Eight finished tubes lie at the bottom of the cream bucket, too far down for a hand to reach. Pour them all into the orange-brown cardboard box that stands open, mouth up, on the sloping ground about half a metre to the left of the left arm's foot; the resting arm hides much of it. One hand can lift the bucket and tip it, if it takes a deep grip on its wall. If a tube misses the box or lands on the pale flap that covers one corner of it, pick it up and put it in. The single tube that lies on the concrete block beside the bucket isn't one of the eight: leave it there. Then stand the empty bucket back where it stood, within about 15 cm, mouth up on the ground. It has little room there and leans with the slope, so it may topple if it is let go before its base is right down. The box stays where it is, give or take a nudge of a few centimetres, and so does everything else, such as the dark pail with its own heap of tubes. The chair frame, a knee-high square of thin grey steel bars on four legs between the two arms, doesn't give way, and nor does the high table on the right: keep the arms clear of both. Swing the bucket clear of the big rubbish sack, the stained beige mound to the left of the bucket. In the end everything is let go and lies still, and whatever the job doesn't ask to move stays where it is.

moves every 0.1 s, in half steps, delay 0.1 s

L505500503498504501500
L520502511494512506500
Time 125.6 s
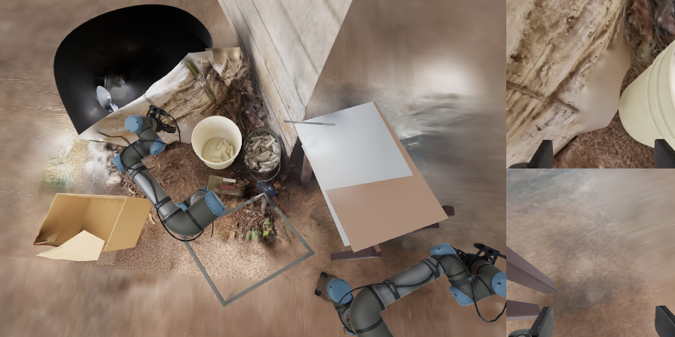C570 R737830270520587545591501458088 L386830431520586546590502456088

L541504523485524513500
L566508536479536519500
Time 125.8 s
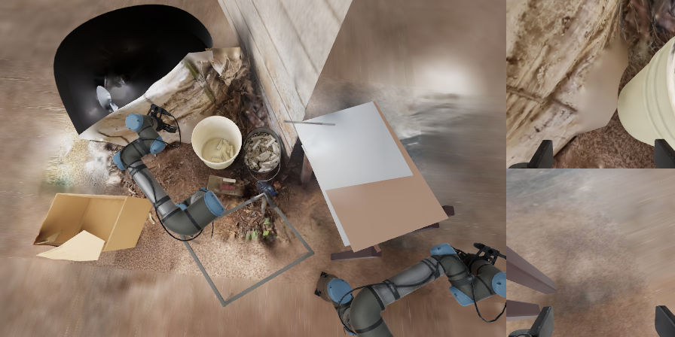C570 R737830270520587545591501458088 L388830432520588543588503452088

L586510547474548525500
L606514553473556529500
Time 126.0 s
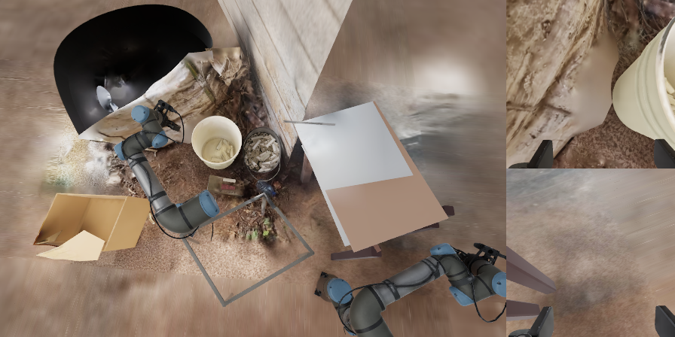C570 R737830270520587545591501458088 L392830434520591537584504445088

L624516556475560535500
L639518556476562537500
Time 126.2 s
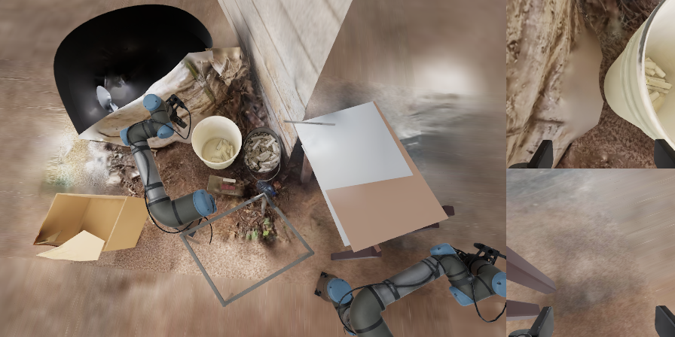C570 R737830270520587545591501458088 L404832440515596523569507428088

L646518551480562538500
L645518543484558536500
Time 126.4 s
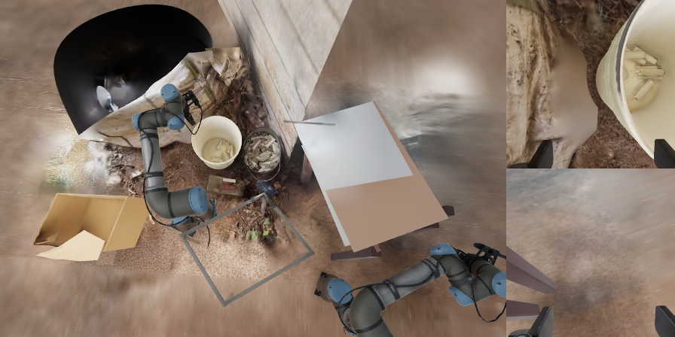C570 R737830270520587545591501458088 L417834445507599514552508415088

L633518532489550533500
L610514523494538527500
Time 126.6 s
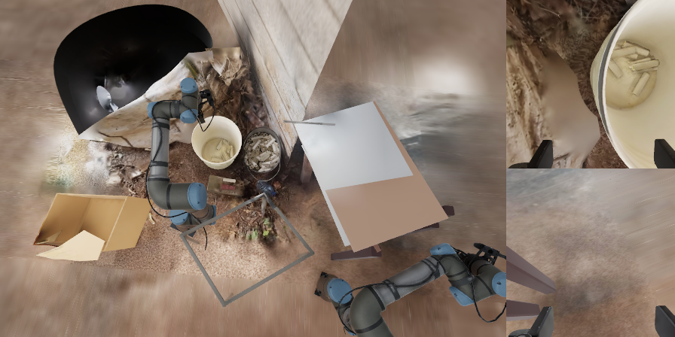C570 R737830270520587545591501458088 L427835449500600510539509408088

L571508514496524516500
L533504505498512507500
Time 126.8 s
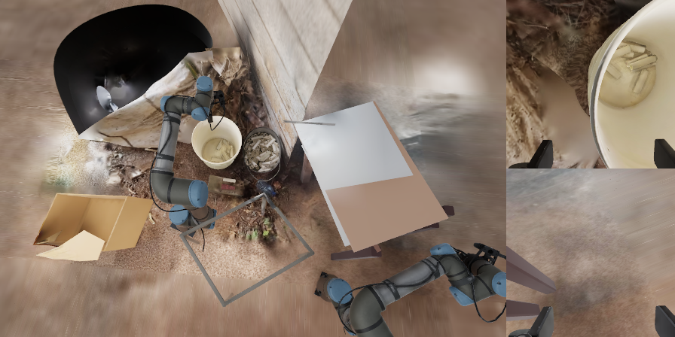C570 R737830270520587545591501458088 L438836451492599507525509404088

L509502501
hold
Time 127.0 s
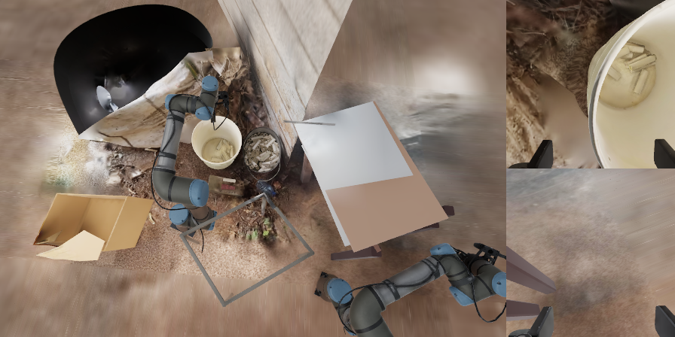C570 R737830270520587545591501458088 L442837451489599507520509403088

hold
hold
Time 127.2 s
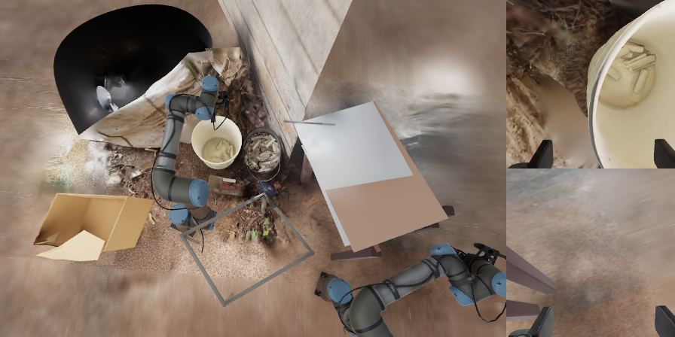C570 R737830270520587545591501458088 L442837452489599507520509402088

hold
L501510502
L501518502
L501526502
L501526502
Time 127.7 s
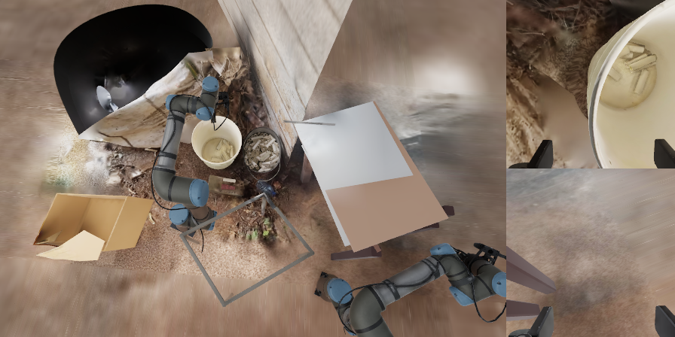C570 R737830270520587545591501458088 L442839452489599507520509402088

L501526502
L501524502
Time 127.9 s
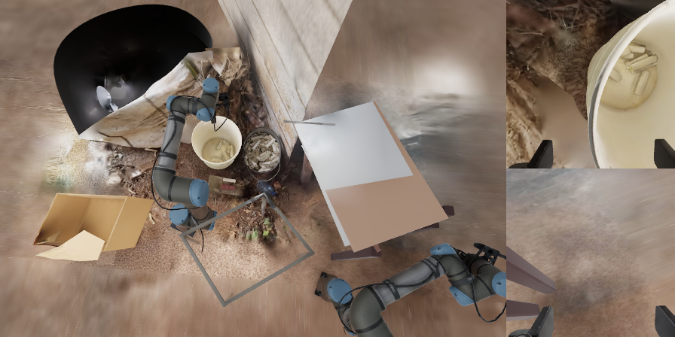C570 R737830270520587545591501458088 L442841452489599507520509402088

L499524503500500500490
L498524501502500499490
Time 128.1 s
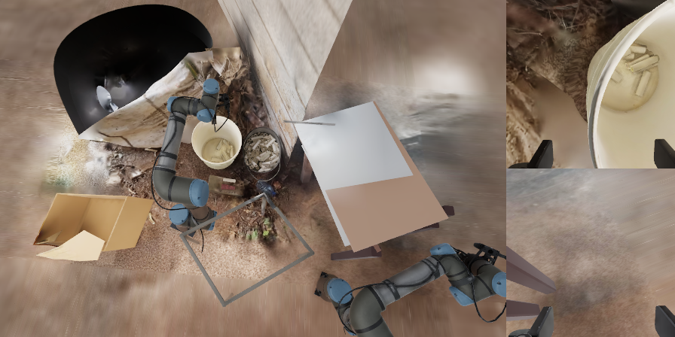C570 R737830270520587545591501458088 L442844452489599507520509402087

L498526501502500499480
L496526501500500500490
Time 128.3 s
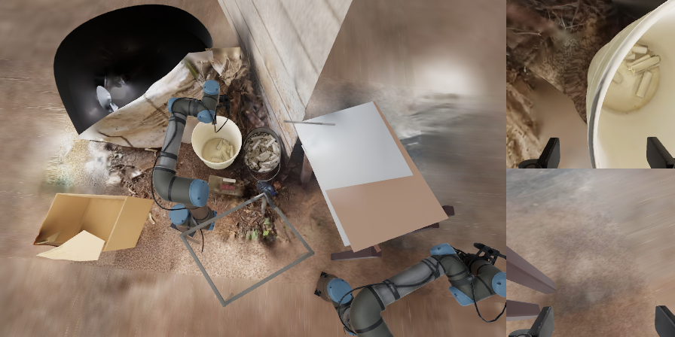C570 R737830270520587545591501458088 L442846452489599507520509402077

L497524503500500500481
L497526503500498500491
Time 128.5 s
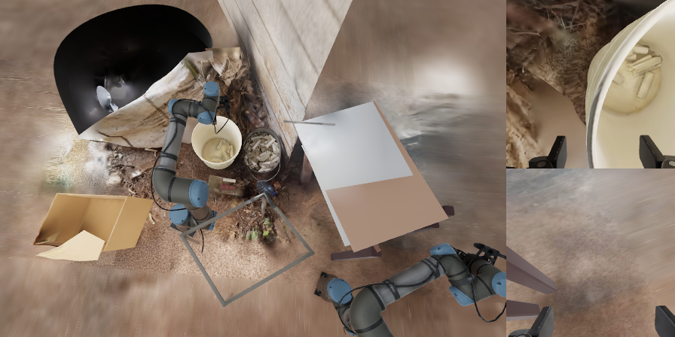C570 R737830270520587545591501458088 L442848453489599507520509402067

L496528501500498500480
L494524502500498500490
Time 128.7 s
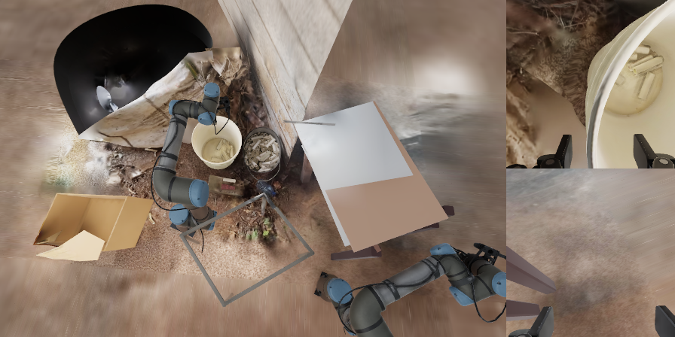C570 R737830270520587545591501458088 L442851453489599507520509402057

L494526502500500500480
L495526504500500500490
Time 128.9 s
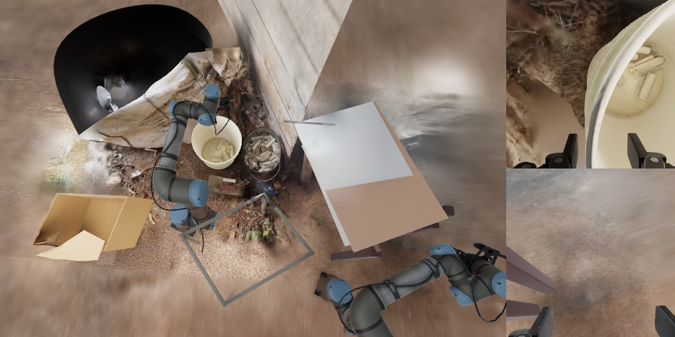C570 R737830270520587545591501458088 L442853453489599507520509403047

L496526501500500500481
L494526502500500500490
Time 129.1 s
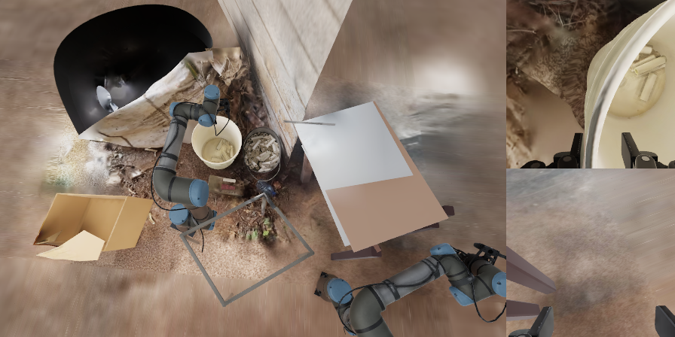C570 R737830270520587545591501458088 L441855453489599507520509403037

L496524501500500500485
L496518501500500500494
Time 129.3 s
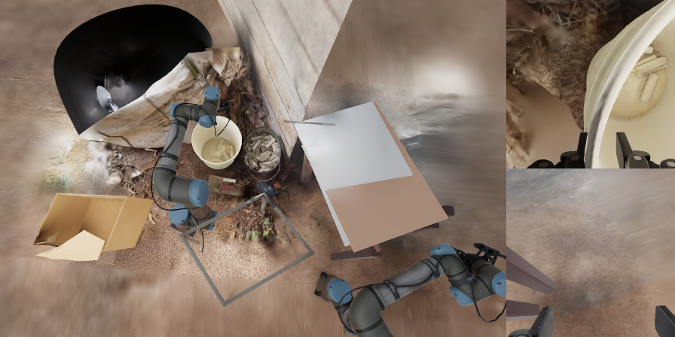C570 R737830270520587545591501458088 L441857453489599507520509402028

L498512501500500500473
L498508501500500500478
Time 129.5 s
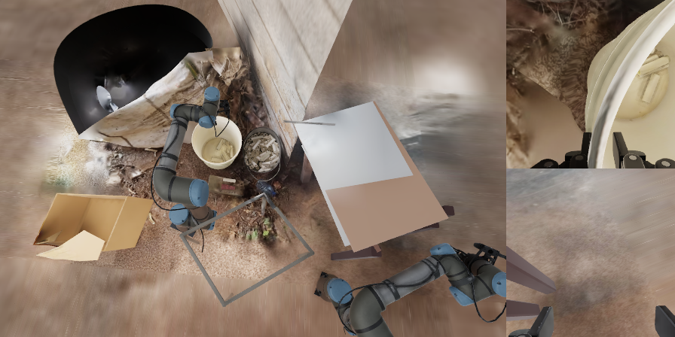C570 R737830270520587545591501458088 L441859453489599507520509403021

L498506501500500500480
L498504501500500500491
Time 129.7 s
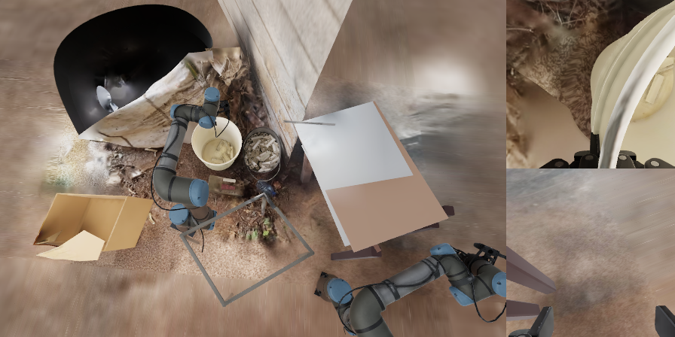C570 R737830270520587545591501458088 L441860453489599507520509402009

L497494499500498500492
L497486499499498498492
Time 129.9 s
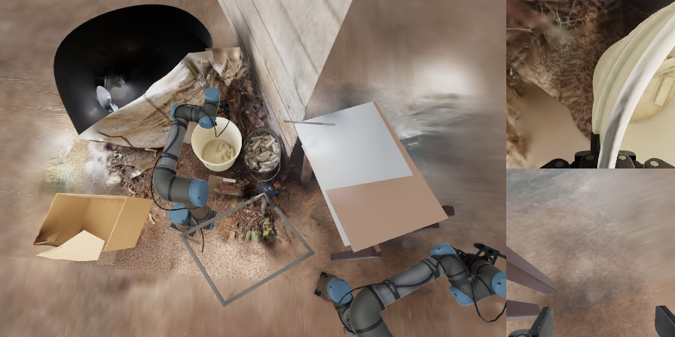C570 R737830270520587545591501458088 L441860453489599507520509402008

L494466494499494498492
L493454490499492496492
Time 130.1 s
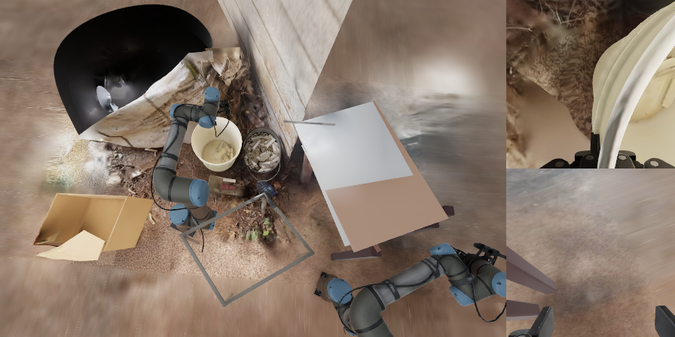C570 R737830270520587545591501458088 L441859453490599506521509403008

L484430482499488496492
L478420475498486494492
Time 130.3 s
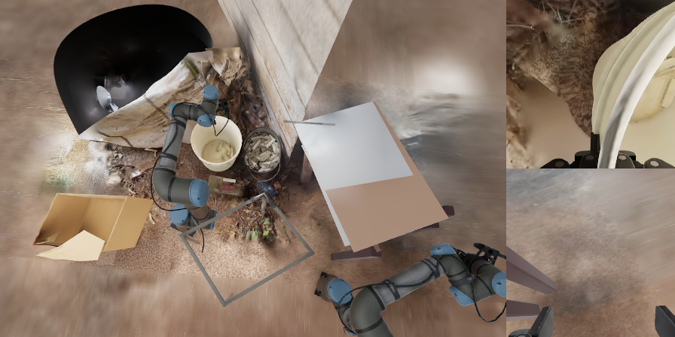C570 R737830270520587545591501458088 L440856452490599506523508403008

L463402468498482494492
L453400462496482493492
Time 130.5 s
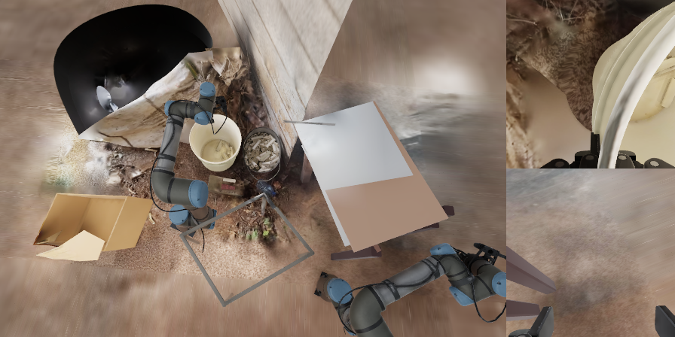C570 R737830270520587545591501458088 L439849450491600505527507404008

L441398459496482493492
L436402457498482492492
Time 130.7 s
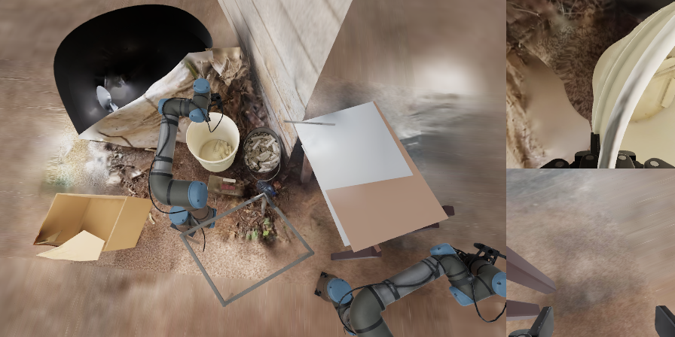C570 R737830270520587545591501458088 L433838446494600502534504406008

L428406457498482494492
L425408460498482494492
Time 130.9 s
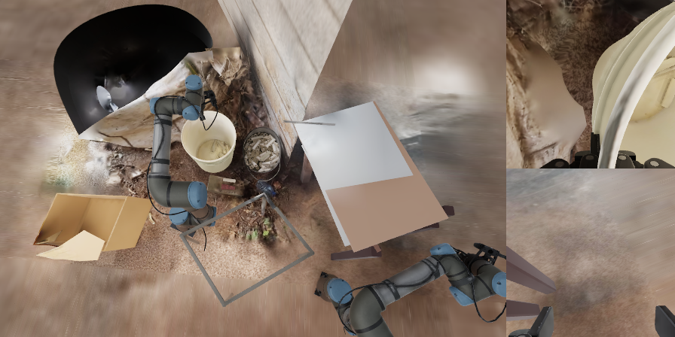C570 R737830270520587545591501458088 L429832443495600501538503407008

L421414462496484495492
L419414462498484494492
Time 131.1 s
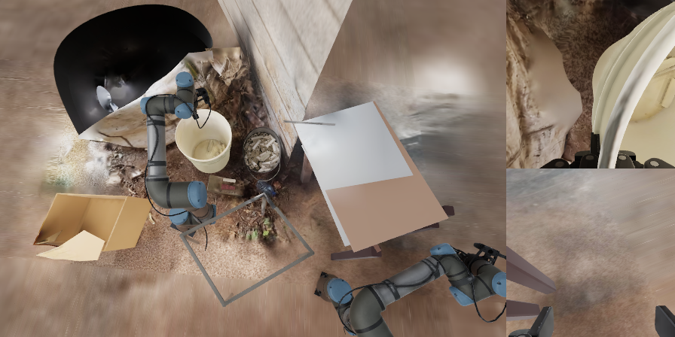C570 R737830270520587545591501458088 L420822439497600499544501410008

L415418463498486494492
L413420464498488494492
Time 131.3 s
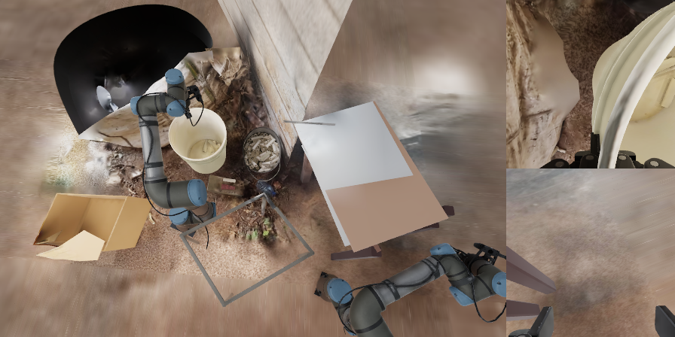C570 R737830270520587545591501458088 L413814435499600498548499413008

L417428467499490496492
L422434472499492496492
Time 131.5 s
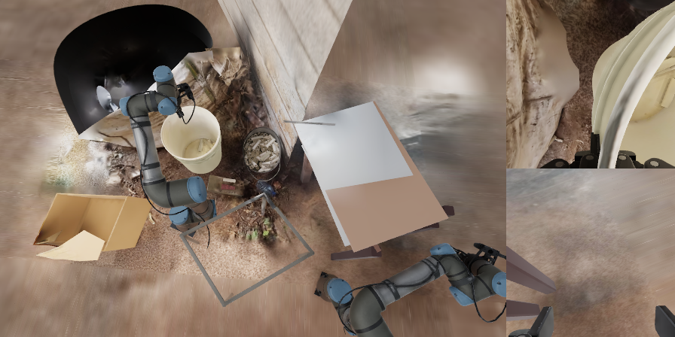C570 R737830270520587545591501458088 L405807432501600497552497414008

L454462485
L479484494
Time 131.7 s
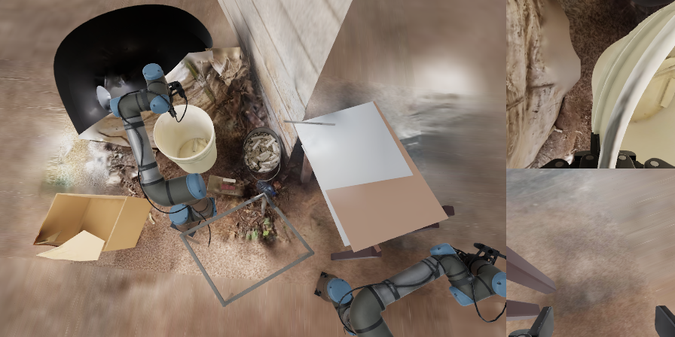C570 R737830270520587545591501458088 L400802430501600497553497415009

hold
hold
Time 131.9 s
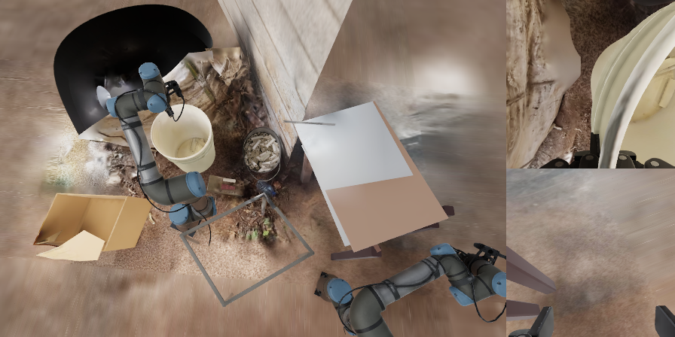C570 R737830270520587545591501458088 L397801429502600497554496416009

hold
L494498500
L474496504503496501491
L445492506504490501491
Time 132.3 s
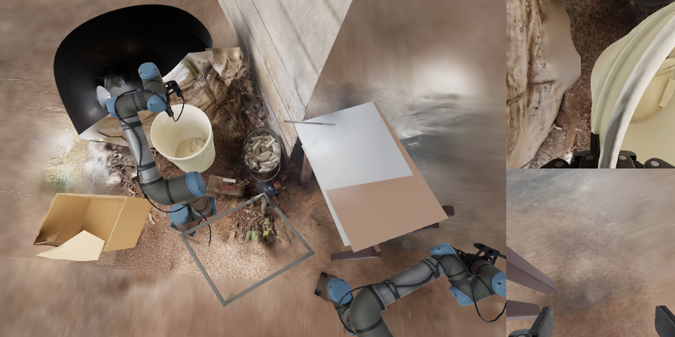C570 R737830270520587545591501458088 L397801429502600497554496416009

L411486509508486500491
L382482505510482499491
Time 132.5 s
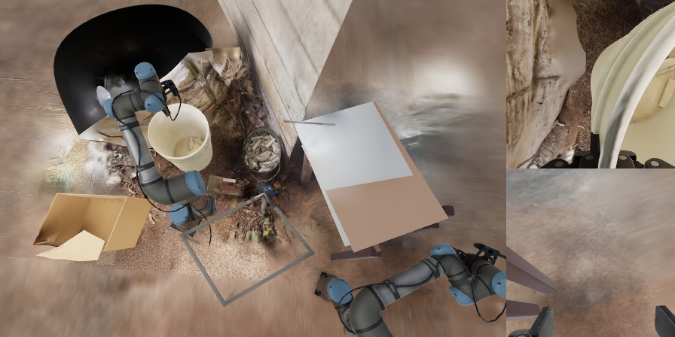C570 R737830270520587545591501458088 L391800430502600499557498418009

L355480499513478502491
L335476486516474504491
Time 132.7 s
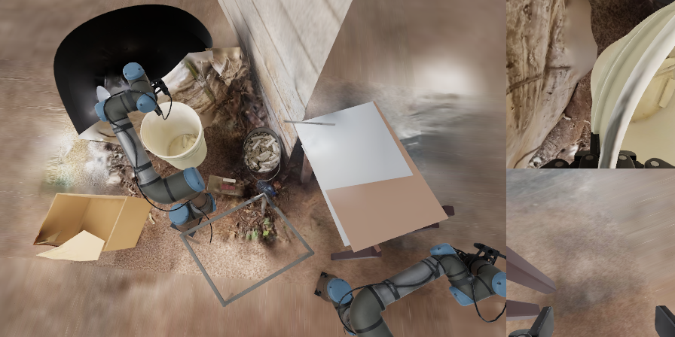C570 R737830270520587545591501458088 L380798431502600502561500421009

L313472472516472505491
L299470453517472507491
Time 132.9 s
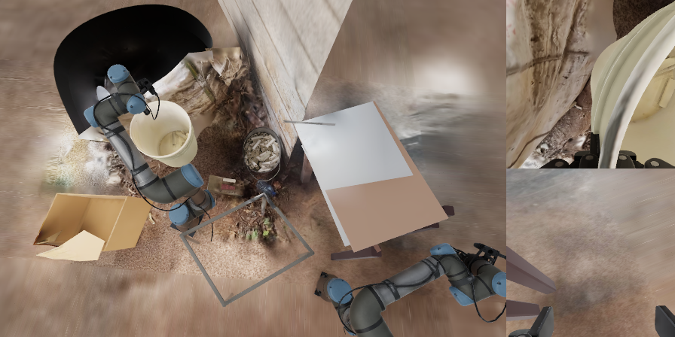C570 R737830270520587545591501458088 L364796429501600507568505427009

L290466431516470510491
L285464407516468512491
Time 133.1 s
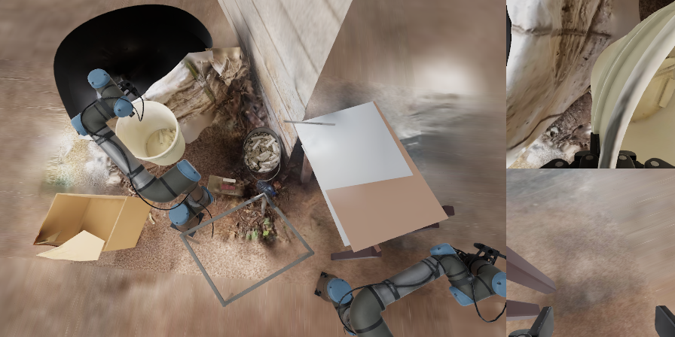C570 R737830270520587545591501458088 L345794425497599512574510434009

L288460383515466514491
L294460361514466517491
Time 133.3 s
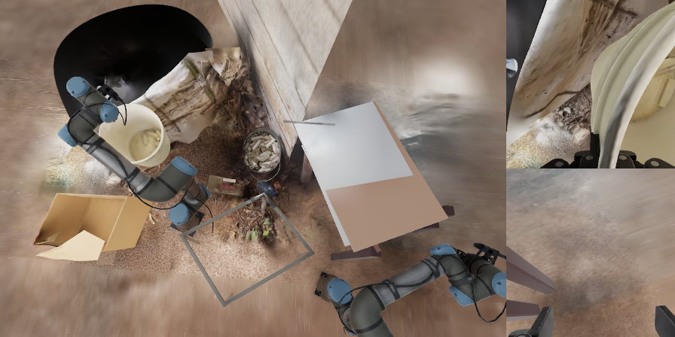C570 R737830270520587545591501458088 L331791419494599515579514440009

L308456340510466520491
L326456323508468520491
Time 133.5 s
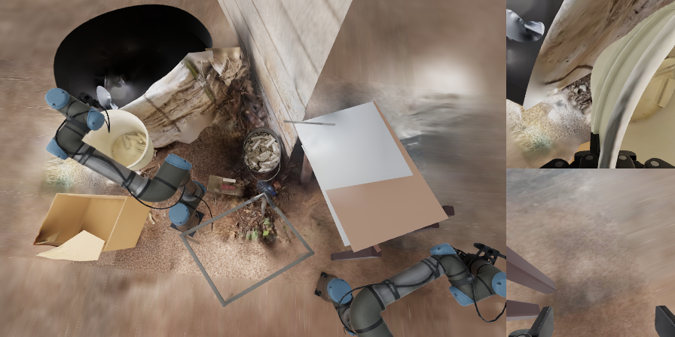C570 R737830270520587545591501458088 L307787403485597519585522452009

L348456313505468522491
L371458305502470520491
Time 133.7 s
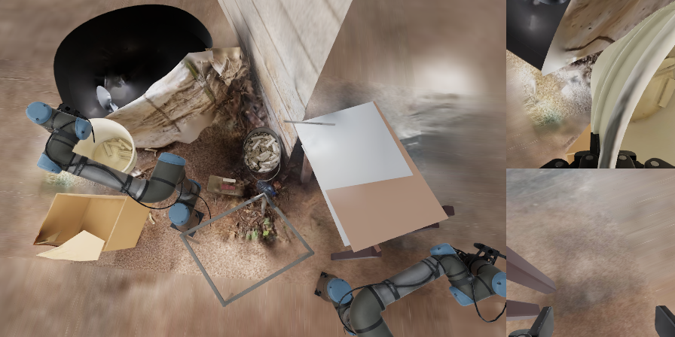C570 R737830270520587545591501458088 L291783387477595519588529461009

L394458307500470519491
L416460315500474519491
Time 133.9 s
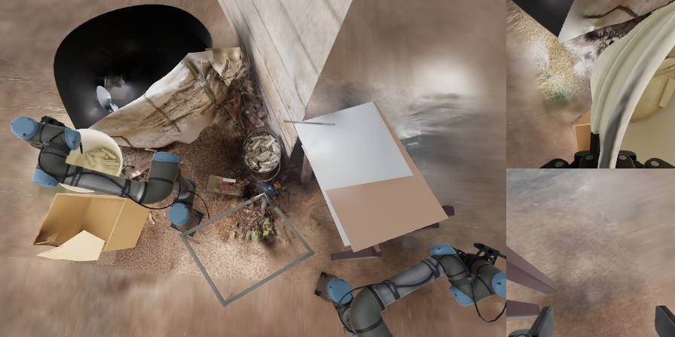C570 R737830270520587545591501458088 L279780369469594517589534470009

L437464329497476518491
L455468348496480514492
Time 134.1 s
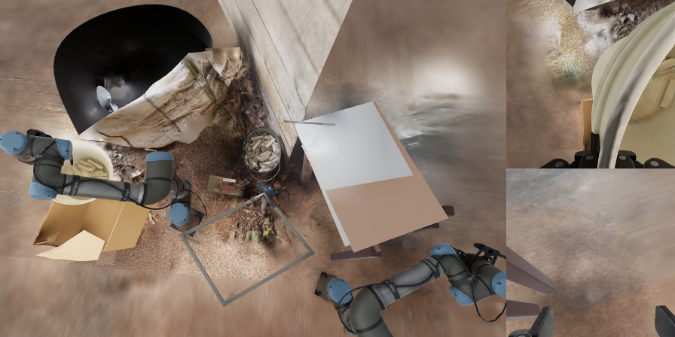C570 R737830270520587545591501458088 L272776352463592514589539478008

L470474375495484510492
L480478410497488509492
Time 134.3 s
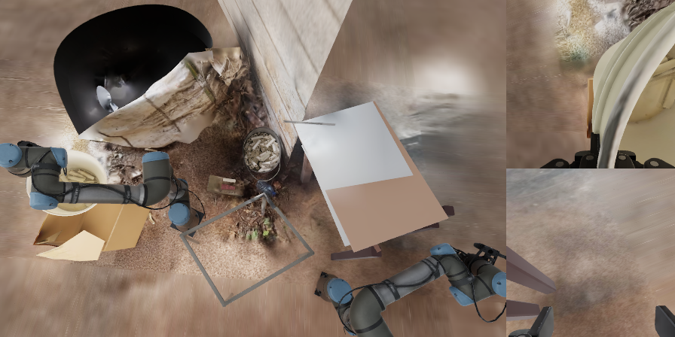C570 R737830270520587545591501458088 L269775341459591511589542482008

L489488445498492507492
L497494476
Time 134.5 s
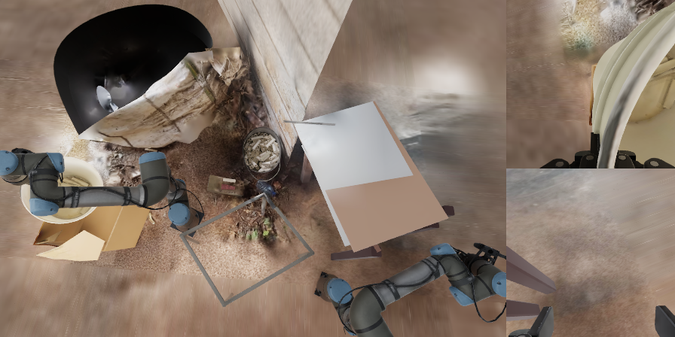C570 R737830270520587545591501458088 L267773332457590508588544485008

L500496494
hold
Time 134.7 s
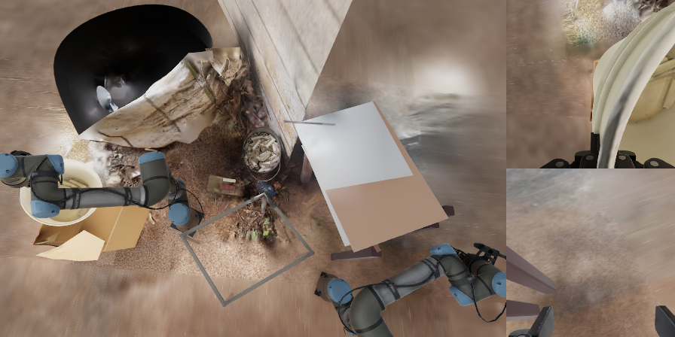C570 R737830270520587545591501458088 L266772329455589507588545486008

hold
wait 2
L496508499502500512492
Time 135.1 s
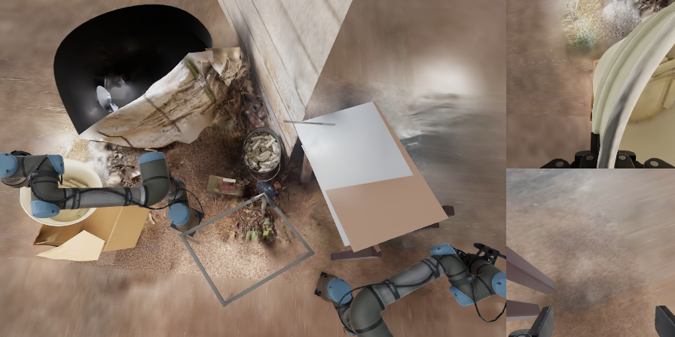C570 R737830270520587545591501458088 L266772329455589507588545486008

L491516497503500524492
L488524495506500532492
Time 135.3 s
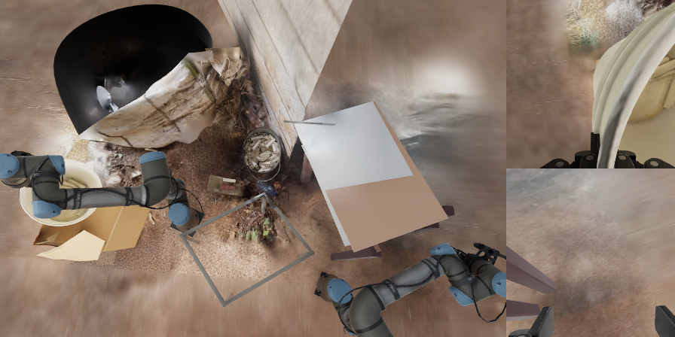C570 R737830270520587545591501458088 L266773329452587508586549486008

L488522495506500532492
L488524495506500532492
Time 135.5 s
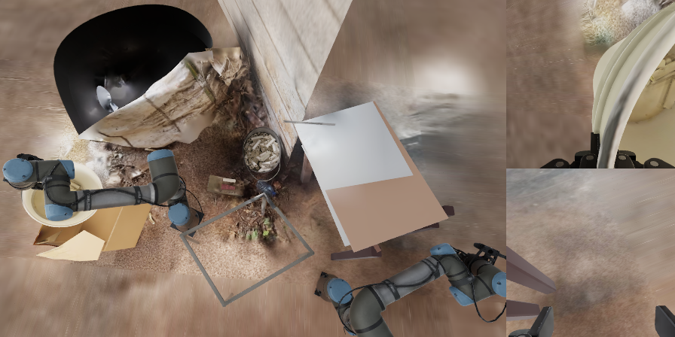C570 R737830270520587545591501458088 L264775328443582509581558487008

L489524497506500532492
L489522497506500532492
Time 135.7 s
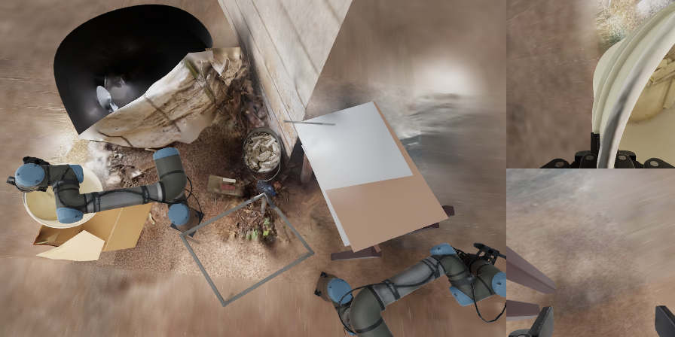C570 R737830270520587545591501458088 L263777328437577510576564488008

L489524497505500530492
L488524495503500530492
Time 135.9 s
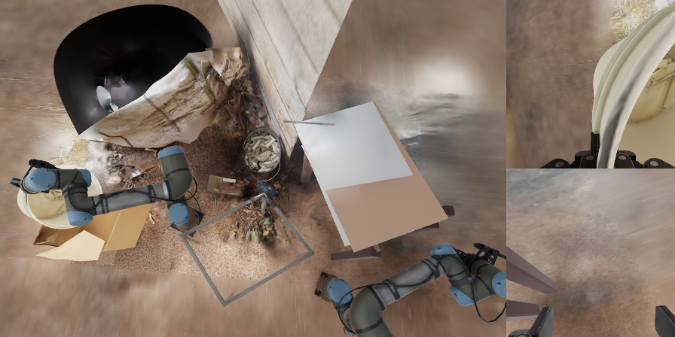C570 R737830270520587545591501458088 L262779328428568512567573489008

L488524495505500530492
L489524497506500532492
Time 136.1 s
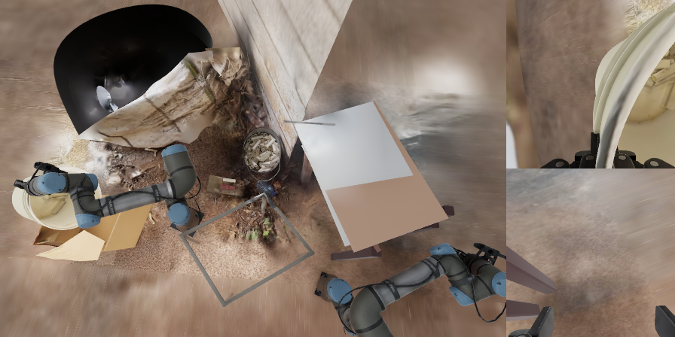C570 R737830270520587545591501458088 L261782327422561512560579490008

L491522497505500530492
L491522497505500530492
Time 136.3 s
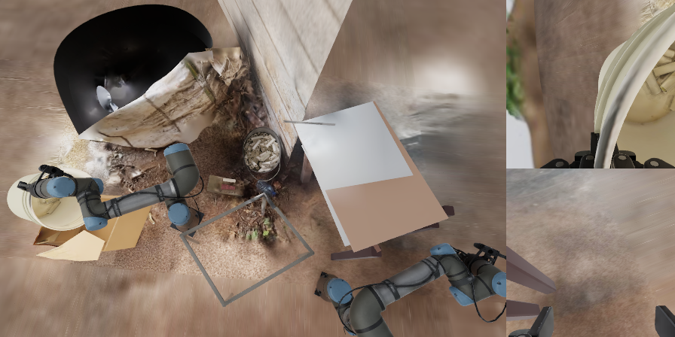C570 R737830270520587545591501458088 L260784327416553514552585492008

L491522497504500528492
L491522499505500530492
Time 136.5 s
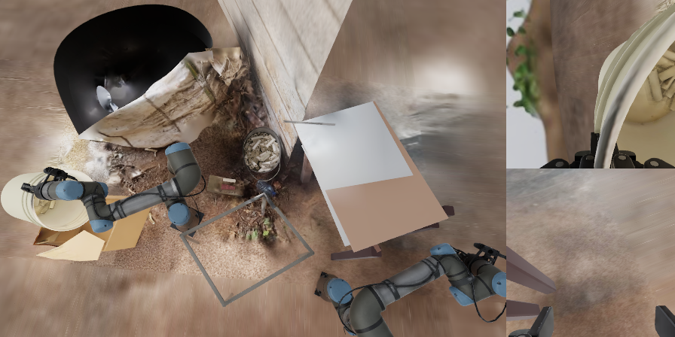C570 R737830270520587545591501458088 L259785326413547514546588492008

L491524497504500528492
L491524497504500528492
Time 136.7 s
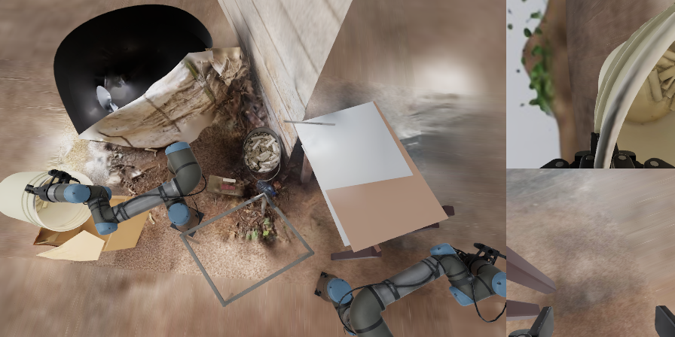C570 R737830270520587545591501458088 L258788326408536515535593494008

L491524497504500528492
L491524497504500528492
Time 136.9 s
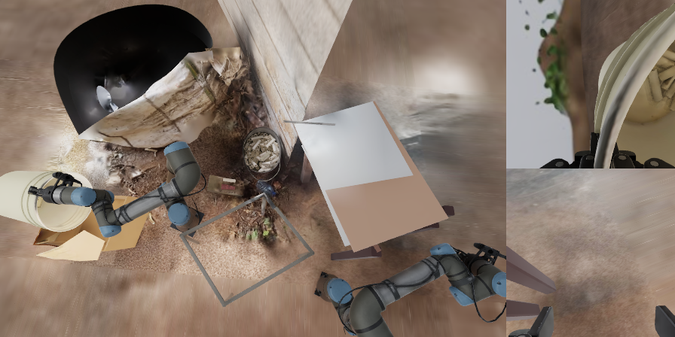C570 R737830270520587545591501458088 L257790326405527515527596495008

L492524496504500528492
L491524497506500525492
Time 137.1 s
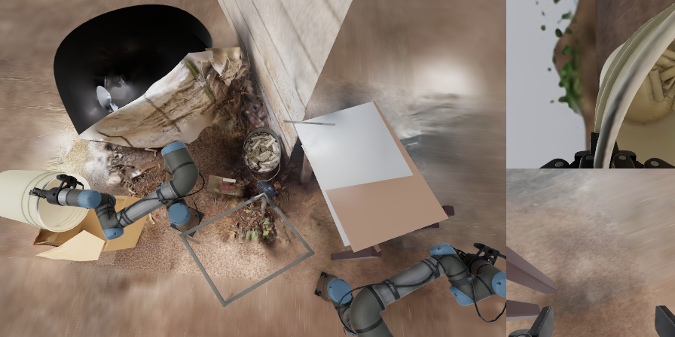C570 R737830270520587545591501458088 L256792325403518516518598497009

L491526497506500525491
L491524497506500525491
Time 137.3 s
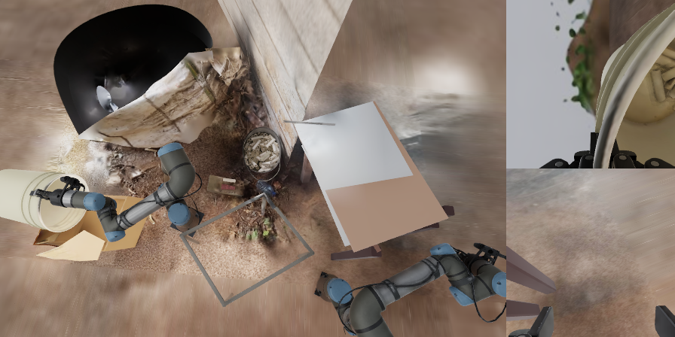C570 R737830270520587545591501458088 L256794325402512516512599498009

L492526496504500526491
L492524496504500526491
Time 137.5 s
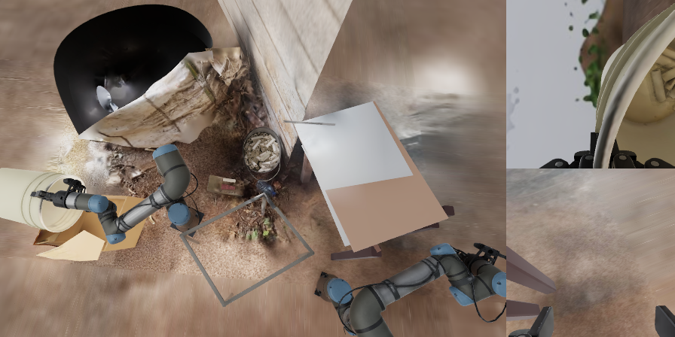C570 R737830270520587545591501458088 L255796325401501516501600500009

L492526496503500524491
L493526498505500524491
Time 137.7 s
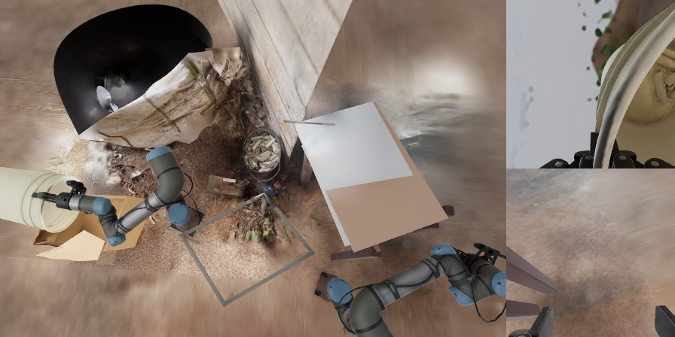C570 R737830270520587545591501458088 L254798325401495516495600500009

L493526498505500524491
L493526498505500524491
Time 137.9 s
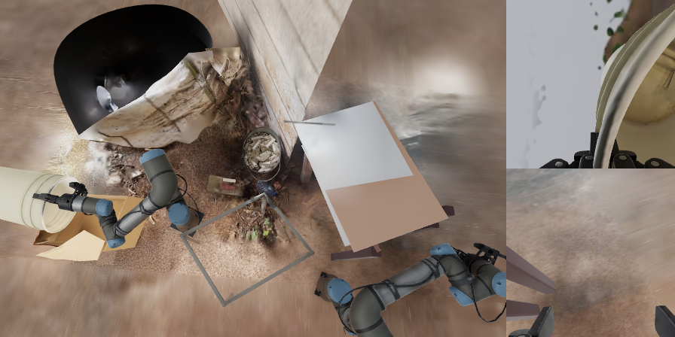C570 R737830270520587545591501458088 L254801324402485516486599502009

L495524497503500524491
L496526499505500524491
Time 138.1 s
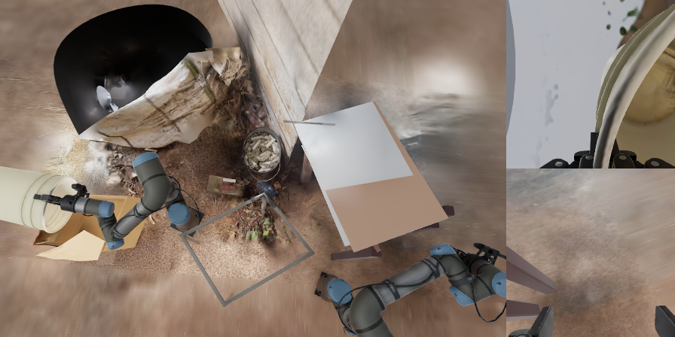C570 R737830270520587545591501458088 L253802324403479516480598503009

L495524497505500522491
L496516499502500514491
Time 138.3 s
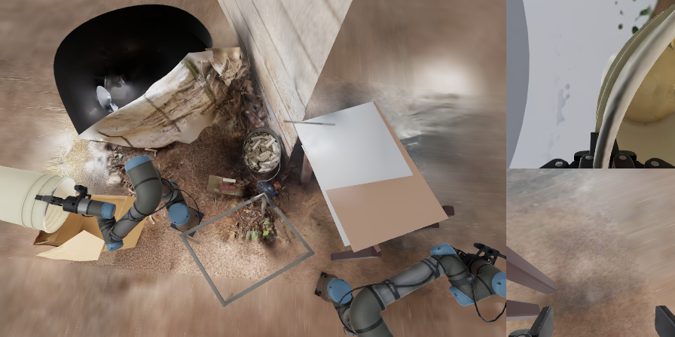C570 R737830270520587545591501458088 L253805324406470515471596505009

L497512499502500514491
L498514501502500514491
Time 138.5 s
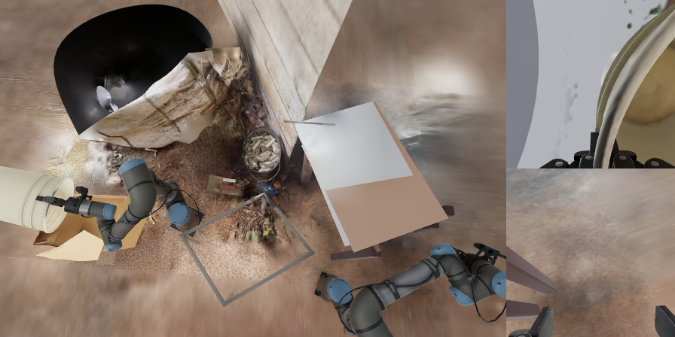C570 R737830270520587545591501458088 L252807324407466515466594505009

L495516497505500515491
L503502497503500516491
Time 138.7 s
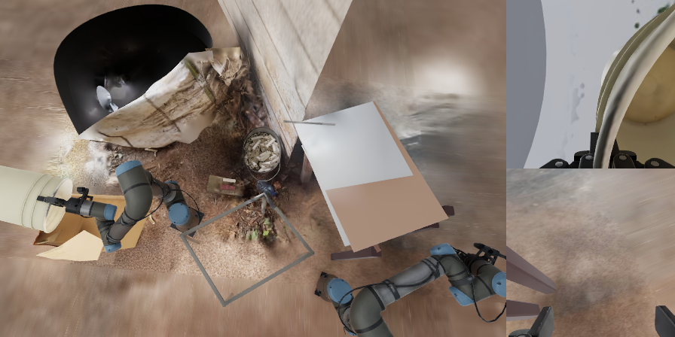C570 R737830270520587545591501458088 L252808323409462515462592506009

L512488498505500522491
L518480499503500524491
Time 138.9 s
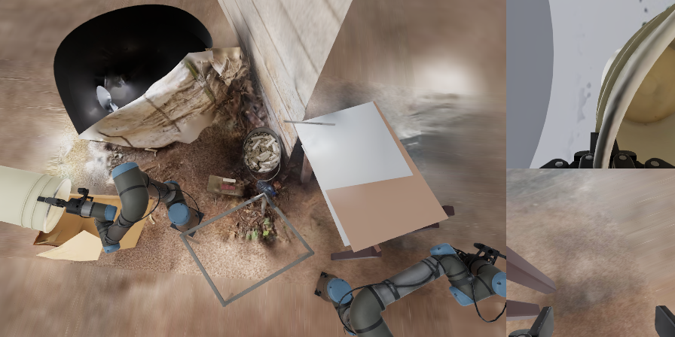C570 R737830270520587545591501458088 L252809323410458515459591507009

L516480497504500526491
L516480497503500522491
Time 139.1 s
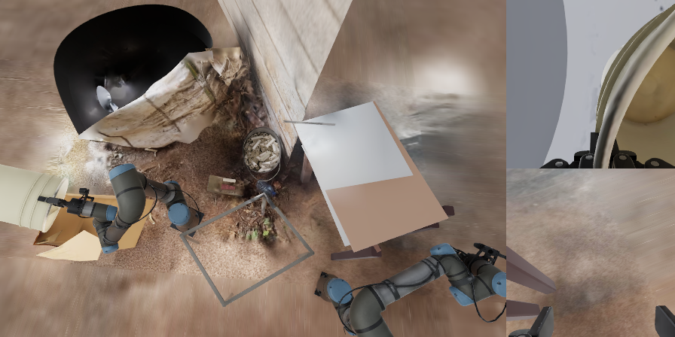C570 R737830270520587545591501458088 L254806323415450514450586508009

L514482498505500522491
L512486498505500515491
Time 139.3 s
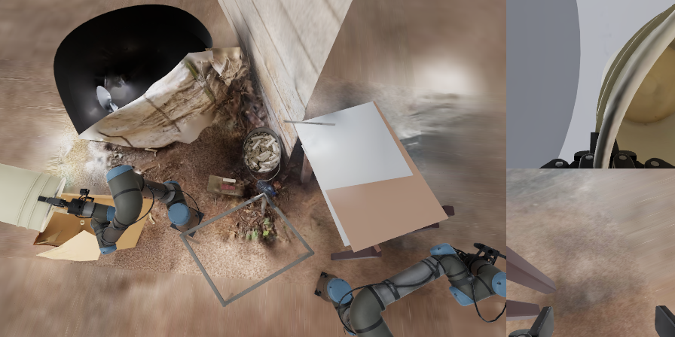C570 R737830270520587545591501458088 L255805323419443514444582508009

L510490497504500513491
L506494498502500508491
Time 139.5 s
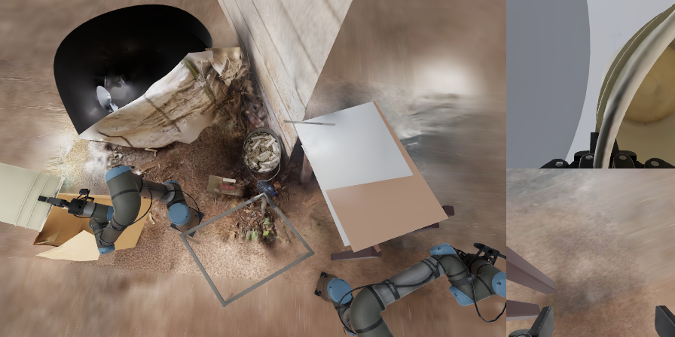C570 R737830270520587545591501458088 L256803323421440513441580509009

hold
hold
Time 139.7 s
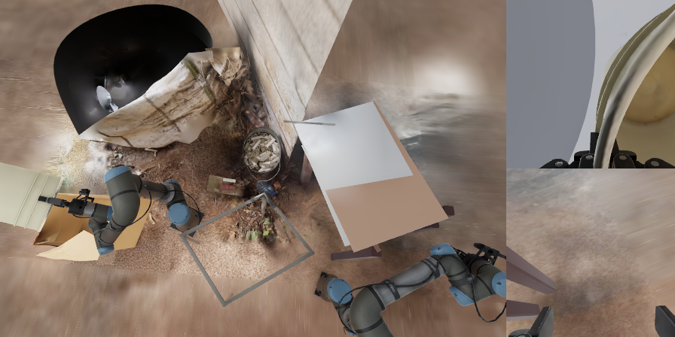C570 R737830270520587545591501458088 L257803322423437512438578510009

hold
hold
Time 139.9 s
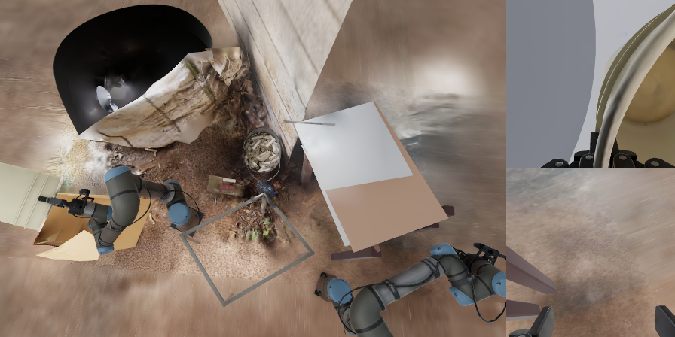C570 R737830270520587545591501458088 L257803322423437512438578510009

hold
hold
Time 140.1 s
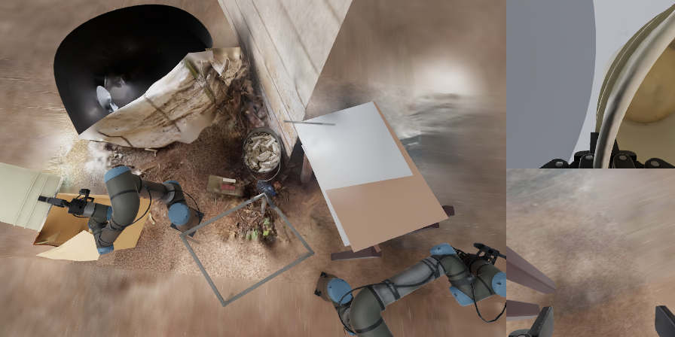C570 R737830270520587545591501458088 L257803322423437512438578510009

hold
hold
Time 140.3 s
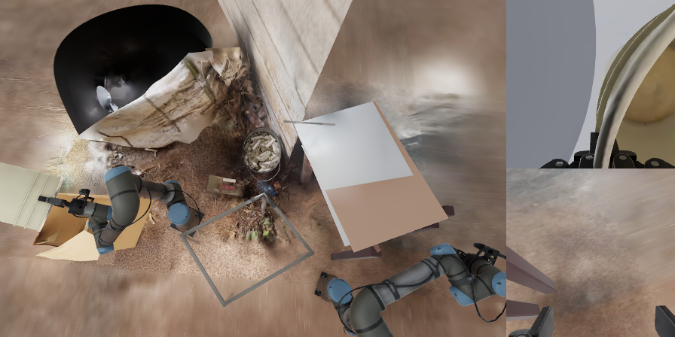C570 R737830270520587545591501458088 L257803322423437512438578510009

hold
hold
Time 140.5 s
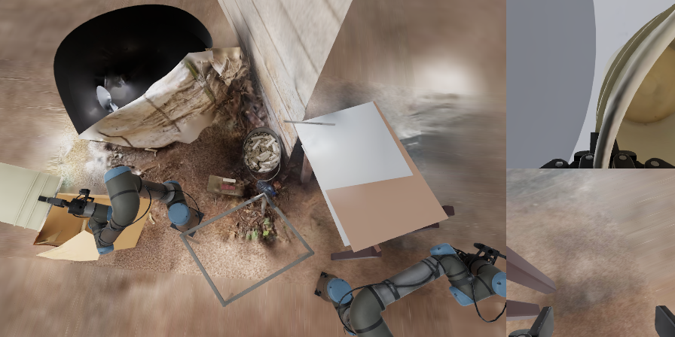C570 R737830270520587545591501458088 L257803322423437512438578510009

hold
hold
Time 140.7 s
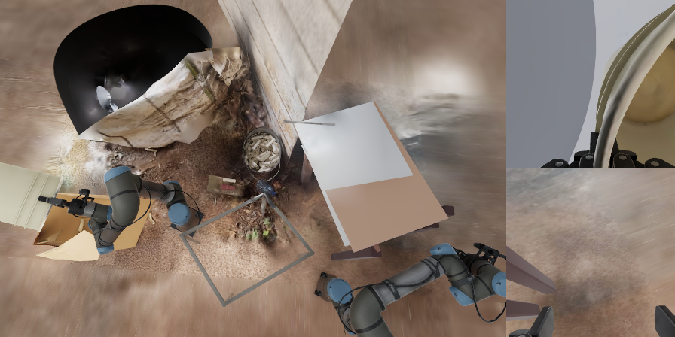C570 R737830270520587545591501458088 L257803322423437512438578510009

hold
hold
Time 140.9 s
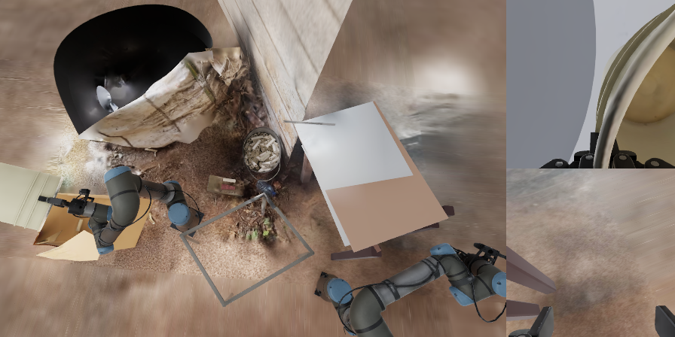C570 R737830270520587545591501458088 L257803322423437512438578510009

hold
L507490502499494490491
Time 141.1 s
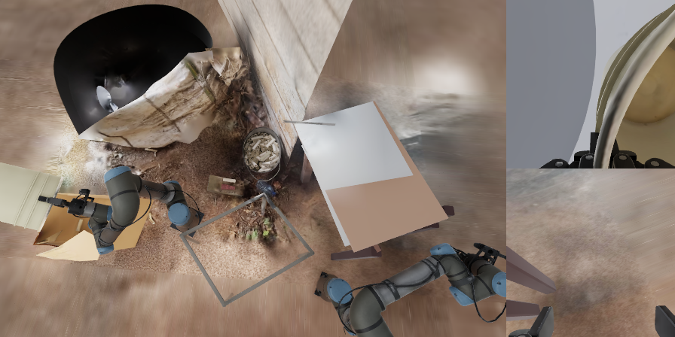C570 R737830270520587545591501458088 L257803322423437512438578510009

L514480504497486482491
L523468507496478472491
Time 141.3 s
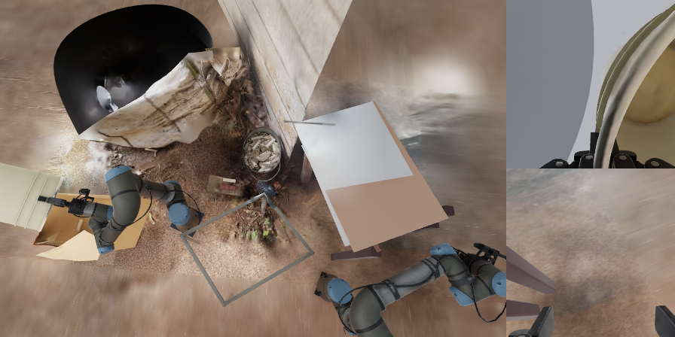C570 R737830270520587545591501458088 L257802323421440511440580509009

L523464507496476468491
L526462509500476465491
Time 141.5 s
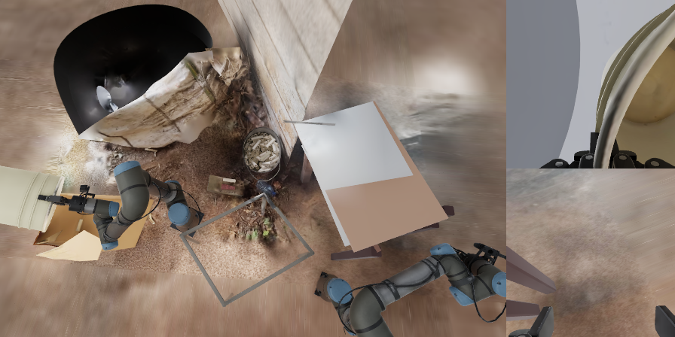C570 R737830270520587545591501458088 L258800323417445507445583505009

L527464506500476465491
L528468508501476464491
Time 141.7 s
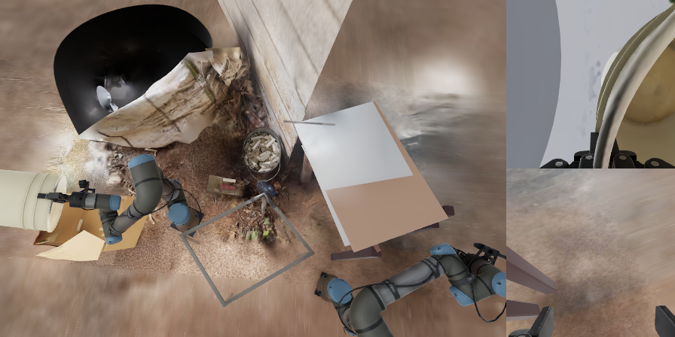C570 R737830270520587545591501458088 L261796324409458499458591500009

L527470506501476464491
L526472509504476465491
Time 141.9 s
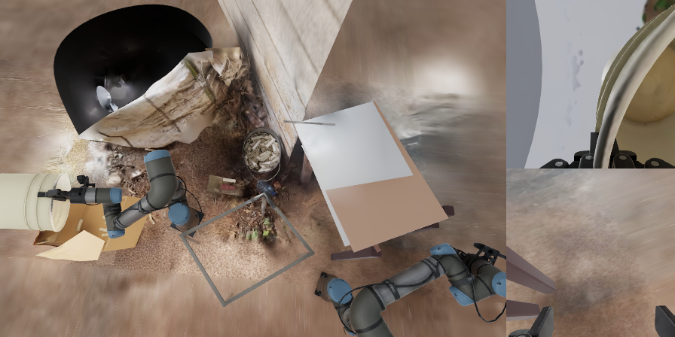C570 R737830270520587545591501458088 L263793324405469491469595498009

L525470507504476465491
L526472509506476465491
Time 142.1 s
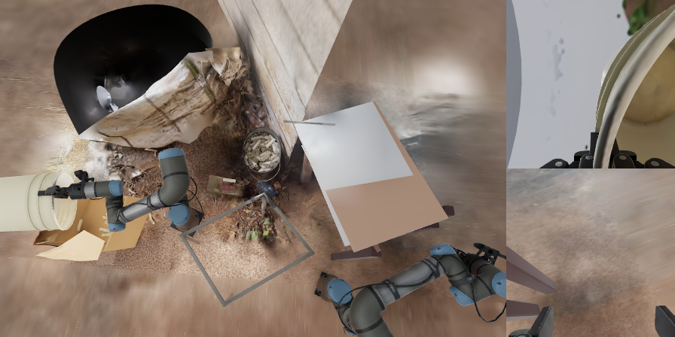C570 R737830270520587545591501458088 L265792324404477485477597497009

L527474506508476464491
L525476507510478465491
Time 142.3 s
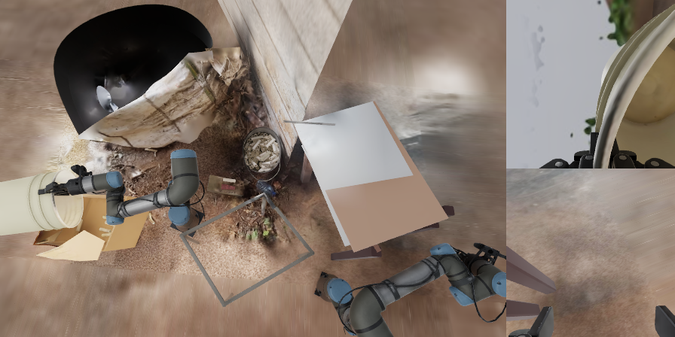C570 R737830270520587545591501458088 L267789325403489478489599498009

L525478507510478465491
L523480507513478467491
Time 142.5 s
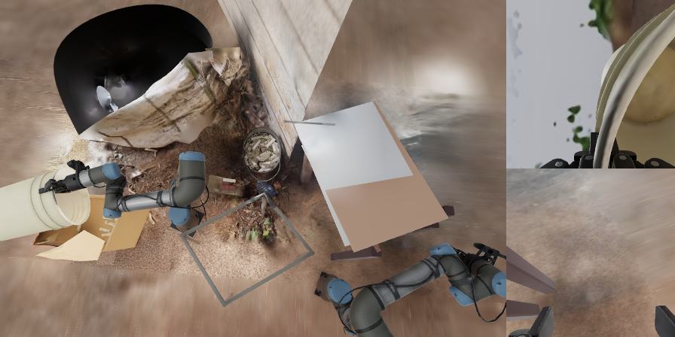C570 R737830270520587545591501458088 L270787325405504468503600501009

L525482507515478466491
L523482506517478467491
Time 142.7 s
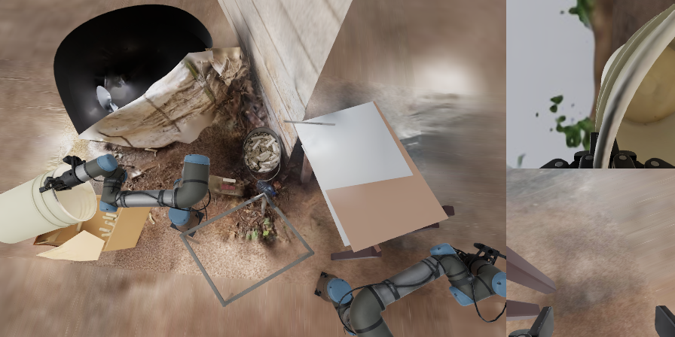C570 R737830270520587545591501458088 L272785326409515462514599506009

L525482505517478467491
L523484506517478467491
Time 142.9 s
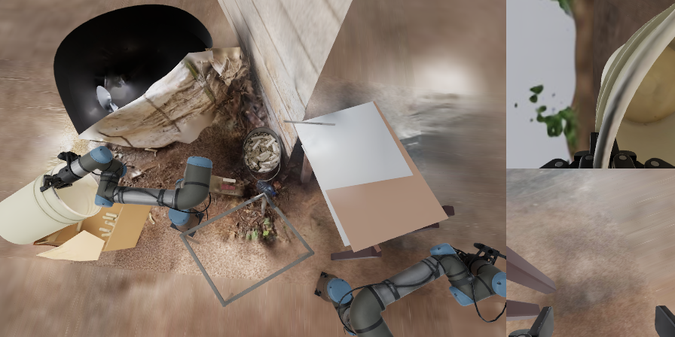C570 R737830270520587545591501458088 L274784327414527457524596513009

L523488506519480467491
L521490506522480468491
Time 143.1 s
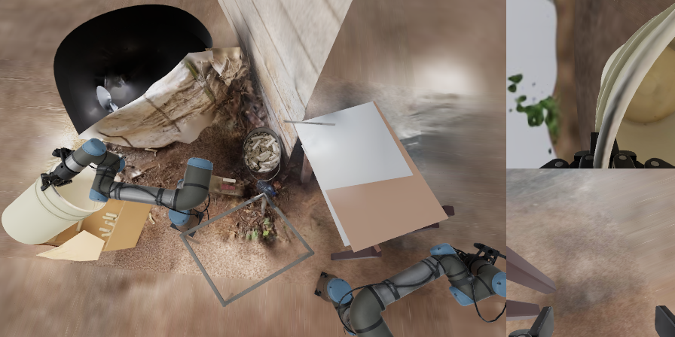C570 R737830270520587545591501458088 L276783327421538453533592520009

L521492506522480470491
L519492507524480470491
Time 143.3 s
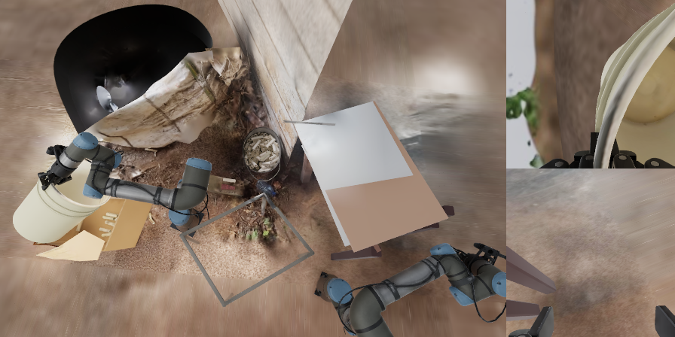C570 R737830270520587545591501458088 L278782327426547452539588526009

L518494505524480470491
L518494505527480471492
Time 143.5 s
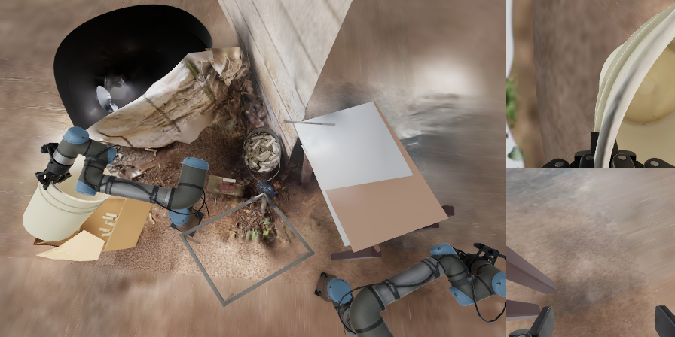C570 R737830270520587545591501458088 L280781328437560451547580537008

L518496505527480473492
L511496503518488484492
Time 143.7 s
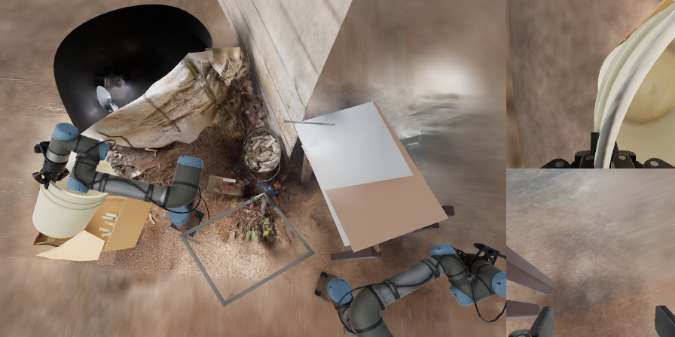C570 R737830270520587545591501458088 L281781329444567452550574544008

L511498503518488484492
L511500503521486481492
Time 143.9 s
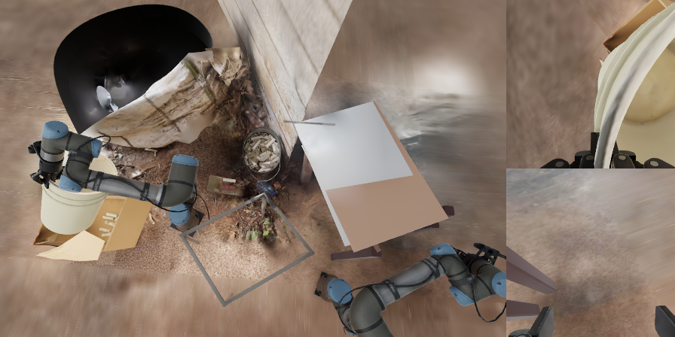C570 R737830270520587545591501458088 L283780329452575455553566553008

L511498503520486483492
L509502503520488483492
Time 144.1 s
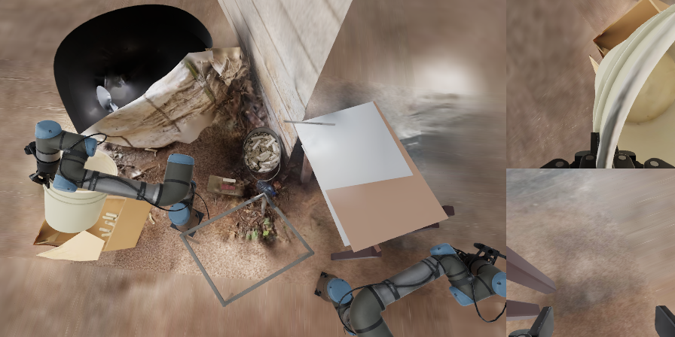C570 R737830270520587545591501458088 L284780329458581458554559560008

L511502503520488483492
L509498501521488485492
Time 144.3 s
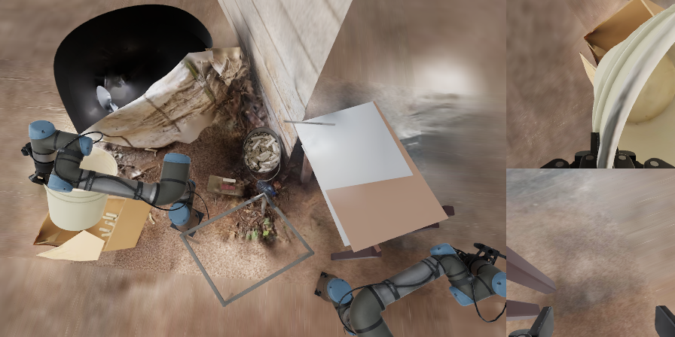C570 R737830270520587545591501458088 L285780330463585461554553565008

L509500503521488485492
L509500503521490487492
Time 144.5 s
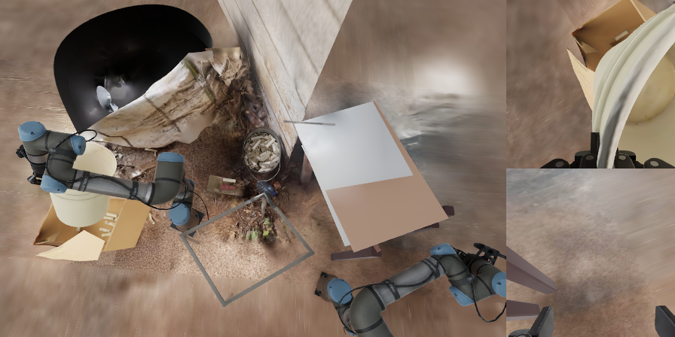C570 R737830270520587545591501458088 L285779330468588465554547570008

L509500503522488485492
L509502503521490487492
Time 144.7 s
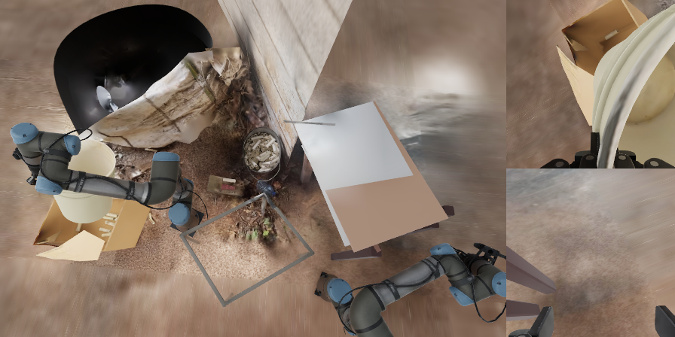C570 R737830270520587545591501458088 L286779330474592471553539575008

L507502502521488487492
L507502502522490489492
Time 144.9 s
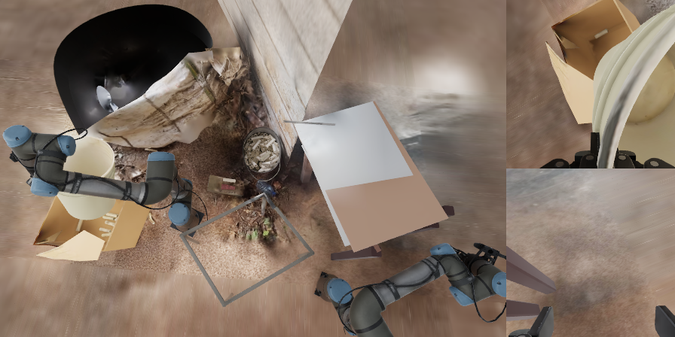C570 R737830270520587545591501458088 L287779331479595476552531579008

L505502503518492490492
L507500502518492490492
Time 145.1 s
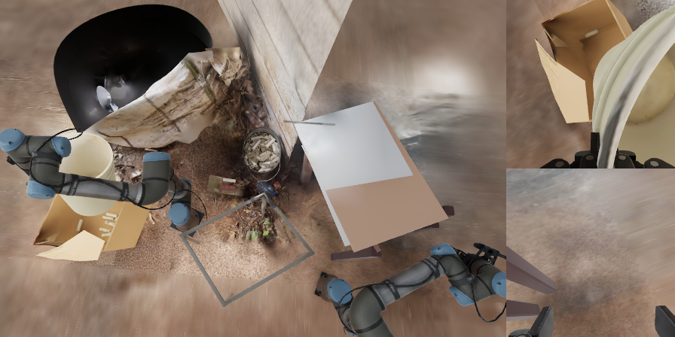C570 R737830270520587545591501458088 L287779331482596481551526582008

L508500504518490490492
L507500502522490491492
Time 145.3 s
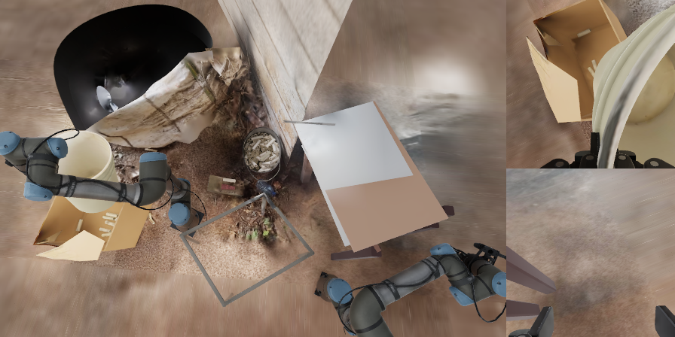C570 R737830270520587545591501458088 L288779331486598487549519585008

L506502505519492492492
L505502503520492492492
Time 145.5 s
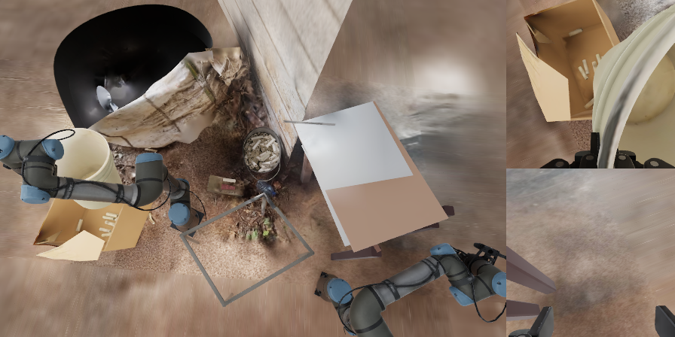C570 R737830270520587545591501458088 L289779331488599493547512588008

L506502505522490491492
L505502503526488490492
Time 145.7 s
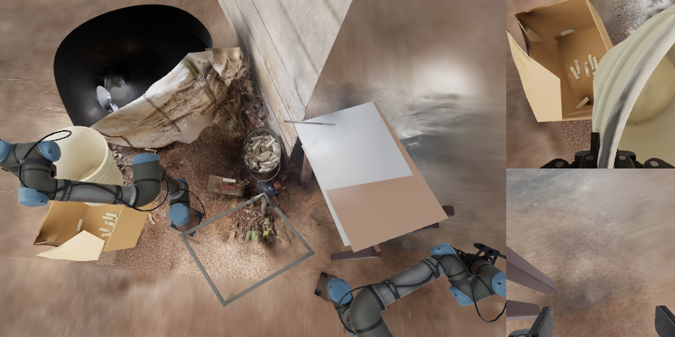C570 R737830270520587545591501458088 L289779332491600498545506589008

L506502505530486489492
L506502505536484489492
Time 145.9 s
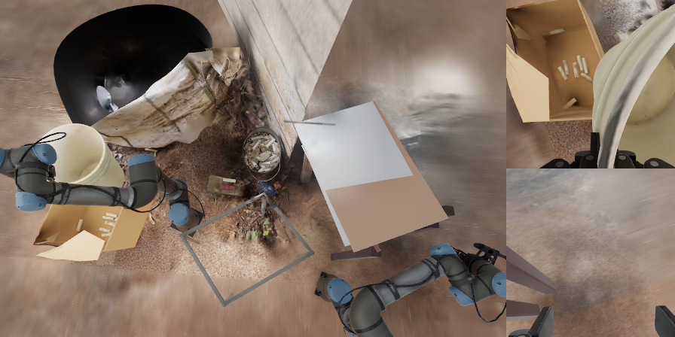C570 R737830270520587545591501458088 L289779332494600506541497591008

L506500505537484491492
L504500505531488492492
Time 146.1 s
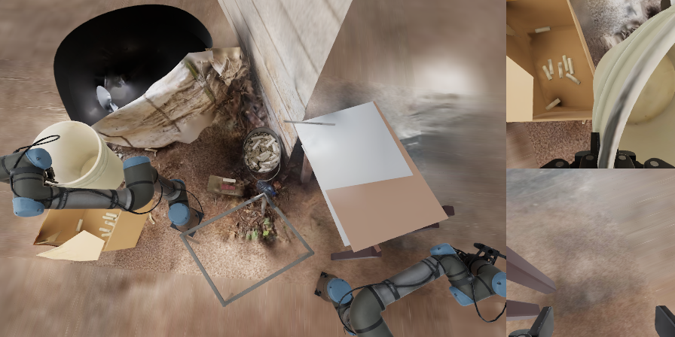C570 R737830270520587545591501458088 L290779332497598517536485592008

L501500504517494495492
L501500502508498498492
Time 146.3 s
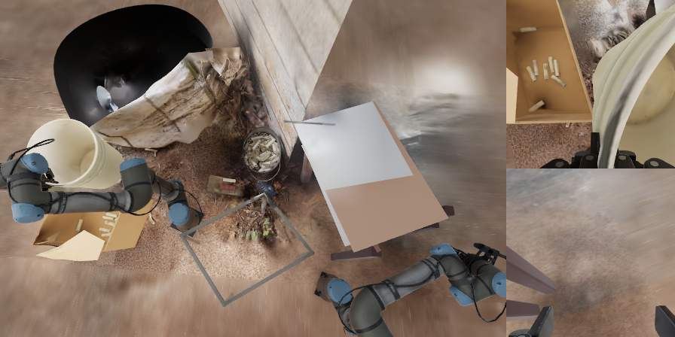C570 R737830270520587545591501458088 L290779333498597524533478592008

hold
hold
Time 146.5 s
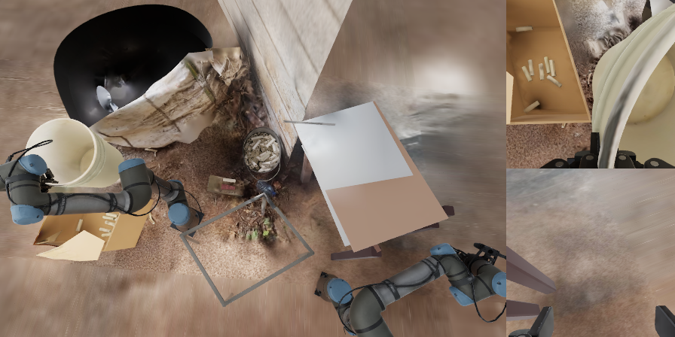C570 R737830270520587545591501458088 L290779333498596527532475591009

hold
hold
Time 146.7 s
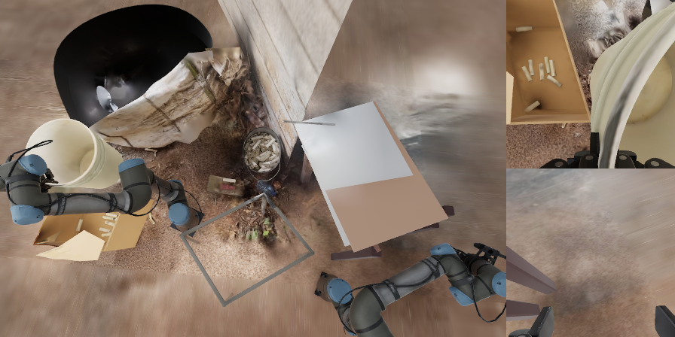C570 R737830270520587545591501458088 L290779333498596527532475591009

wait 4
L500502506
L500504521500508500491
L501506544498518501491
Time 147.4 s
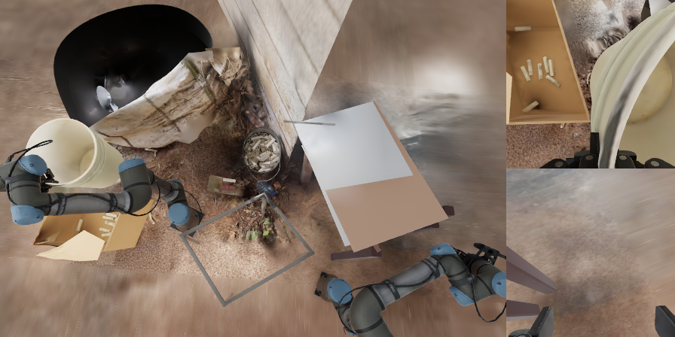C570 R737830270520587545591501458088 L290779333499596528532474591009

L505510570496530501491
L509514591496538501491
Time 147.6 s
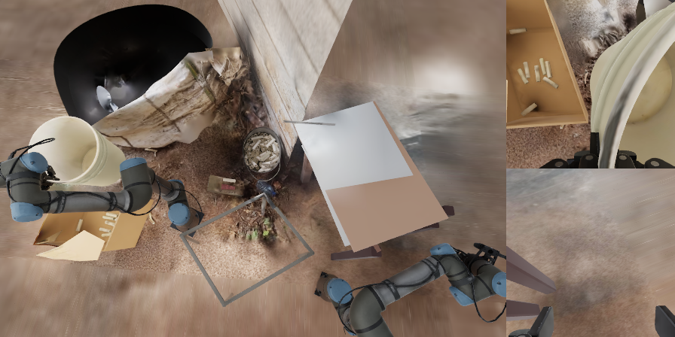C570 R737830270520587545591501458088 L291780338500596527538475589009

L516518612497546503491
L528518630495554504491
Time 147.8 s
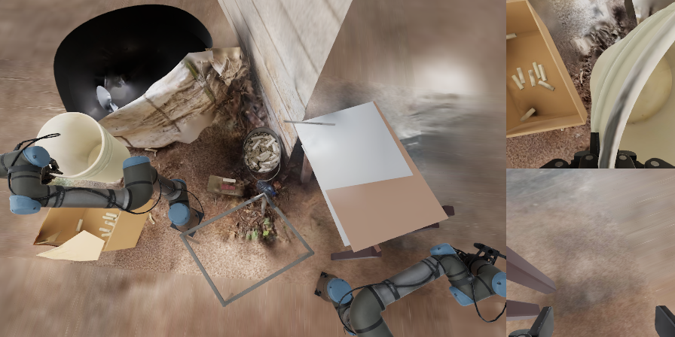C570 R737830270520587545591501458088 L292781346503597526549476584009

L539524645495560504491
L555524657493566504491
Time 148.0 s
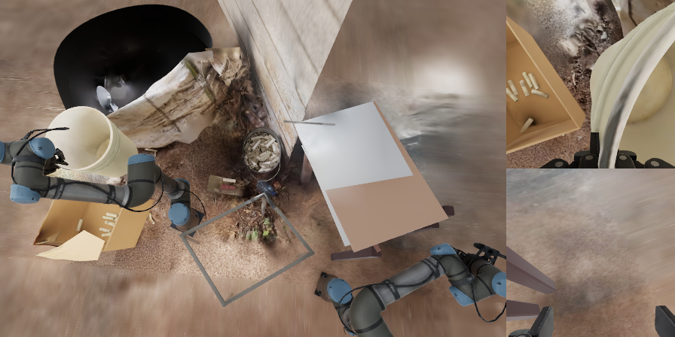C570 R737830270520587545591501458088 L294783359506597524563478574009

L568528667495572506491
L589528673494576506491
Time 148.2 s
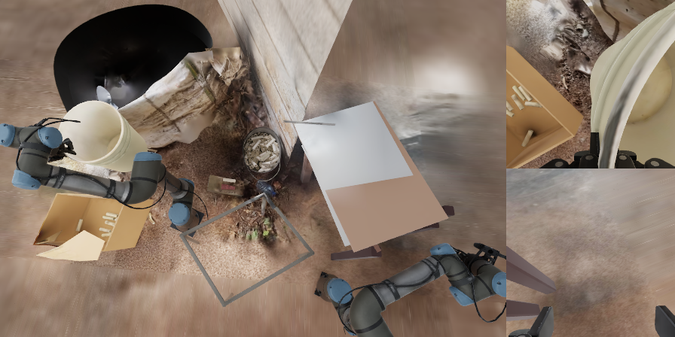C570 R737830270520587545591501458088 L299785373510597520578480560009

L610530673495578506491
L630532669494580508491
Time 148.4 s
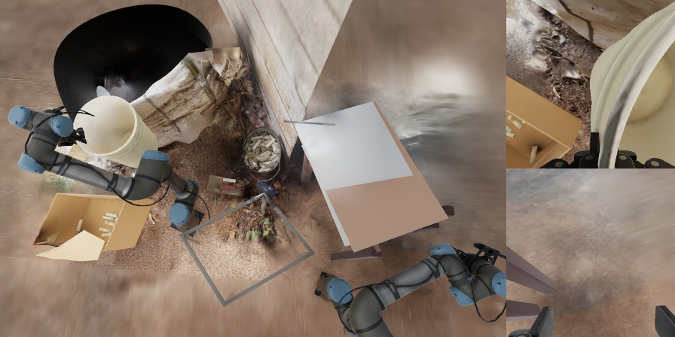C570 R737830270520587545591501458088 L305787385511598517588482545009

L646534662496584508491
L664532650496584508491
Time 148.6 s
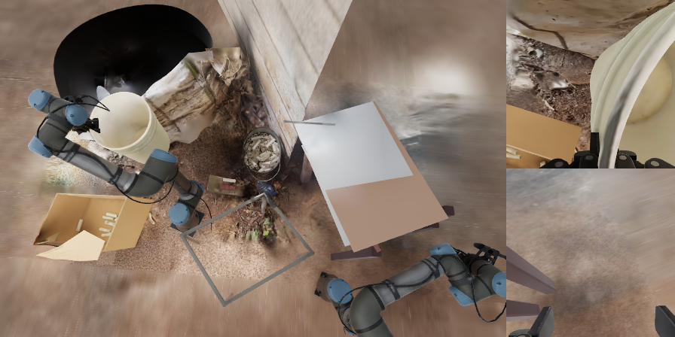C570 R737830270520587545591501458088 L320791405513598511598485515009

L679532637496584508491
L690534621496582508491
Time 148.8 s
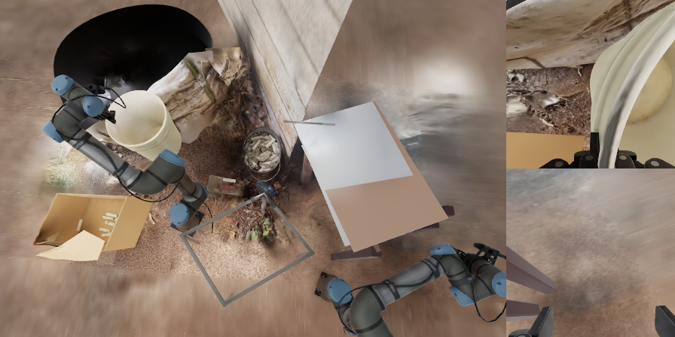C570 R737830270520587545591501458088 L335794418514599507599487489009

L697534602499582509491
L701532580498578507491
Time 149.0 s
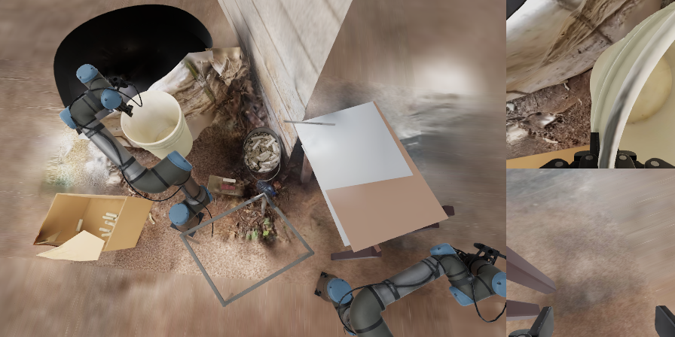C570 R737830270520587545591501458088 L353797429512599502592489464009

L697530563499576509491
L694528545498570507491
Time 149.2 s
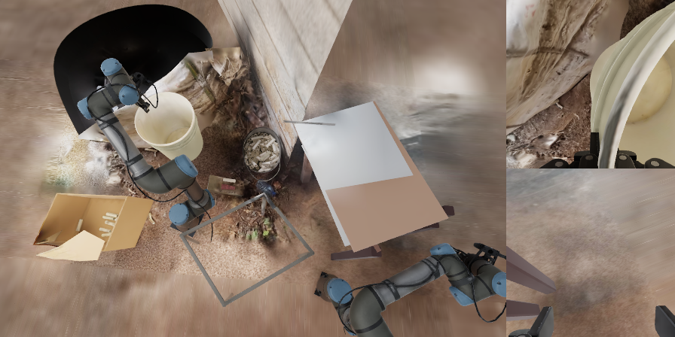C570 R737830270520587545591501458088 L371800436510599499581491442009

L681528530500566506491
L668526515499558504491
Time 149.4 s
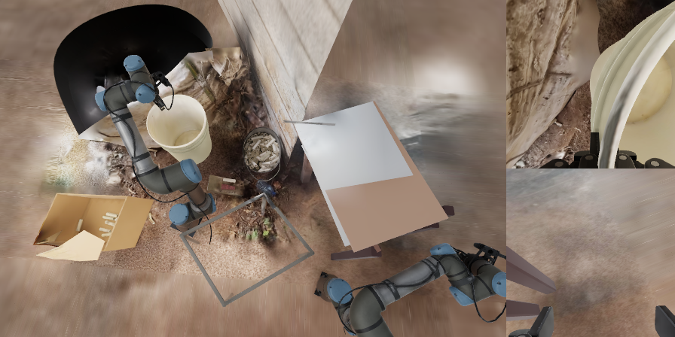C570 R737830270520587545591501458088 L389802440507600497566493425009

L650522504502552506491
L629518496502544506491
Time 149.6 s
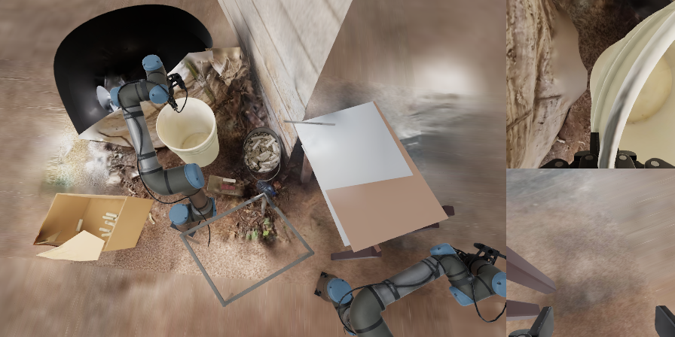C570 R737830270520587545591501458088 L400804441506600496555493417009

L602514491501536504491
L575510492499526503491
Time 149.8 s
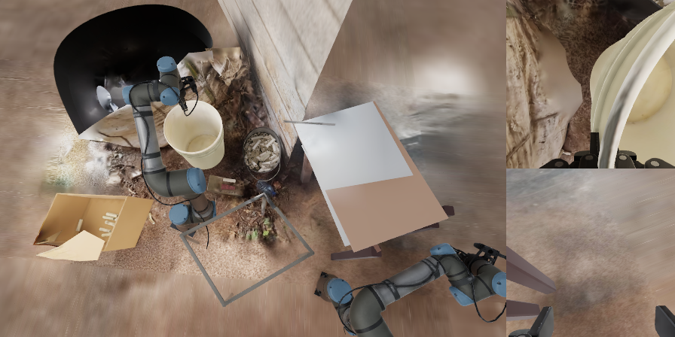C570 R737830270520587545591501458088 L413806441504600496542494409009

L544506495499516503491
L519504500501508502491
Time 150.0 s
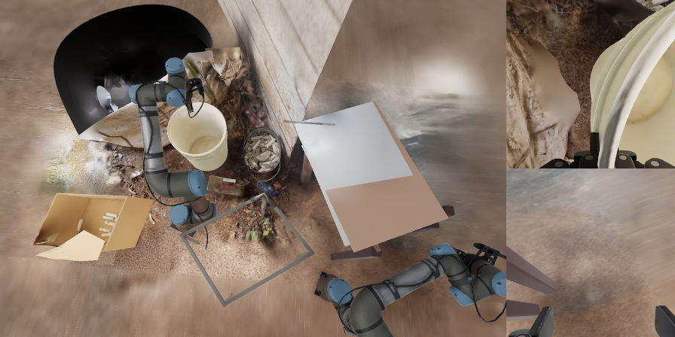C570 R737830270520587545591501458088 L422807440502600495533494406009

hold
hold
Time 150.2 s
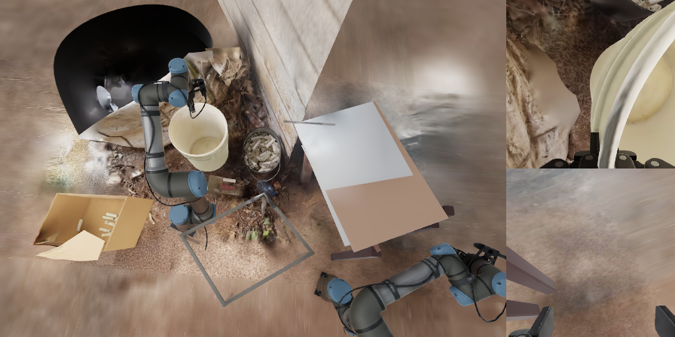C570 R737830270520587545591501458088 L423807440502600495531495405009

hold
hold
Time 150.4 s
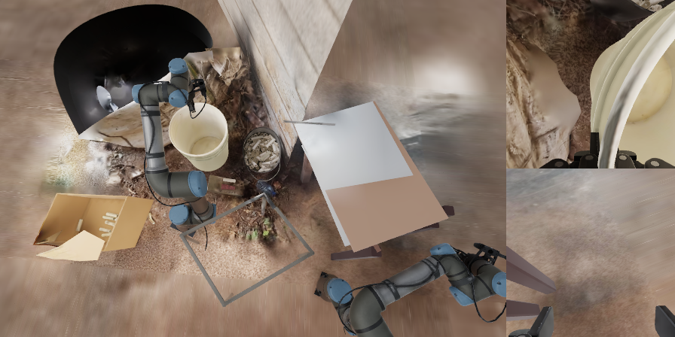C570 R737830270520587545591501458088 L423808440502600495530495405009

L502510506
L511536522501502504491
L525574540504506505491
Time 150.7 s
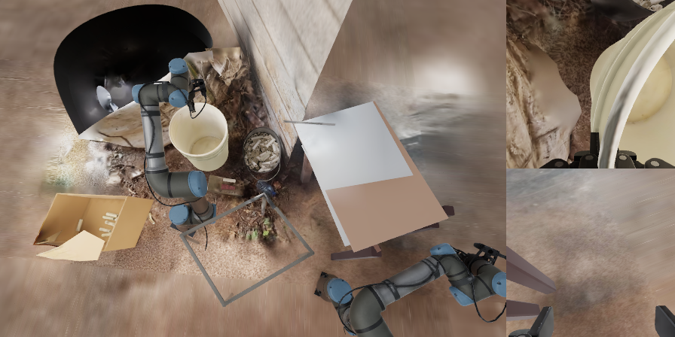C570 R737830270520587545591501458088 L423809441502600495530495405009

L540608555505508509491
L549634556507508508491
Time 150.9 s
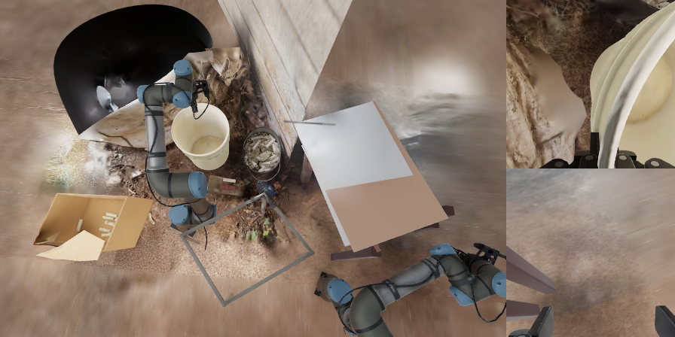C570 R737830270520587545591501458088 L426816445499600497528497404009

L557646549507508510491
L557650537509510508491
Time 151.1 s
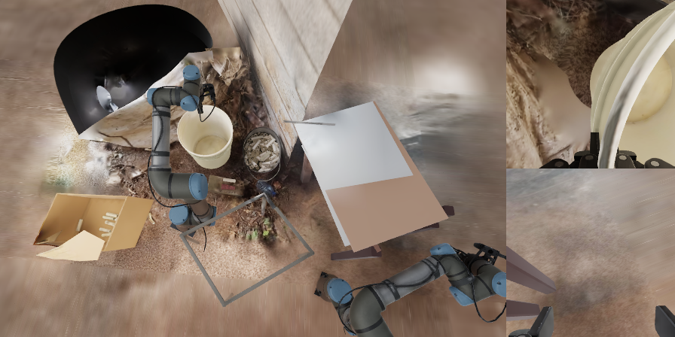C570 R737830270520587545591501458088 L430828450496600499526500403009

L555636523509510508491
L543612510506506506491
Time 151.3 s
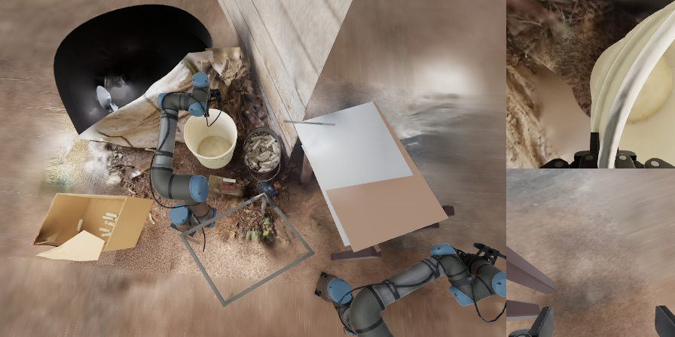C570 R737830270520587545591501458088 L436842453494600502523503403009

L530570501504504505491
L513532500
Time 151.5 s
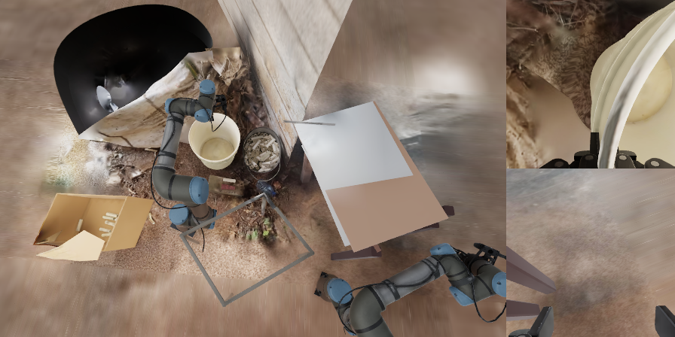C570 R737830270520587545591501458088 L439850454492600504521506402009

L504510501
hold
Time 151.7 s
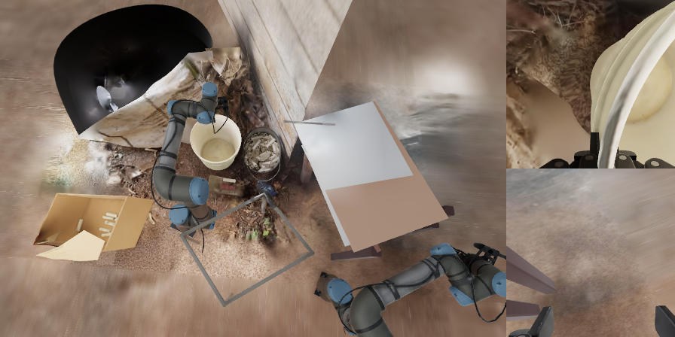C570 R737830270520587545591501458088 L440854454491600505520506402009

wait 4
L501504502
L501508504502500499491
L501512504
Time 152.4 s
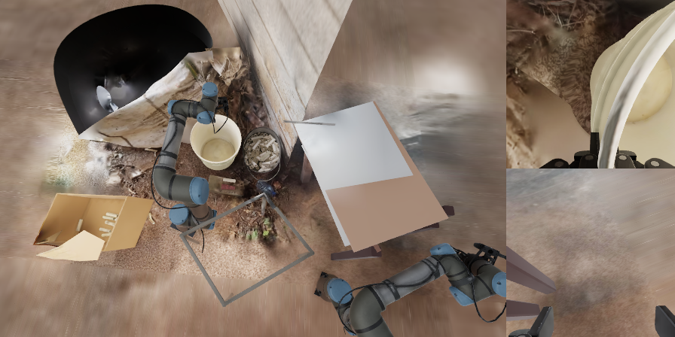C570 R737830270520587545591501458088 L441854454491600505520506402009

L501510502
L501506502502500499491
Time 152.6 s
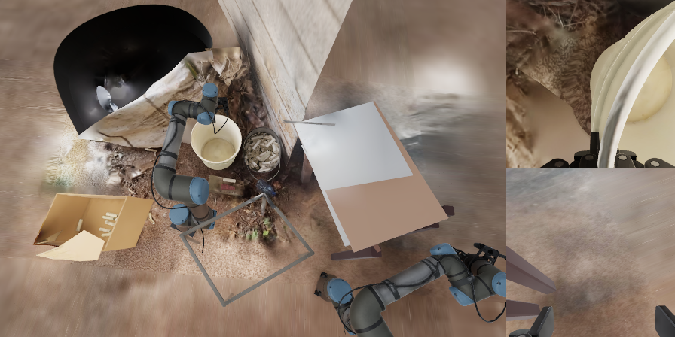C570 R737830270520587545591501458088 L441855455491599505520507402009

L501506502
L501508502
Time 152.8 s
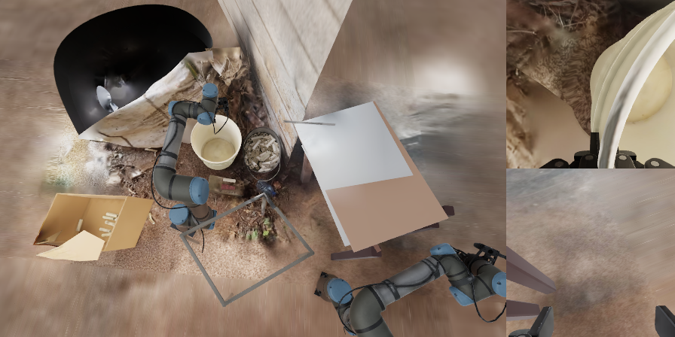C570 R737830270520587545591501458088 L441856455491599506520507402009

L503506501502500499491
L503506501
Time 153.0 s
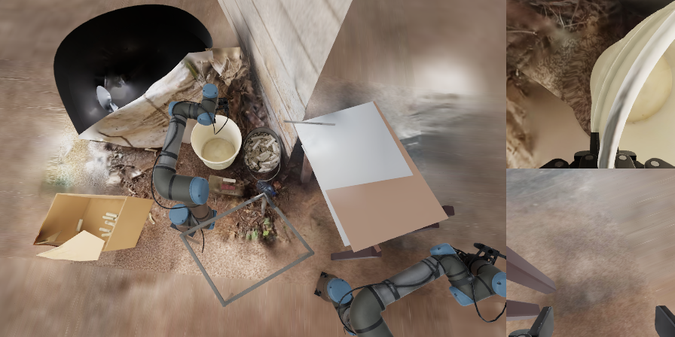C570 R737830270520587545591501458088 L441857455491599506520508402009

L502504499
L500502500
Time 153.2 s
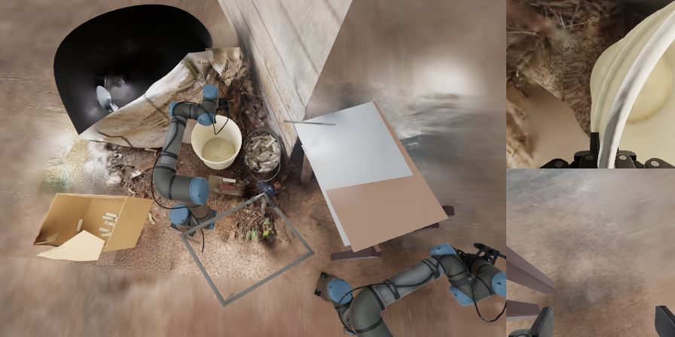C570 R737830270520587545591501458088 L441858455492599507520508402009

L500502500503500501491
L500504500
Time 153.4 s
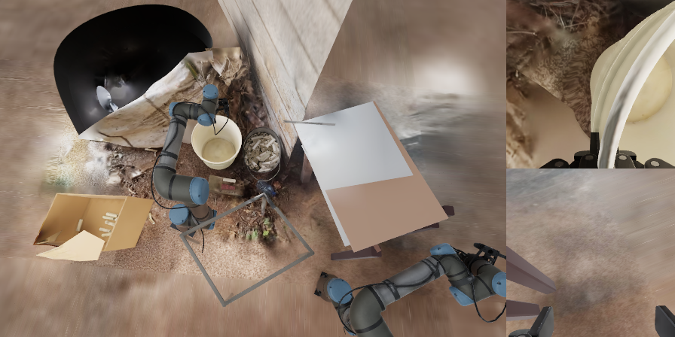C570 R737830270520587545591501458088 L441858455492599507520508402009

L500504500
L500504500
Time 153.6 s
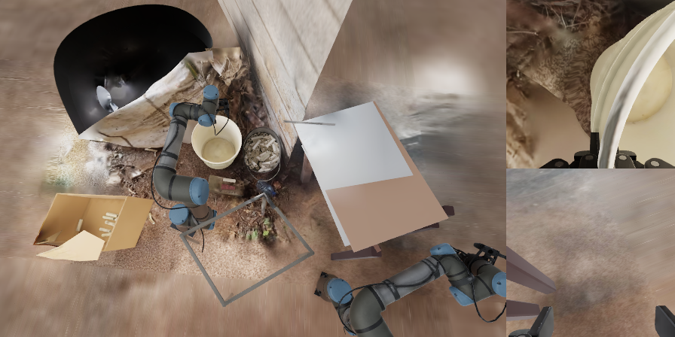C570 R737830270520587545591501458088 L441858456491599508520509402009

L500502500
L500504500
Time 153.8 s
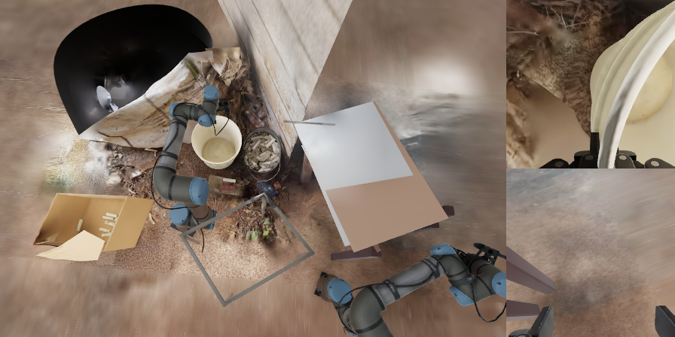C570 R737830270520587545591501458088 L441859456491599508520509402009

L500504500
L500506500
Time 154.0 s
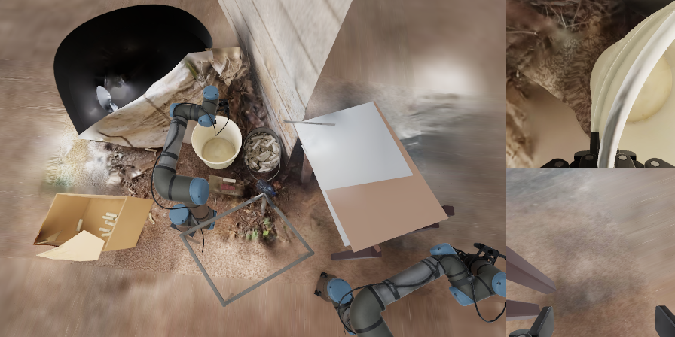C570 R737830270520587545591501458088 L441859456491599508520509402009

L500504500
hold
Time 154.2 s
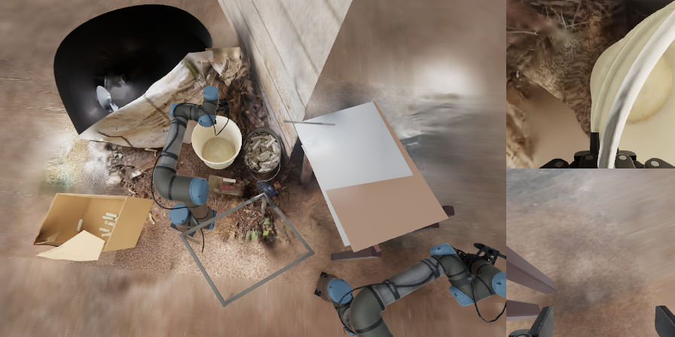C570 R737830270520587545591501458088 L441859456491599508520510402009

hold
hold
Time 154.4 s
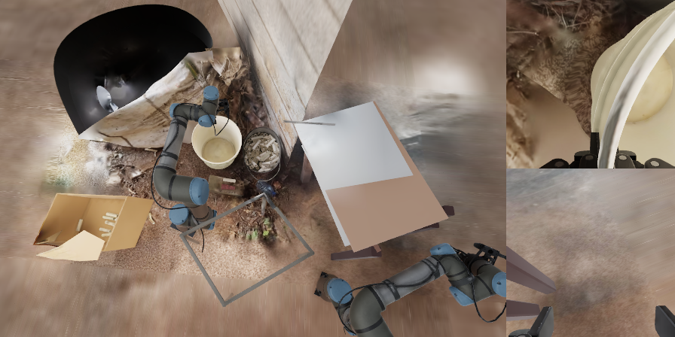C570 R737830270520587545591501458088 L441859456491599508520510402009

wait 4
L501502497500500500517
L501500497500500500517
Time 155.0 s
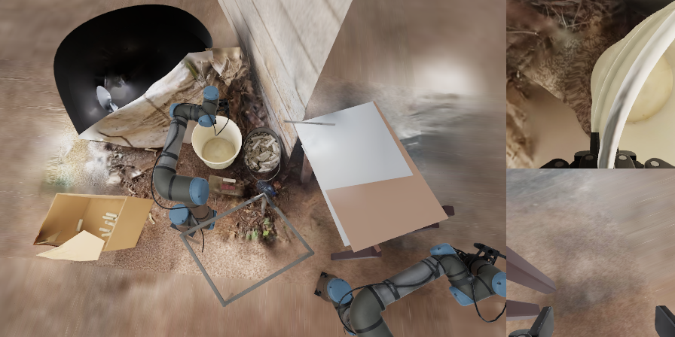C570 R737830270520587545591501458088 L441859456491599508520510402009

L501498497499500498539
L499494498499500498529
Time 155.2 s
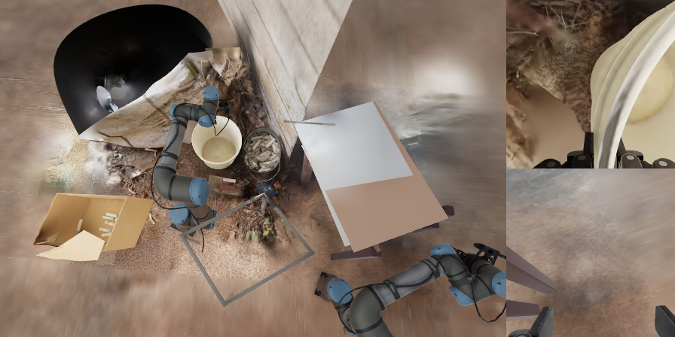C570 R737830270520587545591501458088 L441859456491599508520510402022

L499484498500500500540
L499474498500500500535
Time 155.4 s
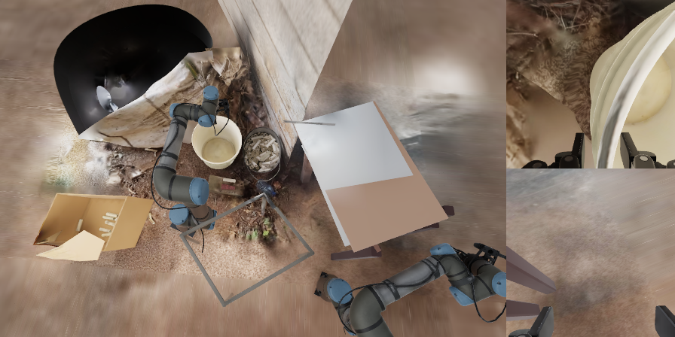C570 R737830270520587545591501458088 L441859456492599508520509402041

L501448497500500500539
L503430497500500500527
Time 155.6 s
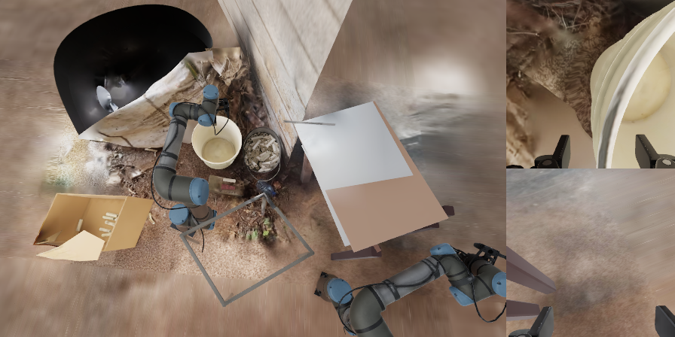C570 R737830270520587545591501458088 L441856455491599508520509402066

L503406497500500500516
L503398495
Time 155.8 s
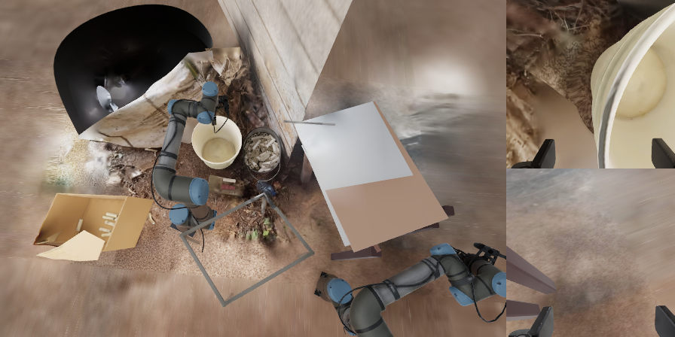C570 R737830270520587545591501458088 L442849455491599508520509402086

L505396494
L505402494
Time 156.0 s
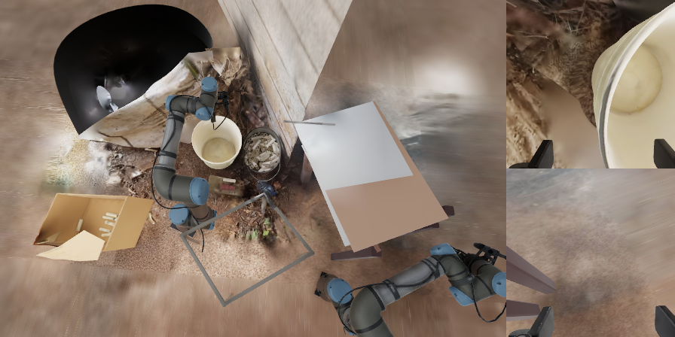C570 R737830270520587545591501458088 L442839455491599508520509402087

L503442497
L500478500
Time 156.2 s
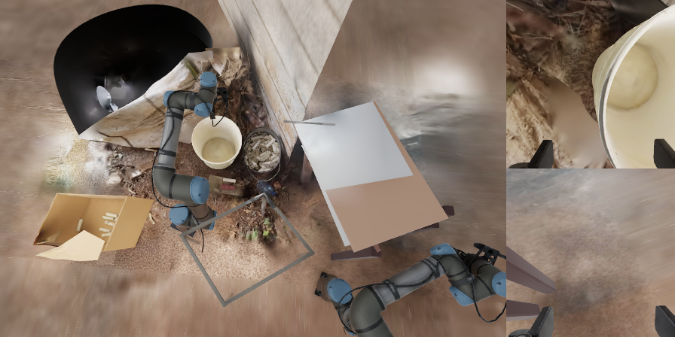C570 R737830270520587545591501458088 L442831454492599508520510402087

hold
hold
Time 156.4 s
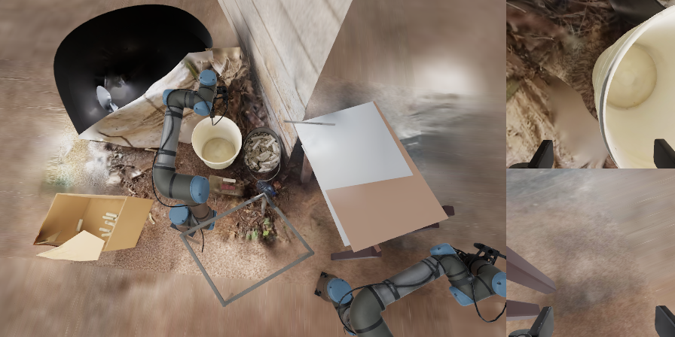C570 R737830270520587545591501458088 L442830454492599508520509402087

hold
hold
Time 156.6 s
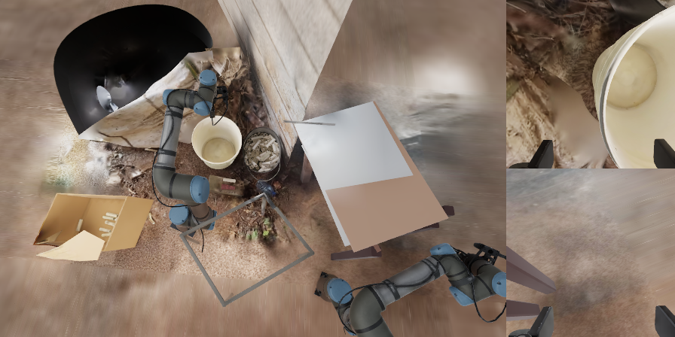C570 R737830270520587545591501458088 L442830454492599508520509402087

hold
hold
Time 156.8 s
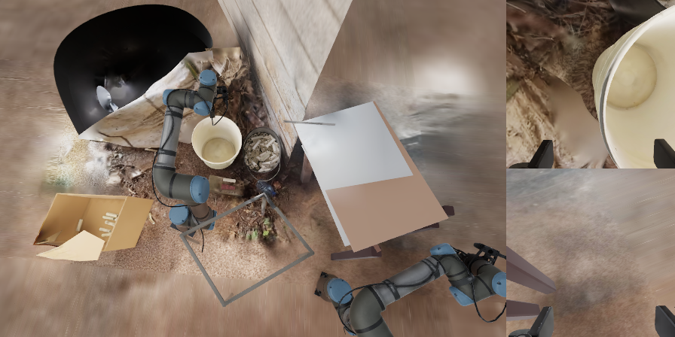C570 R737830270520587545591501458088 L442830454492599508520509402087

hold
hold
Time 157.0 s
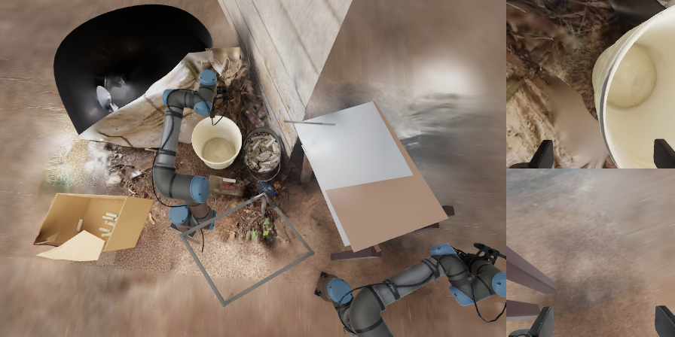C570 R737830270520587545591501458088 L442830454492599508520509402087

hold
hold
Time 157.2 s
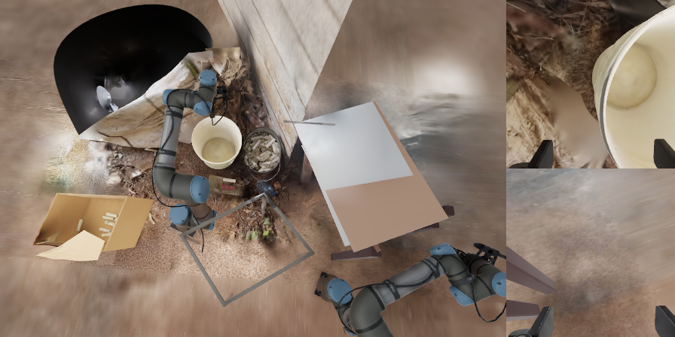C570 R737830270520587545591501458088 L442830454492599508520509402087

hold
hold
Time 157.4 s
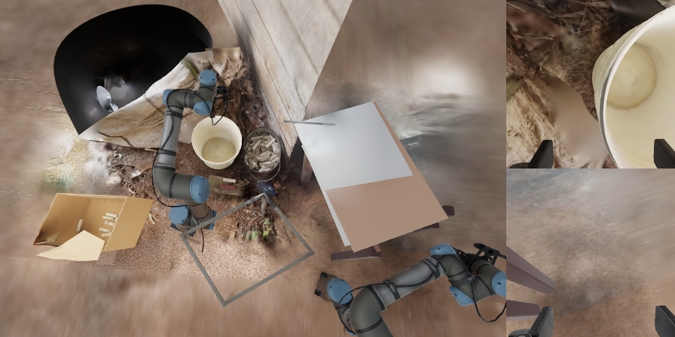C570 R737830270520587545591501458088 L442830454492599508520509402087

hold
hold
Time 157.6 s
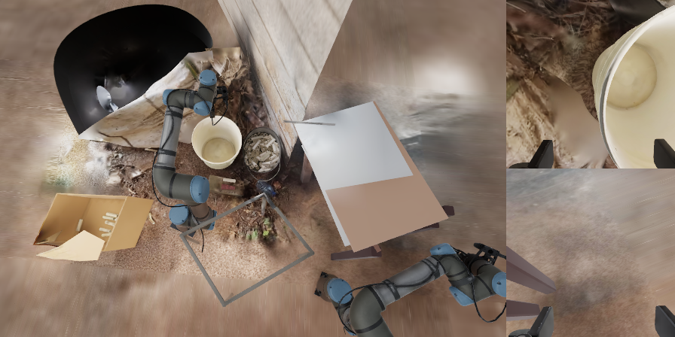C570 R737830270520587545591501458088 L442830454492599508520509402087

done
